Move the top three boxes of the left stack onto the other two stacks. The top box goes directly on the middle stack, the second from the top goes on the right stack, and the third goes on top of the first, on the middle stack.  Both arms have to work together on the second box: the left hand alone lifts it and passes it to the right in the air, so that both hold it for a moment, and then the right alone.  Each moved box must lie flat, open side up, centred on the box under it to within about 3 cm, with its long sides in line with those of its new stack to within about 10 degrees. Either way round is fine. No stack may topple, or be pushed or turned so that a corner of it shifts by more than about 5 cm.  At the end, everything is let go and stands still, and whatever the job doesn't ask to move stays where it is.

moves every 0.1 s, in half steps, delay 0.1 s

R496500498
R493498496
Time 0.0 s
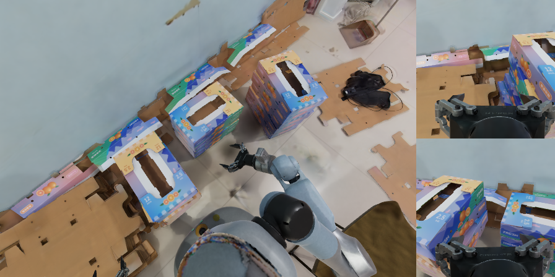C567 R515745330428558538547501588104e614705224 L402747219462559571588500547104e509709123

R466496484500496500500e525484525
R443492472499492497500e532484542
R433494460497490496500
R432492462497482496500
R431494459497474494500e532502601
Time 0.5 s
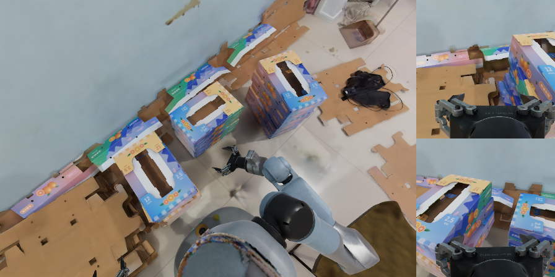C567 R504745325428561533543501590104e619704233 L402747219462559571588500547104e509709123

R437496462500470491500e563456658
R437500457498468490500
R441510453498466487500
R444512457500466487500e505428691
R447516458500468487500e482430683
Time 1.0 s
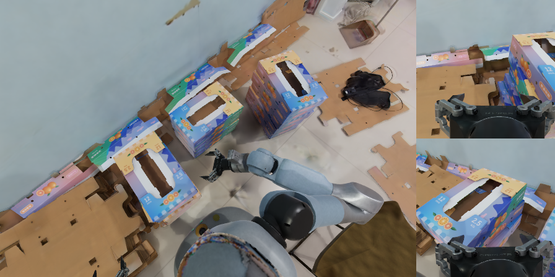C567 R488744314427567512517501599104e627694271 L402747219462559571588500547104e509709123

R448516457500466487500
R448518457502466488500
R448518461504466488500e425452641
R452520459504466488500e415460627
R453522461505466487500
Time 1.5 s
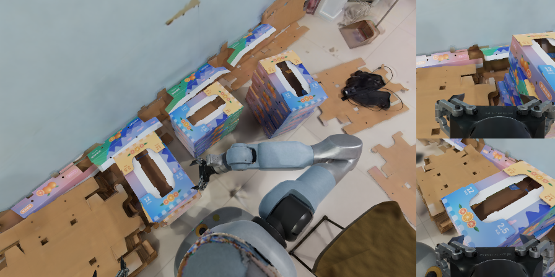C567 R475749301434575491487500599104e615681311 L402747219462559571588500547104e509709123

R448524457505466487500e390466609
R447530454508462486500e371456610
R446534449510458485500e355452606
R449540448513456484500e343450600
R468530471511470488500e385452568
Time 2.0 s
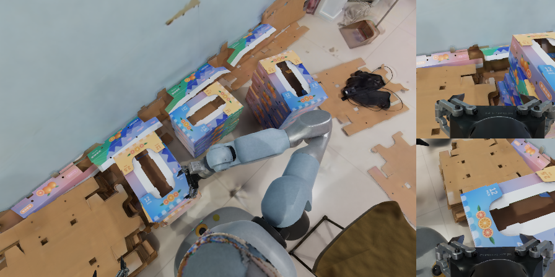C567 R464754289444580477462501593104e593676332 L402747219462559571588500547104e509709123

R475524482509478491500e412468542
R475524478506480492500
R477522472506482494500
R486512488504492497500
R491510491501494498500
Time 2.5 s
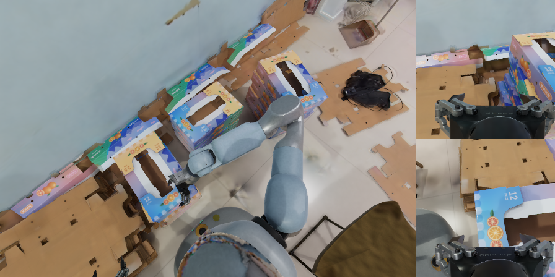C567 R458760282455585472445499583104e570670342 L402747219462559571588500547104e509709123

R490512488502492496500e458476511
R489512487504492497500e450468514
R489510494503492499500
R495510493
R494508494501496498500
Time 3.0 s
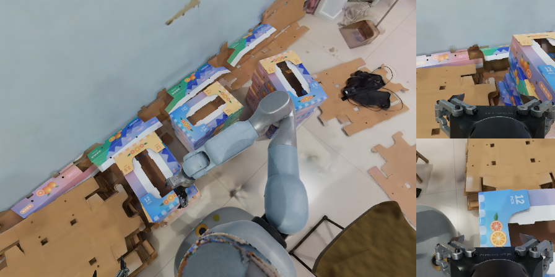C567 R456762279458586470440499580104e561666344 L402747219462559571588500547104e509709123

R493506492503496499500e460468506
R495508493503496499500e455458508
R496508495504494497500
R497504501
hold
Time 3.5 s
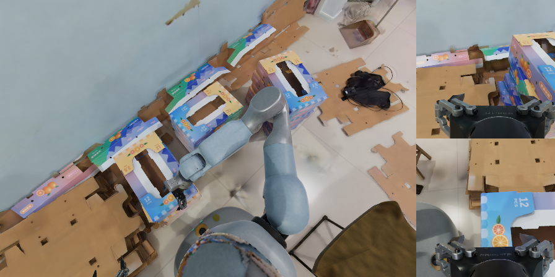C567 R454764276460587469437498577104e554661345 L402747219462559571588500547104e509709123

Re490484502
Re490484502
hold
hold
hold
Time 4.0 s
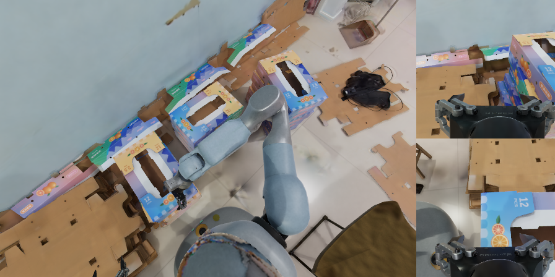C567 R454764277461587469437498577104e553659346 L402747219462559571588500547104e509709123

hold
R494514503500498500500
R488526505500494500500
R494540506
R500544504e469492499
R504540500e469488499
R504532502
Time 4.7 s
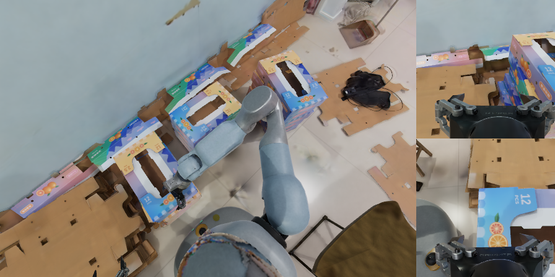C567 R453771277461586468435499576104e548660346 L402747219462559571588500547104e509709123

R501524503
R503520499
R500516500e480490499
R501516498e478486499
R501514503
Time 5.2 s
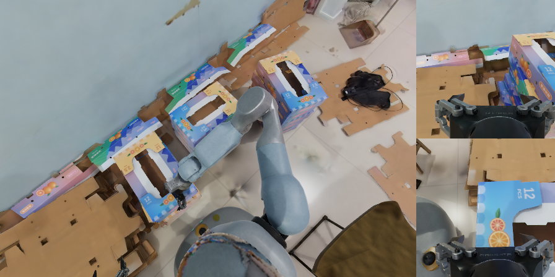C567 R453776277461587468435499576104e544660345 L402747219462559571588500547104e509709123

R503512504
R500512500
R501510498
R503506499500500500460e487490500
R502502501500500500460e489488499
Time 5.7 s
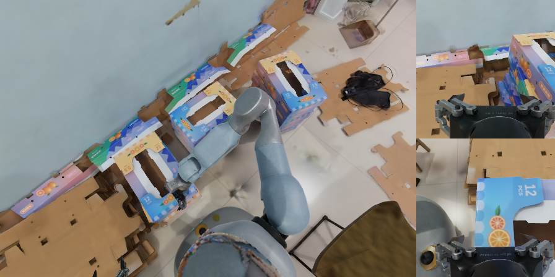C567 R453779277461587468435498576100e542660345 L402747219462559571588500547104e509709123

R502500501500500500460
R500500500500500500460
R500500500500500500460
R500500500500500500460
R500500500500500500460
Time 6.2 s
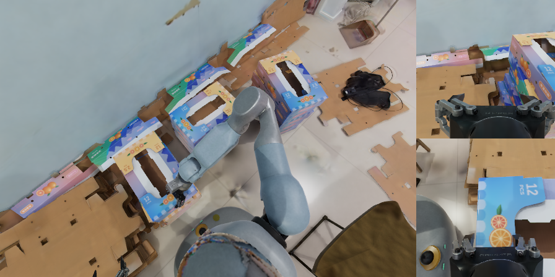C567 R453779277461587468435498576067e541658345 L402747219462559571588500547104e509709123

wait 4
R500484500
R500468500
R498440499
R495418497
R493442496
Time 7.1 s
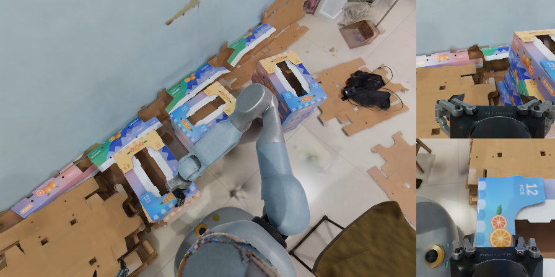C567 R454772278462587469435499576067e543655345 L402747219462559571588500547104e509709123

R496478495
R500498496
hold
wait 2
R500498513500506500490 L499500511
R500498530500512500490 L496502520498498499500
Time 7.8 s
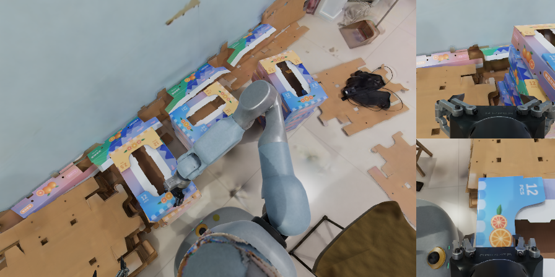C567 R453767278461587469435499576067e546651345 L402747219462559571588500548104e507708123

R500500555500520500490 L493500539495498497500e450506483
R502500569500526500490e537486499 L492498553495500497500e415488455
R502500578500528500490e537486499 L498498560495502497500
R502500578502528501490 L500504556493500496500
R502502578502528501490 L504510552490500497500e340430442
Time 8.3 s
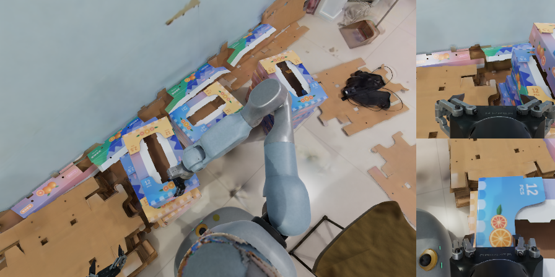C567 R454767292456587476452499588067e554650345 L398747229461562568586499551104e489705115

R504502574500528500490 L504510552491500495500e345448472
R503502576500528500490 L504510552491502495500
R500500577502528501490e522492496 L499504554492500498500
R500500577502528501490e520490497 L498504555493498496500e369484530
R502500578502526501490 L498504555493498496500e372486541
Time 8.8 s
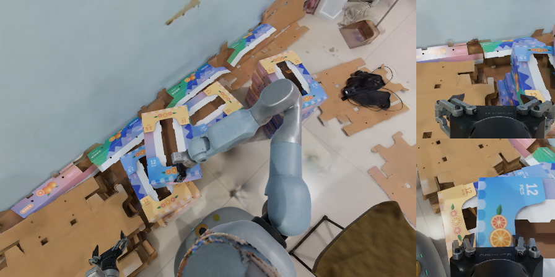C567 R454767310452587488475499597067e562650345 L398749242462569562585499553104e454696111

R502502581502528501490 L496504554492500498500
R501500580500528500490 L497504557493500496500
R500500577500528500490 L497502557493498496500e406506566
R501500580502528501490 L493502555492498498500e412504568
R504500577502528501490 L496502554492498498500
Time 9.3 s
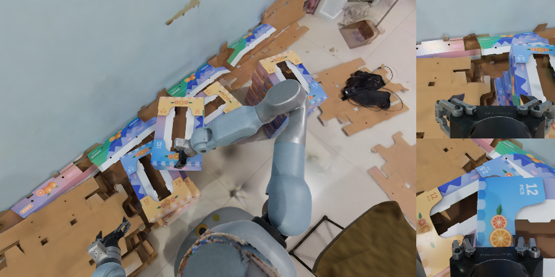C567 R455768329451587500500499600067e567650344 L398751256464575555583500555104e428697124

R503500579502528501490 L498502555493496496500
R501500580502528501490 L500502559496496495500e445518577
R501500580502528501490 L499504558495498497500e450514577
R502498578502528501490 L500506555493498496500
R503498579500528500490e493496501 L504506556493498496500
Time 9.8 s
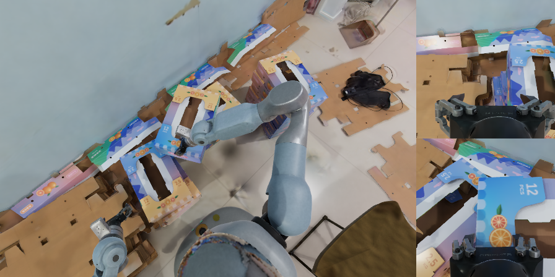C567 R456768348452587513525499597067e568652344 L398752269465580549581500558104e414702143

R502498581500528500490e490496502 L507508556493496496500e471518580
R502498582502526501490 L508510554493496496500
R502498581502526501490 L509510552493498496500
R502500581503528499490 L511512551494498494500e478504572
R501500580502528501490 L512514550494496494500e474492570
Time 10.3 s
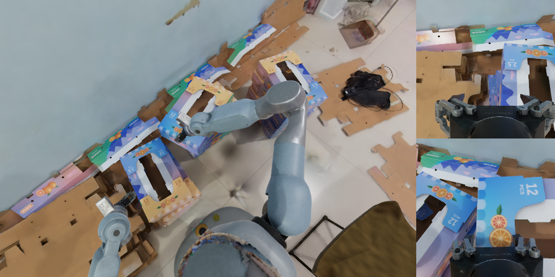C567 R458769367457587524548500588067e566652344 L401755282467584543580500561104e409708163

R501498580502528501490 L510512549493496496500
R504502582503528499490 L517514550493496496500
R501502580502528501490 L520516547493496496500e487492568
R501500550502516501490 L513512527e476472537
R504508543503514499490 L507508522497500501500
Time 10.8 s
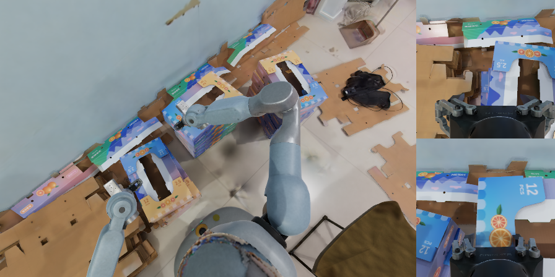C567 R458769384464587533567499574067e561654345 L405758293470588537577500563104e405708180

R503516542500516500490 L513510523496498498500
R502518544502514501490 L518512526e487480538
R501508532502510501490 L508506515e476464524
R500514516 L502504510497500501500
R499518511 L506506510496498498500
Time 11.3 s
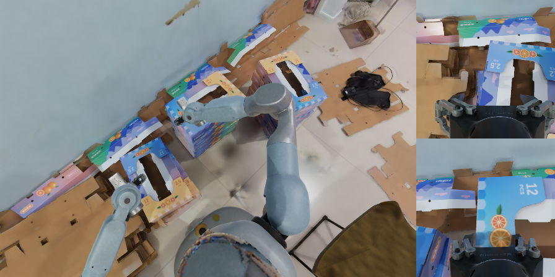C567 R459773392467587537574499567067e558656345 L408760298471589535577500564104e402703187

R501522507 L510508512e486474522
R502516508 L507506508e479462518
R502514508501502498490 L500502504
R502512508 L502504505497500501500
R502512505e500516500 L505504507e485468519
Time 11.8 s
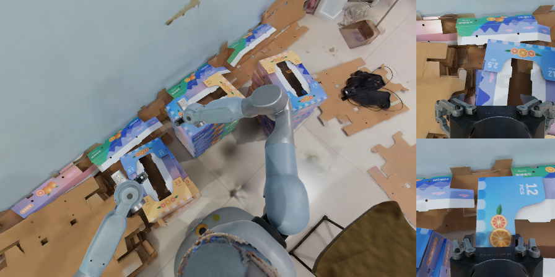C567 R458777393468587537575499566067e556659346 L410762300471590533576501565104e399698192

R502512505e503516499 L507504508e481458519
R502512505500504500490 L500500504499500502500
R501504507
R500500504 Le495488504
R501500503 Le495488504
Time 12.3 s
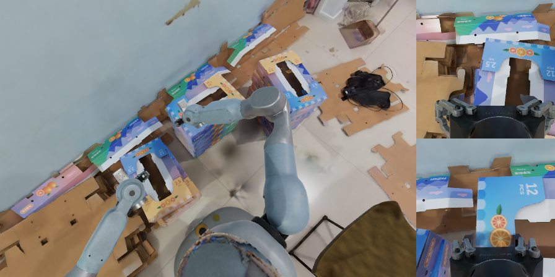C567 R458779394469587538576499566067e555661345 L411762302471590533576501565104e397693195

hold
R501500503
R501500503
R501500503
hold
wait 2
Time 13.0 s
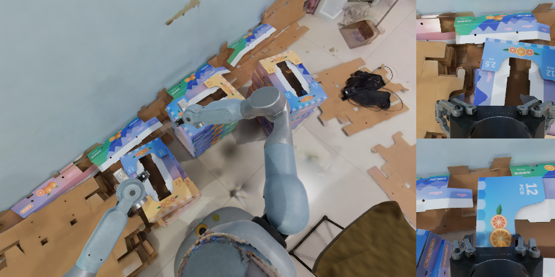C567 R458779394469587538576499565067e555661345 L411762302471590533576501565104e396692195

R501500503500500500537 L495524504499504497500
R501500503500500500537 L493546510499508497500
R500502500500500500533 L486558506497508501500
R499502497500498500515 L490560506497510501500e497494505
R499472497 L495558509500510500500e498492508
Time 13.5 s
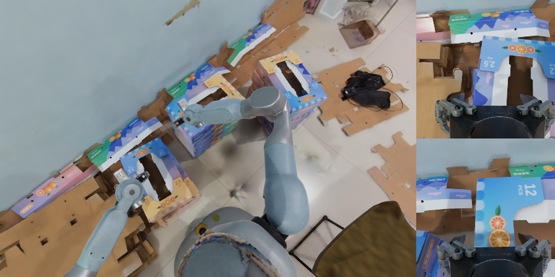C567 R459779395469587538576498565101e556661345 L410771304474590534580500560104e397693195

R499442497 L488552510499510502500
R496452500 L495530504
R495452497 L499522502
R501442494 L502522505500504500500
R497424501 L500528504500506500500e497490510
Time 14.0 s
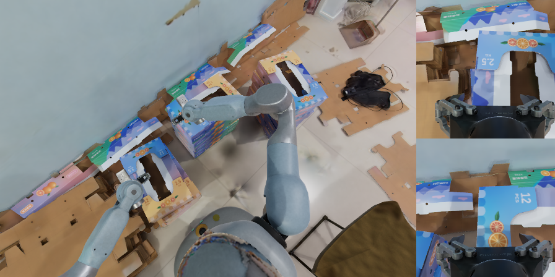C567 R459769394469587538576498565103e559657345 L408780306476590535583500556104e397692196

R495444497 L499522502e494484511
R497456496e517490498 L496512503
R500460496 L500508504500504500500
R496460500 L502508505
R496468498 L499506502
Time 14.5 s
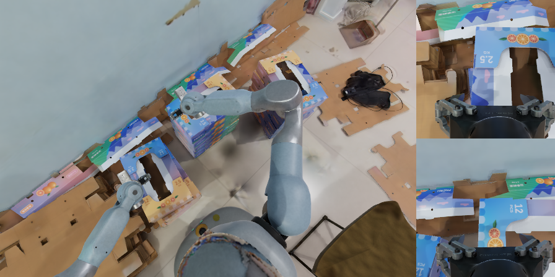C567 R459756394469587538576498565103e564652345 L407784306477590536585500553104e396691198

R499474497 L501506503e494484511
R498478499 L504506502e493480512
R498482499 L501502503
R498486499e498478499 L503502504
R499488497e496476498 L503502504
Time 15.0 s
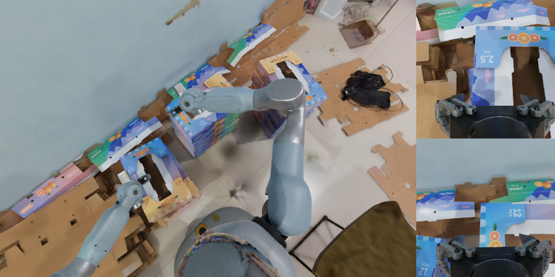C567 R459750394469587538576498565103e565650344 L407785306477590536585501553104e396688199

R501488498 L503502504
R501488498 L504502502
R501492498 L504502502e495484509
L504502502e495484509
Re498488499
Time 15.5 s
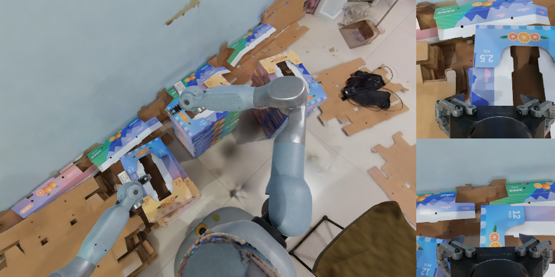C567 R458747394468587538575498566103e565647344 L407786306477590536585500553104e395687200

Re498490499
hold
hold
hold
hold
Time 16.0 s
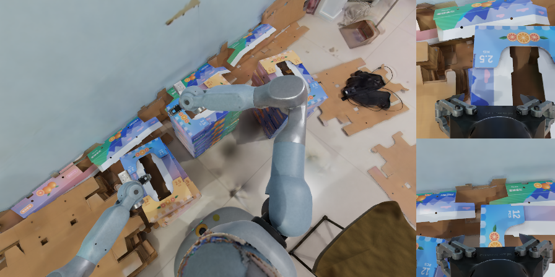C567 R459747394469587538575498566103e564646344 L407786307477590536585501553104e395687200

hold
hold
hold
L500512500500502500500
L501524498
L500540496
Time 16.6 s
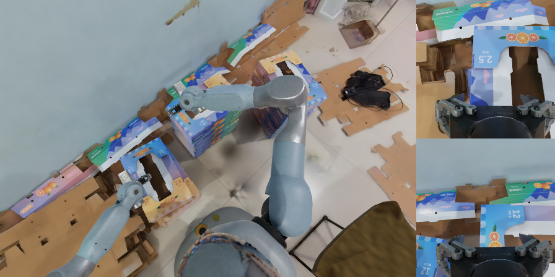C567 R459747394469587538575498566103e564646344 L407787307477590537585500552104e395687201

L503546495
L500542496
L499534497
L499526497
L500522496
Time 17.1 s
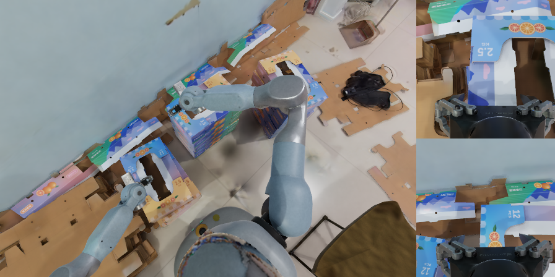C567 R459747394469587538575498566103e564646344 L407796307477590537585500552104e397691202

L500518496
L501516498
L501516498
L501516498
L500516496
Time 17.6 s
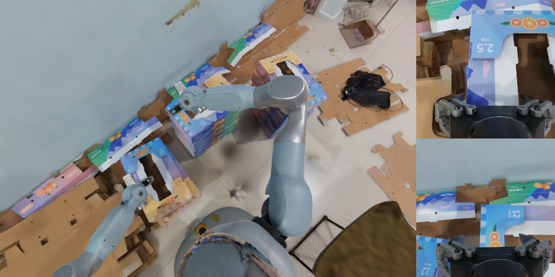C567 R459747394469587538575498566103e564646344 L407799307477590537585500552104e398692203

L501510498
L501506498500500500460
L501502498500500500460
L501502498500500500460
L501502498500500500460
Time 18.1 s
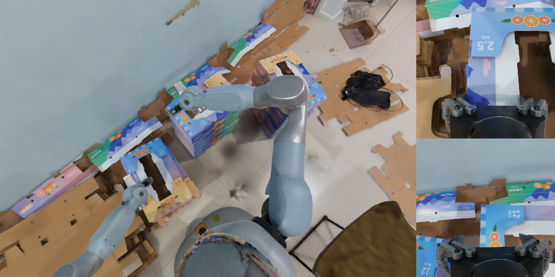C567 R459747394469587538575498566103e564646344 L407801307477590537585500552090e398693203

L501502498500500500460
L501502498500500500460
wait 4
L501486498
L501470498
L499428502
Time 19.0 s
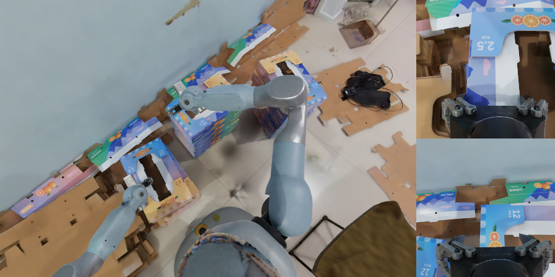C567 R459747394469587538575498566103e564646344 L408800306477591536585501552090e398692202

L494390511
L495372518
L499374515
L499378511
L498376512e486458488
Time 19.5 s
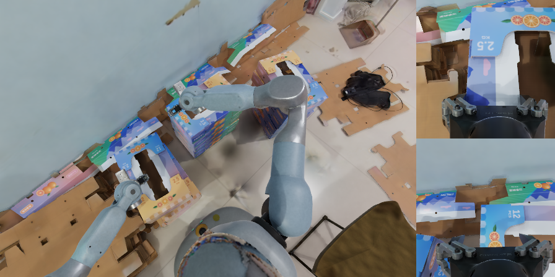C567 R459747394469587538575498566103e564646344 L408776305478591535585501552090e394683198

L498420512
L498466512
L497494501
L497496501
L499496502
L498494504
L499496502
L499496502
L499496502
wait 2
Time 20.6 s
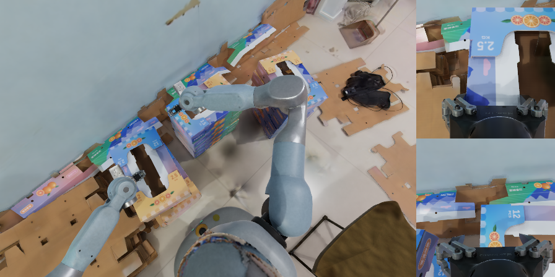C567 R459747394469587538575498566103e565645344 L407764306477590536585500552090e392678197

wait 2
R500496500 L499492502
R500494500501500503500 L499486502
R502468496504494505500 L512450520500514500490
R506446492508490506500 L525418538500528500490e491442522
R509434487510486510500 L531420557504534500490e494434533
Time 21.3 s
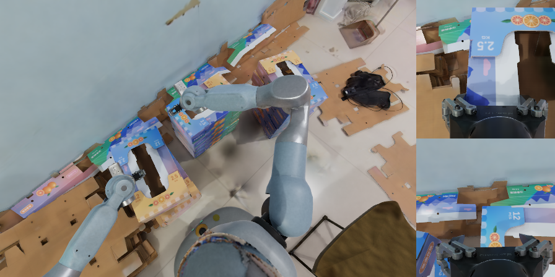C567 R459743394466585539574498568103e568645343 L409758308480591537589500546090e391675198

R511438479510484512500 L534446556502536501490
R516446470508486511500e564488477 L532474551499536502490
R519454465509486509500e562492476 L533476558501538503490
R521468464507488508500 L532482555499538502490e518372568
R521480466505490507500 L523482555500538504490e530378572
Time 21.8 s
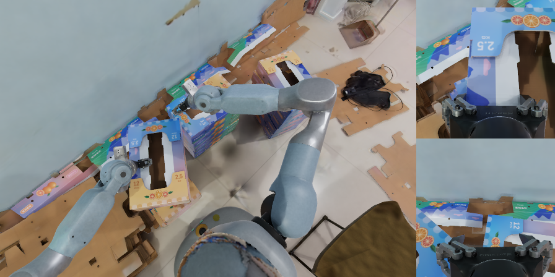C567 R463729388453578541565499576103e583643338 L421747323496590543599498513090e392658209

R521490466505490507500 L517488554499538506490
R521494466505492507500 L519494553500536504490
R523500465503492506500 L525496556499536502490
R521502464503492506500 L527496555499538502490e546462567
R515502481 L508496536501520503490
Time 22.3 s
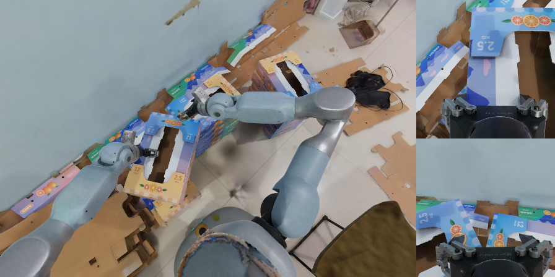C567 R468727380445573541559499581103e596646333 L431744337511590541597499476090e400640226

R509504482501496503500 L502498530501516503490
R508502484 L513502532499524502490e537478545
R512506486502498501500 L521500538500524500490e544474553
R506502492 L501500523501512503490
R505502496 L494500520501508503490
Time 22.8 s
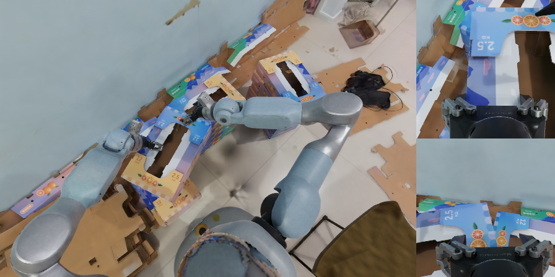C567 R470727377442571541556498583103e601648330 L436743344519590539590499457090e409634237

L505502516499512502490
L510502519500512500490
R504502502 L505504516500508500490e520496522
R504502502 L501504512500506500490e517494518
L502502510499506502490
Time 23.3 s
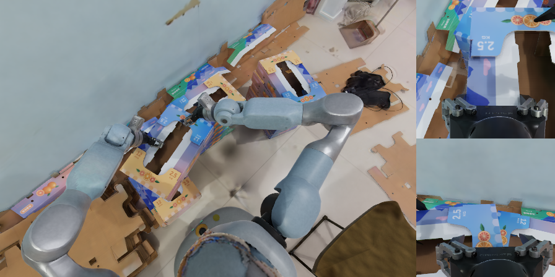C567 R471727376442571540556498583103e601648329 L438743349522590537586499449090e413634242

L501500512501506503490
Re498488499 L502500513502508501490
Re497488501 L504502509500506500490
R497496501 L497504505
L500504500
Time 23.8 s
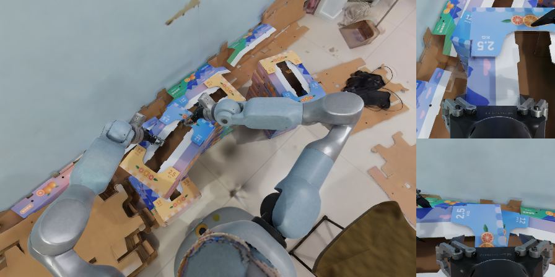C567 R471728376443571541556498583103e601647329 L439743351524590536583500445090e416634244

L498504499
L498504499
L498504499
L498504499
hold
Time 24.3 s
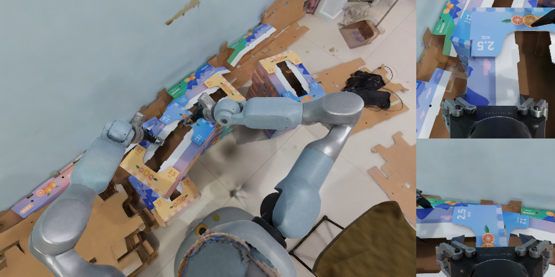C567 R471728376442571540556498583103e601647329 L439743351524590536583500445090e416634245

hold
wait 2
R502514505500496500500
R504528509500494500500
R509544509
R504546505
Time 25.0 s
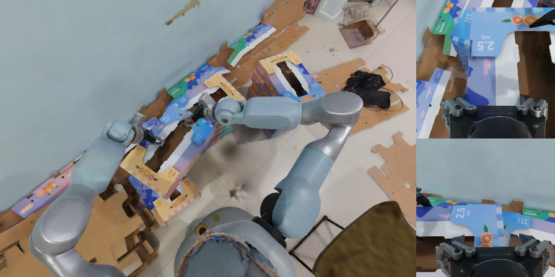C567 R471731377441571539554499584103e601647330 L439743351524590536583500445090e416634245

R503542499
R503534499
R503528499
R503522499
R503518499
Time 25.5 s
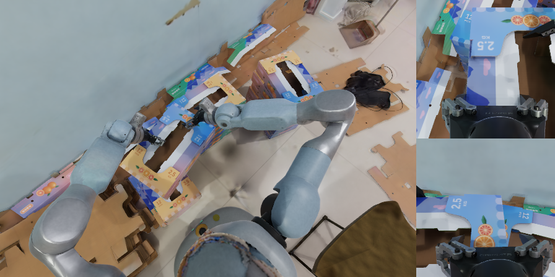C567 R471739377441571539554499584103e598648332 L439743351524590536583500445090e416634245

R502516501
R502514501
R503514499
R501514498
R501512498
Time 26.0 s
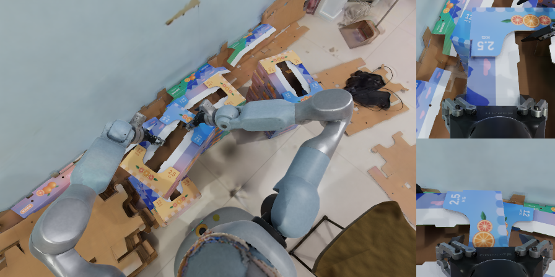C567 R471742377441571539554499584103e597648332 L439743351524590536583500445090e416634245

R502506501500500500460
R502502501500500500460
R502502501500500500460
R502502501500500500460
R505502507501502498460
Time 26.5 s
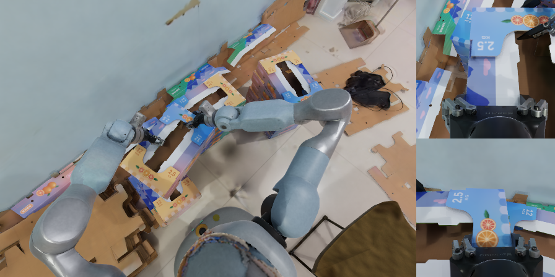C567 R470743376440571538553499585067e596648333 L439743352523590536583501445090e416634245

R505502507501502498460
R505502507501502498460e505508498
R505502507
R506500506
R506500506
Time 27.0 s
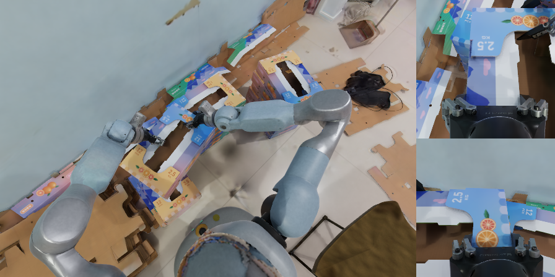C567 R470743376441571538553499585067e596649333 L439743352523590536583501445090e416634245

R504502505
R504502505
R504502505
R504500505
R504500505
R504502505
R504502505
R504502505
R504500505
R504500505
R504502505 L499500497500500500515
R504502505 L499500497500500500515
R503500504 L498500499500500500513
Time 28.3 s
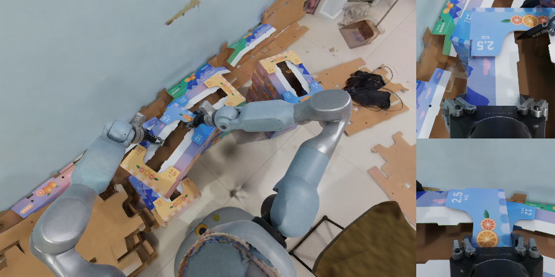C567 R472744378442571539554498584066e596649333 L439743351524590536583500444095e416634245

R490496490 L496500503500500500505
R490494490
R493496492
R496498495
L502488501
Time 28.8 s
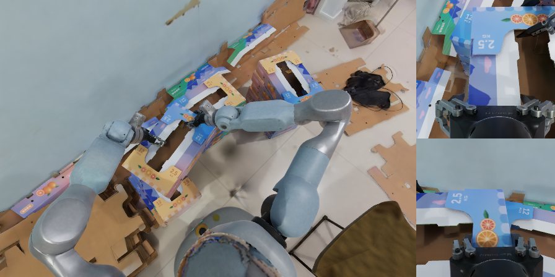C567 R472744377442571539554498584066e597649332 L439743351524590536583500444103e416634245

L500474500
L502456501
L502444501
L501416503
L501394503
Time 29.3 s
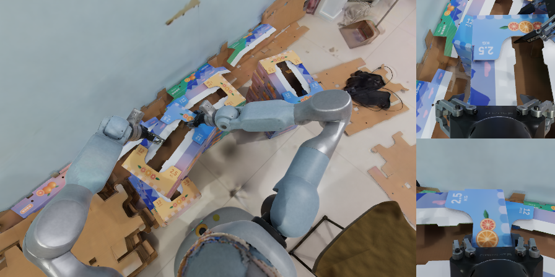C567 R471744377442571539554498584066e597649332 L438735351524591535583500444103e416629243

L502426505
L503474504e495496493
L504502497e493508496
hold
hold
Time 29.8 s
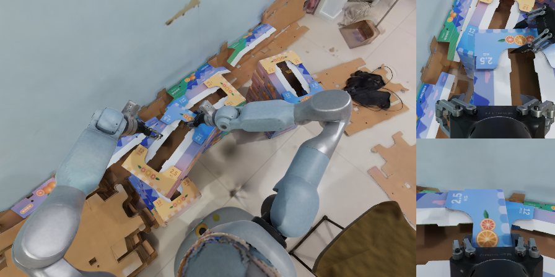C567 R471744377442571539554498584066e597649332 L438724351523590536583500444103e417624241

hold
R525500509500508500490 L493496492
R552500517500518500490 L487496482
R568500520500524500490 L482494474
R568502518499524502490 L480496474
R568500518499524502490 L477496474
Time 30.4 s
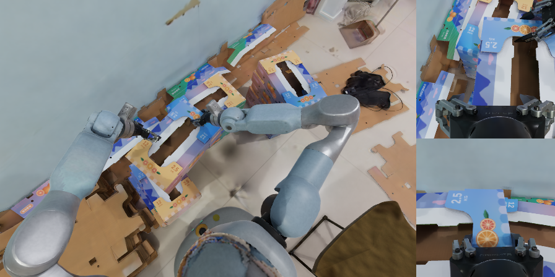C567 R482744381447571546564498576066e603651328 L436723348524590536583500444103e414622237

R569500519500524500490 L478498473e499478481
R569500519500524500490 L478496473e499474481
R567500520500524500490 L477498470
R568500520500524500490 L478496473
R567500520500524500490 L478498473
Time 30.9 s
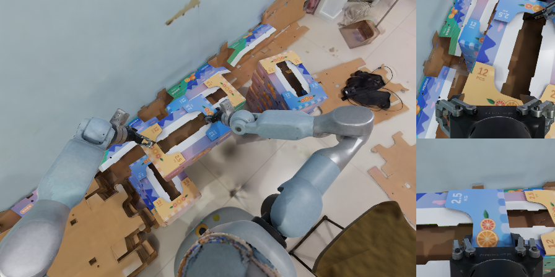C567 R500744387459571557580499560066e613654320 L431722342524590536583500445103e413618232

R568498520502524501490 L478496473
R567496520502524501490 L479496471
R568498520500526500490 L481496472e499480481
R566496521500524500490 L480498474e502478483
R567496522502524501490e515494481 L478498473
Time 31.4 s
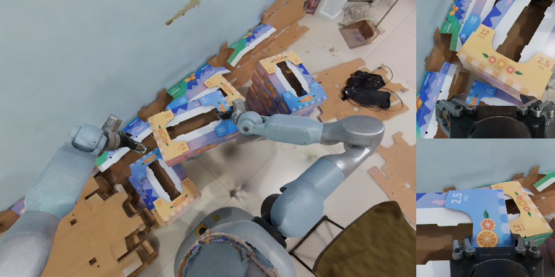C567 R518744392472571564591498541066e619657313 L426721335524590536583500444103e410616227

R569498523502526501490e514490482 L477496472
R570502521500524500490 L479496471
R573502521498524499490 L478496473
R575498524500526500490 L479496471
R572496527502526501490 L478496473
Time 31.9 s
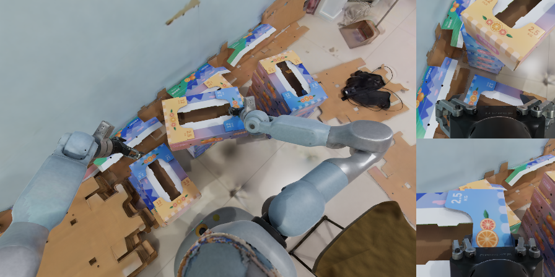C567 R535744397487572569598499520066e623657308 L421720329524590536583500444103e409613221

R573498525501524498490 L480498474e502482483
R573498525501524498490 L480498474e504482484
R573496525502526501490e504488493 L479496471
R575496526502526501490e502486496 L479496471
R577500525501526498490 L478496473
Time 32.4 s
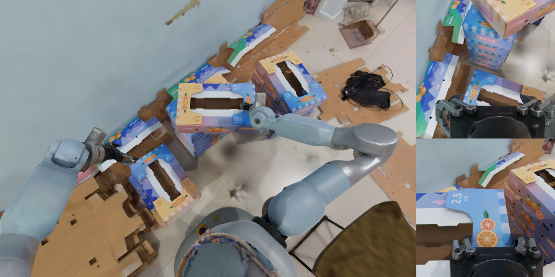C567 R552743403502571570600500498066e624656306 L417719322524590536583500444103e408610216

R576502522501526498490 L478498473
R575498524501526498490 L478496473
R575498524501526498490 L479496471e503484481
R575496526500526500490 L480496474e506484485
R575496526500526500490 L478496473
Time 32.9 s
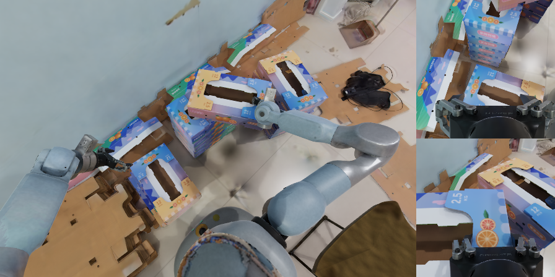C567 R571744408518572568597499476066e625656305 L412718316524590536583500444103e407608211

R576494527503526499490 L479496471
R575496524503524499490 L478496473
R575498524501524498490 L480498474
R577498525501526498490e491488513 L478498473
R575498524500526500490e490488515 L479496471
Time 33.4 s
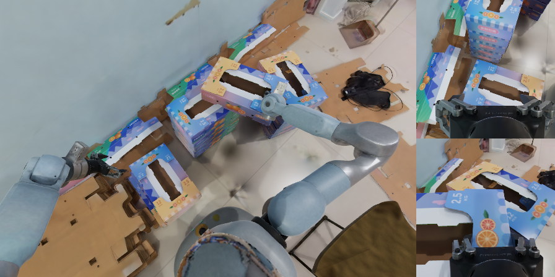C567 R589744414532571562589499455066e624656306 L407717309524590536583500444103e407607206

R576498522501526498490 L479496471
R581498523501526498490 L480496474
R575498524501526498490 L480496474
R578496523501526498490 L480496474
R578498523501526498490 L478496473
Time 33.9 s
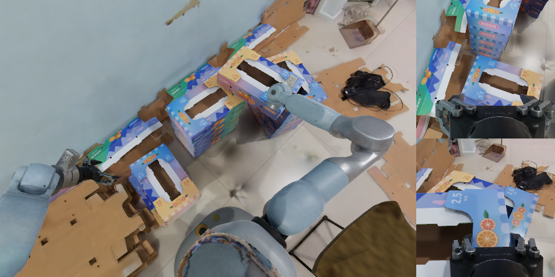C567 R606744419545571553577499436066e621654310 L402716303524590536583500444103e406606200

R582498521501526498490 L478496473
R579498522499526497490 L478496473
R579496522499526497490 L479496471
R579496522501526498490 L481498472
R583498519501528498490 L480496474e491508470
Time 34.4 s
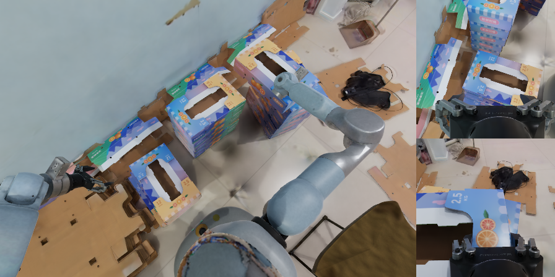C567 R624744425556572542561499421066e617655316 L397715296524590536583500444103e405606194

R585500520501528498490 L480496474e489510469
R583500519501526498490 L481494476
R577506516499522497490 L484496478
R566512512500520496490 L483496480
R553512510500516496490 L487498482
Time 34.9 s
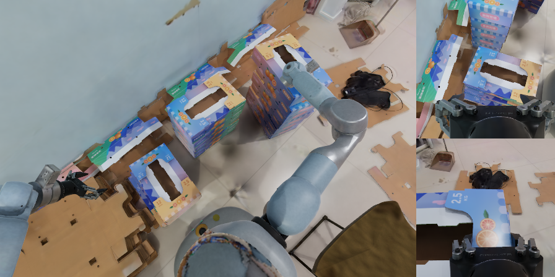C567 R640746430563572529543499410066e609655324 L392714290524590536583500444103e403607188

R537506504500508496490e484516512 L492498489
R525510500499504497490e495518504 L494498490
R515520497 L492500489
R512518499501504498490 L492500489
R512514499 L493500492
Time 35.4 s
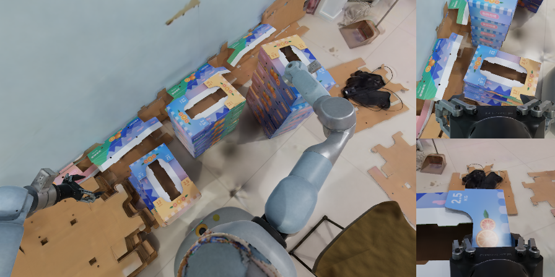C567 R646750431565572526538499408066e604658327 L390714288524590536583500444103e403607186

R512512499 L494498494
R513510498 L495500493
R513508498 L492498494
R510508498 L493498492
R512508499 L494498494
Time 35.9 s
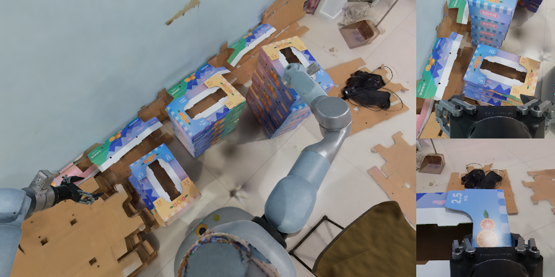C567 R646753431565571526538499407066e602660329 L390714286524590536583500444103e403607185

R510504498e500514500 L496500495
R511500497e501512498 L496500498
R507500495
R509498496
R509498496
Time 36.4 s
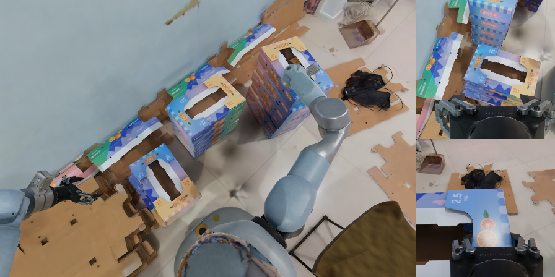C567 R646754432565571526538499407066e602661329 L389713286524590536583500444103e403607185

R508498498
R506498497
R505498498
hold
hold
hold
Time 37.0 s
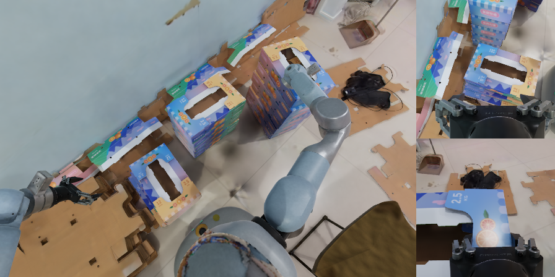C567 R648754431566571525537499407066e602661329 L389713286524590536583500444103e403607185

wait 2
R500500500500502500538
R498500499500502500538
R498500499500500500533
R497502501499500502515
hold
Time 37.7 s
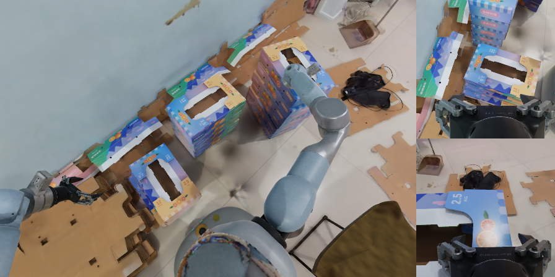C567 R648754431566571525537499407100e602661329 L389713286524590536583500444103e403607185

hold
hold
hold
R498488499
R500474500
R500458500
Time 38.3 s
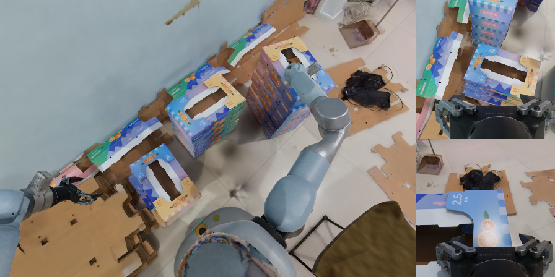C567 R648752431566571525536499407102e603661328 L389713286524590536583500444103e403607185

R498448499
R497438501
R496434503
R496460503
R495490502
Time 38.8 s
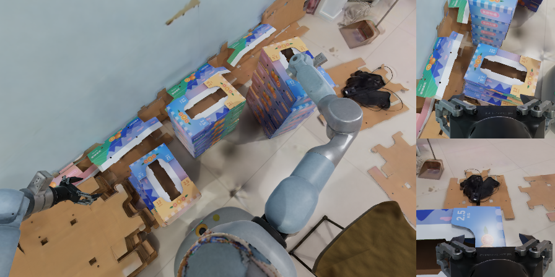C567 R648738431566571525536499407102e607657325 L389713286524590536583500444103e403607185

hold
hold
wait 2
R480500483500492500500
R461498468500482500500
R443500458497476501500
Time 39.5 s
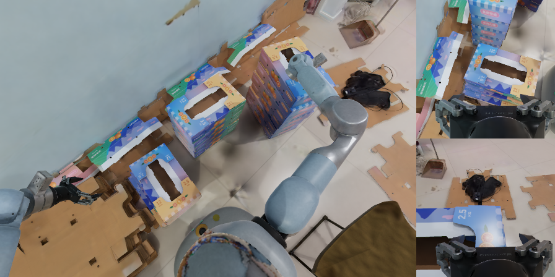C567 R646737429565571527540499408102e610656322 L389713286524590536583500444103e403607185

R432500457496474503500
R429500460498474504500
R434500458501474503500
R432500457499474502500
R433500455498474504500
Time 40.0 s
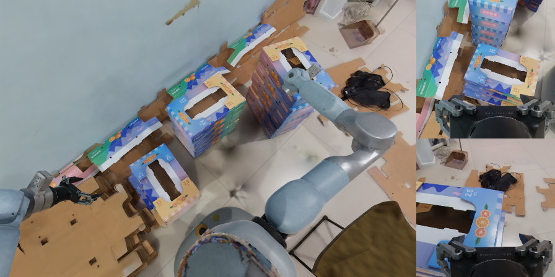C567 R631737418557572539558498419102e622651309 L389713286524590536583500444103e403607185

R435502456498474504500e523468460
R439502454499474502500e520464463
R439502454497472501500
R439504454497472501500
R438506456497472501500
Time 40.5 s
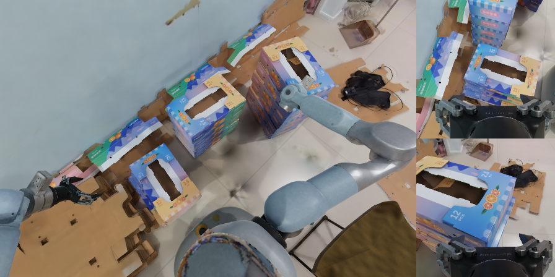C567 R616737407545573550575499434102e628645298 L389713286524590536583500444103e403607185

R437510453497472501500
R440510450497472501500
R439512449497472501500
R445512455497474501500e503468477
R445514455496474503500e501466480
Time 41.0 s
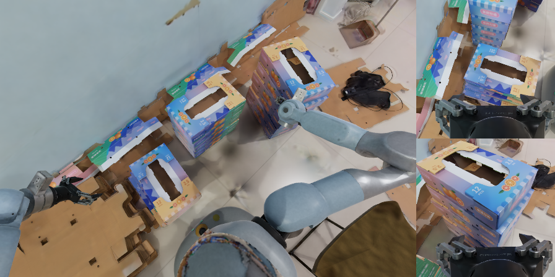C567 R602738397533574559588499452102e631640290 L389713286524590536583500444103e403607185

R445512455497472501500
R448512457497474501500
R447516454496474500500
R446518453496472500500
R447518454497474501500
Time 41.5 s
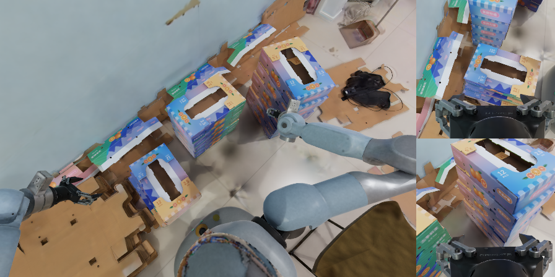C567 R587741386516576563597499477102e631634285 L389713286524590536583500444103e403607185

R450520453497474501500e493472496
R446522453496472500500e490470502
R458518460496476498500
R455518460498476499500
R451522456497474501500
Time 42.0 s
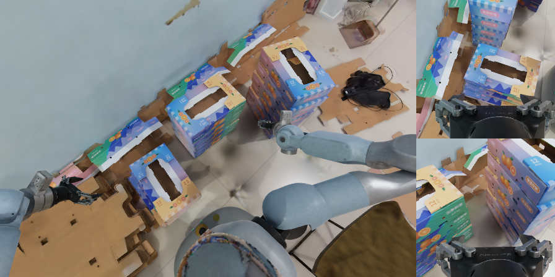C567 R574745375501577564600498501102e630629284 L389713286524590536583500444103e403607185

R456522459496476500500
R458522460496476498500
R451526456497472501500
R455524460497476501500
R460526461496478498500e486490526
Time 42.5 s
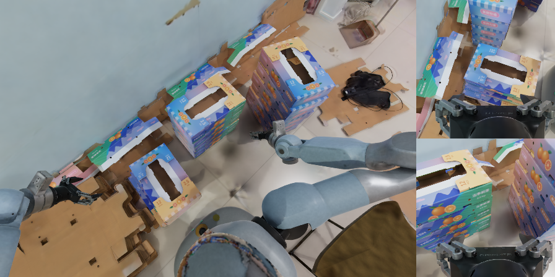C567 R561750365486578561597498524102e629627286 L389713286524590536583500444103e403607185

R450528458496472500500e484492534
R455526460496474500500
R460524465498476499500
R452528459498472499500
R457528461496476498500
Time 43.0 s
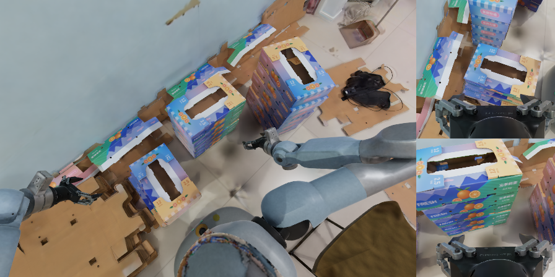C567 R550757356473579555588498547102e626627293 L389713286524590536583500444103e403607185

R457528461496476498500
R452530459496472498500
R462528461496476500500
R462528464498476499500
R457530461499474497500e484520539
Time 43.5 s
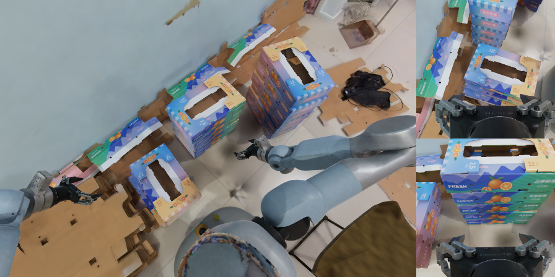C567 R538763346461580546575499566102e624631300 L389713286524590536583500444103e403607185

R461528463496478498500e484518534
R461526468498476499500
R456530463499472497500
R461526468499476497500
R458524469498476499500
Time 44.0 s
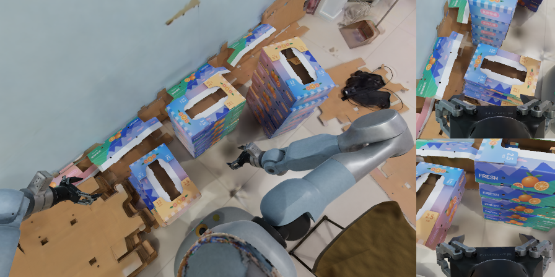C567 R526770336453581535558498582102e620638308 L389713286524590536583500444103e403607185

R453528464498472499500
R461526468498476499500
R462526469499478497500
R455528465499474497500
R452526463498474499500
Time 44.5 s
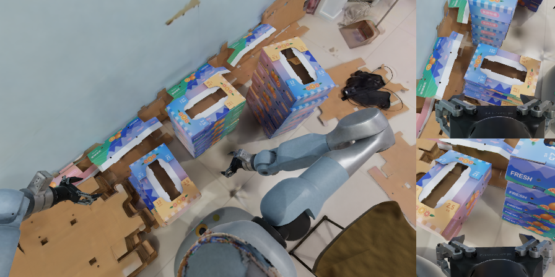C567 R515776326448583522537499593102e617647314 L389713286524590536583500444103e403607185

R456528468501476498500
R451530465501474498500
R453526466499474497500
R453526468499476497500
R450528467501474498500
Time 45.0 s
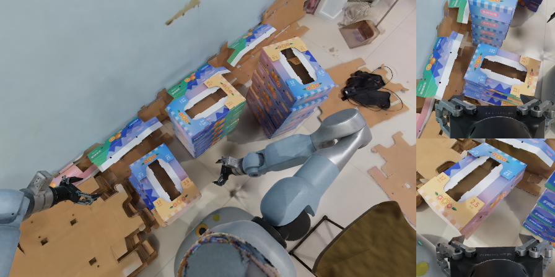C567 R503784316446584509514499599102e611659321 L389713286524590536583500444103e403607185

R452526467500476500500
R455526469501476498500
R452530467501474498500e471560512
R446528465501474498500e468564510
R453532466499476497500
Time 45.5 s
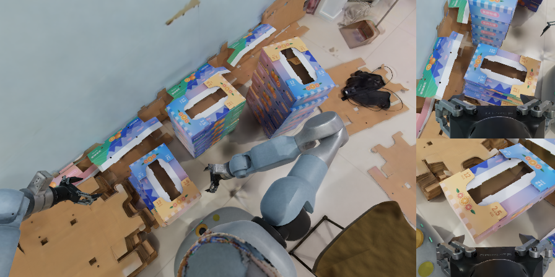C567 R492790307446584497492499600102e604671326 L389713286524590536583500444103e403607185

R452530463499476497500
R450530467501476498500
R450532462501476498500
R452534463501476498500
R451532465501476498500
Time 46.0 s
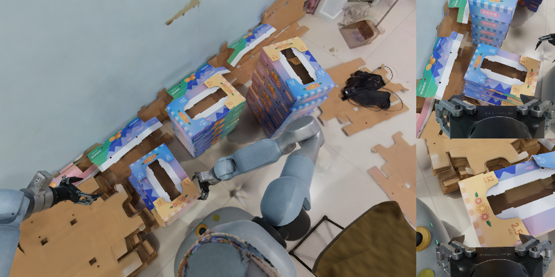C567 R478798295450585484467499594102e591686330 L389713286524590536583500444103e403607185

R453532466502476496500
R453532466502478496500
R455530469501480498500
R473522483501488498500
R479518489501490498500
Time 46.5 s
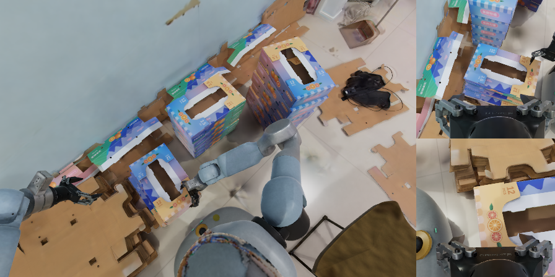C567 R466804285455586475449499586102e575696332 L389713286524590536583500444103e403607185

R479518484501488498500
R477516483501490498500
R483514489501492498500
R489512492501494498500
R489510494502496501500e472494510
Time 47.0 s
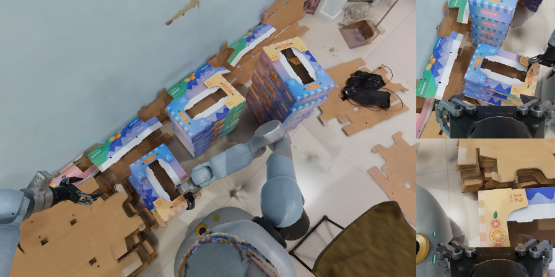C567 R460808281459586471442499581102e567699333 L389713286524590536583500444103e403607185

R491510495500496500500e472490510
R495508497501496498500
R492506498501496498500
R494508494
R493508496501496498500
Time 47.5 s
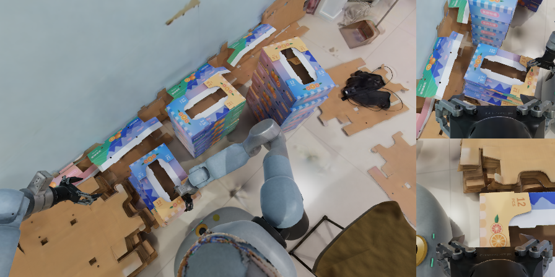C567 R458809279460586470439499579102e562698334 L389713286524590536583500444103e403607185

R498506499
R499504502
R503504504
R503502504
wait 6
R497518501
R495534502500498500500
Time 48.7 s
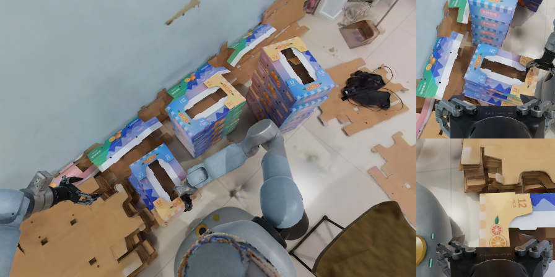C567 R457810279461587470438499578102e559699334 L389713286524590536583500444103e403607185

R496546498
R500546500
R503540499
R503532499
R501524498
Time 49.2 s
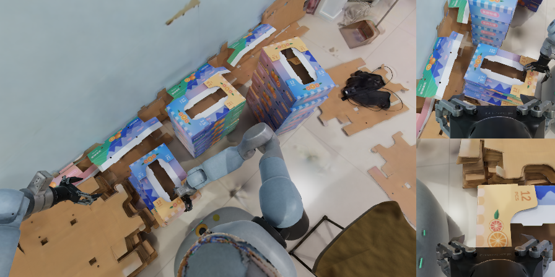C567 R457820279461587469437499578102e556703332 L389713286524590536583500444103e403607185

R500520500
R498516499
R499514497
R500512496
R499512497
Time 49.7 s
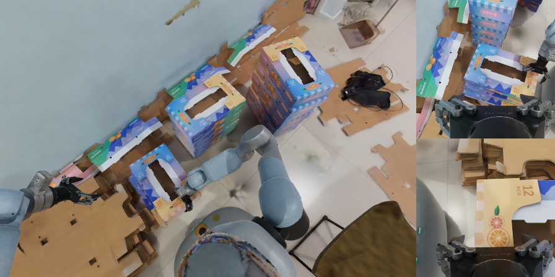C567 R457824279461587470437499578102e555705330 L389713286524590536583500444103e403607185

R498512499
R499510497
R499504497499500502460
R499500497499500502460
R501500498500500500460
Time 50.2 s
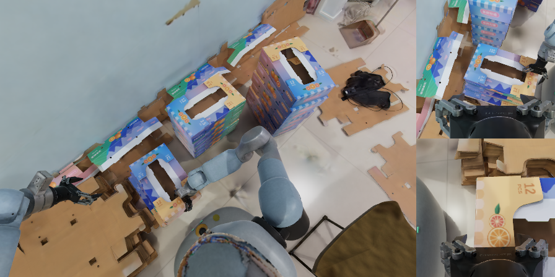C567 R457826279461587469437499578084e554706330 L389713286524590536583500444103e403607185

R501500498500500500460
R500500500500500500460
R500500500500500500460
R500500500500500500460
hold
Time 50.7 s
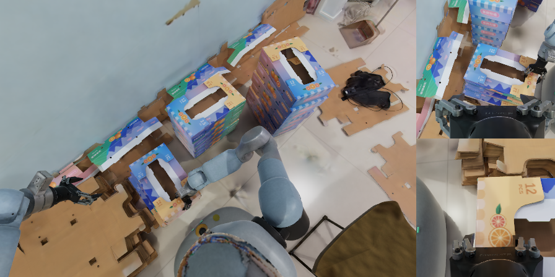C567 R457826279461587469437499578066e555705330 L389713286524590536583500444103e403607185

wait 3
R500484500
R500468500
R496424498
R491388495
R482370495
R486370492
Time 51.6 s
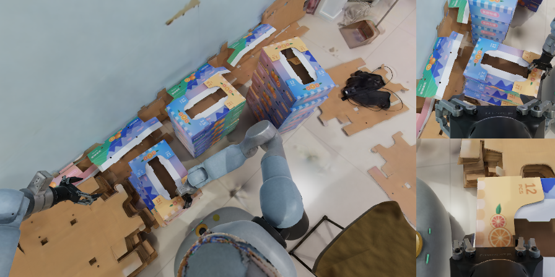C567 R459812280462588470438500578066e559699334 L389713286524590536583500444103e403607185

R489370492
R490370493
R489418492
R489466494
R497494496
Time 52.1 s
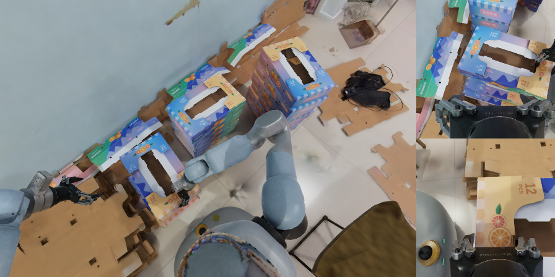C567 R457787279461587470437499578066e564689338 L389713286524590536583500444103e403607185

R497496496
R497496496
R497496496
R496496498
R498498499
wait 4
R497484501
R499470502
R497428510502502501490
R500396516502506501490e500410530
R495382531503510504490
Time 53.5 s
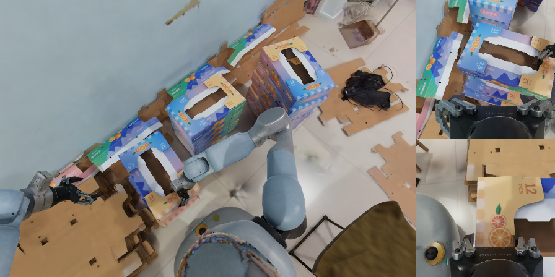C567 R457777280461587469439500579066e566683340 L389713286524590536583500444103e403607185

R501390546504514502490
R502404564503522499490
R502414578503526499490e531396501
R501438580504526502490
R500456572504526502490
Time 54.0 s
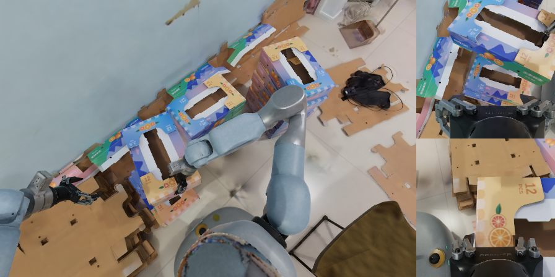C567 R457751293456587477454500589066e570657344 L389713286524590536583500444103e403607185

R504472565501526498490e524458493
R502476573503526499490e523464492
R500480577502526501490
R501486580502528501490
R502490578500530500490e517480493
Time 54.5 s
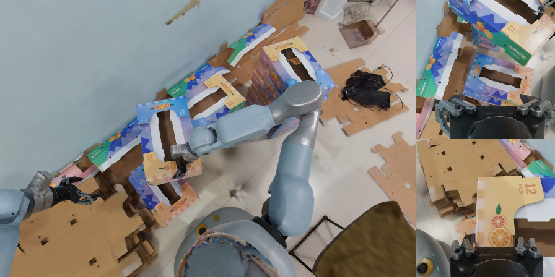C567 R457744310451587488476499597066e577649341 L389713286524590536583500444103e403607185

R502494581501530498490e510478494
R503498583503528499490
R503500583503528499490
R502504581500530500490
R501504580500530500490e496480500
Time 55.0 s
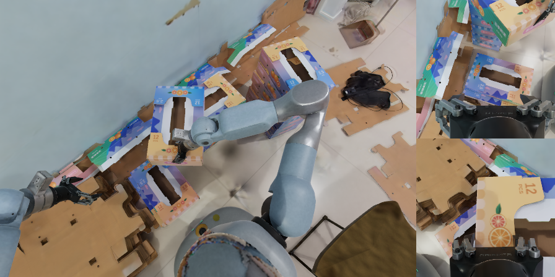C567 R457743329450587501501499600066e580646340 L389713286524590536583500444103e403607185

R502504581500530500490e491474500
R504504582503528499490
R504504582503528499490
R503504579501528498490
R502504581500528500490e480482503
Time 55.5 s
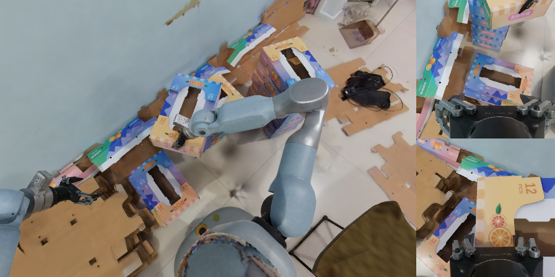C567 R457744347452587514526499596066e578643340 L389713286524590536583500444103e403607185

R502502582502528501490e478478504
R507504585503530499490
R504504582501530498490
R503504579501528498490
R502502581503528499490
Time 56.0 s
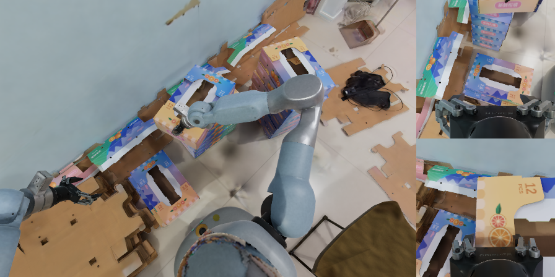C567 R458745366458587525550499587066e573641342 L389713286524590536583500444103e403607185

R504504582502530501490
R505506580500530500490
R505508580501528498490e463492505
R501504553503516499490e473488504
R505512546503514499490
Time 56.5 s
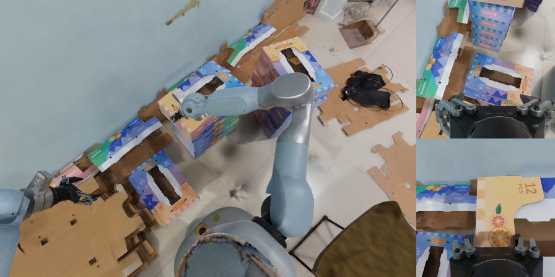C567 R457746383465587535569499572066e566641343 L389713286524590536583500444103e403607185

R508520545500516500490
R508522545501516498490
R505512530501510498490
R500514516
R502520513
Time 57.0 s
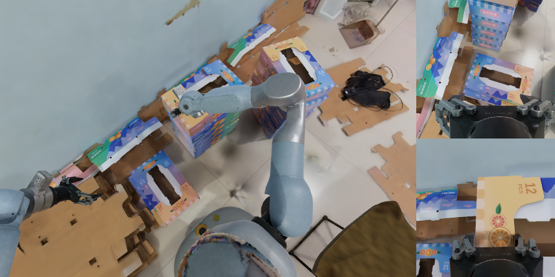C567 R458750391469587539576499565066e561642344 L389713286524590536583500444103e403607185

R504524509500504500490
R504520509
R505516507
R505514507
R505514507
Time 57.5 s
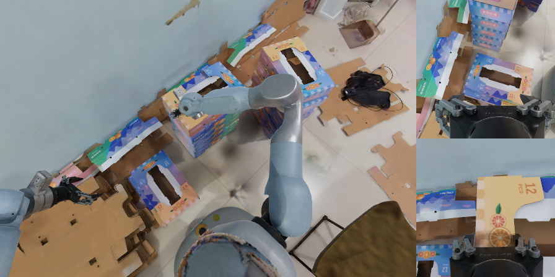C567 R458754392469587539577499564066e560644344 L389713286524590536583500444103e403607185

R505514507
R504514509
R505510507
R504504505
R504502505e494494499
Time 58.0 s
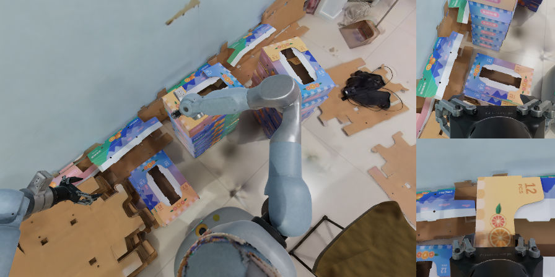C567 R458756393469587539577499564066e559644345 L389713286524590536583500444103e403607185

R504504505
R504504505
R506502506
R504502505
R504502502
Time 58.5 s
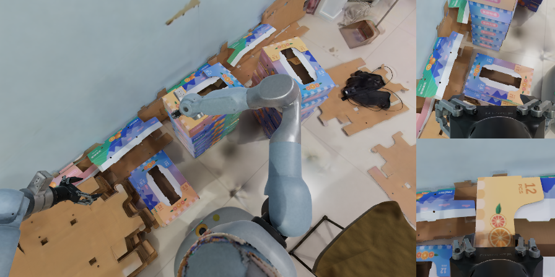C567 R458756393469587539577499564066e558644345 L389713286524590536583500444103e403607185

hold
hold
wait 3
R502500501500502500538
R502500501500502500538
R499500497500500500533
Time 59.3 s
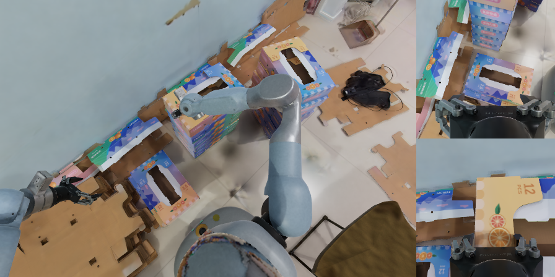C567 R459756394470587540578498563079e558644345 L389713286524590536583500444103e403607185

R495500497500500500515
R496500498
hold
hold
hold
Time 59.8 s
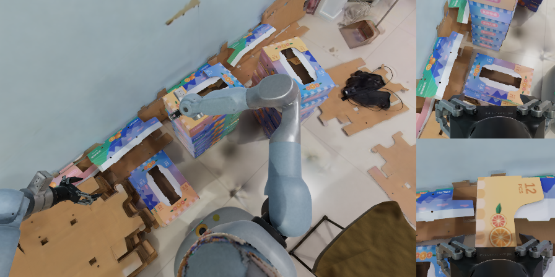C567 R458756393470587540577498563103e558643345 L389713286524590536583500444103e403607185

R500486500
R500474500
R496454498
R496444498
R496424500
R496412500
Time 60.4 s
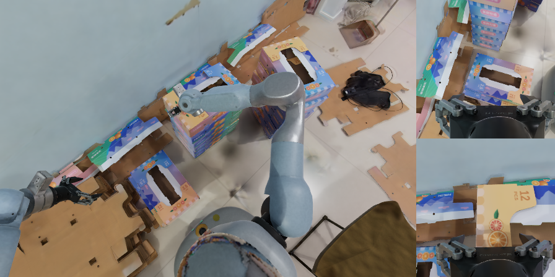C567 R459747394470587540578498563103e561640344 L389713286524590536583500444103e403607185

R494404499
R494406499
R496442500
R496478500
R502502496
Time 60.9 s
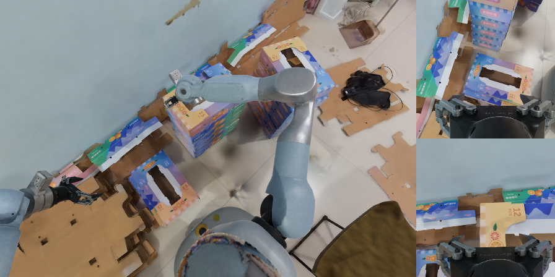C567 R458728394469586540578498563103e565634342 L389713286524590536583500444103e403607185

hold
hold
hold
hold
hold
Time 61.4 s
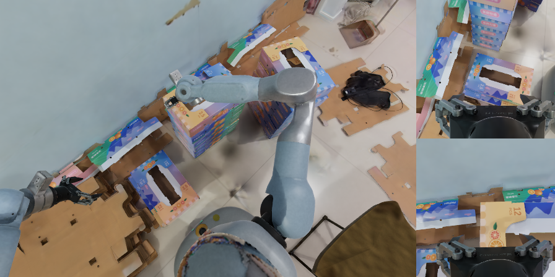C567 R458729394470587540578498563103e565634342 L389713286524590536583500444103e403607185

hold
hold
hold
hold
hold
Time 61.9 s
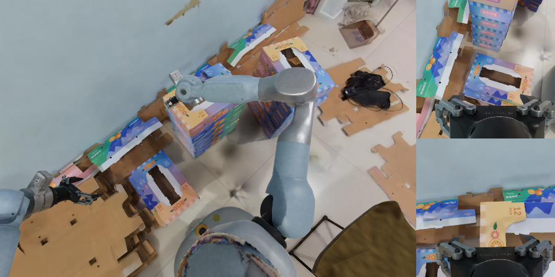C567 R458729394470587540578498563103e565634342 L389713286524590536583500444103e403607185

hold
hold
hold
hold
hold
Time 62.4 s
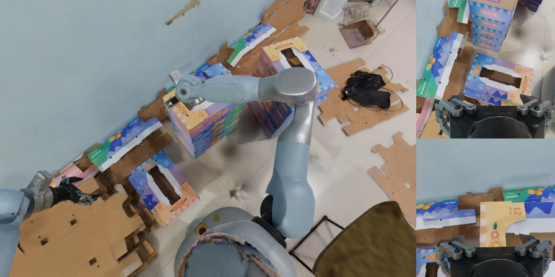C567 R458729394470587540578498563103e565634342 L389713286524590536583500444103e403607185

done
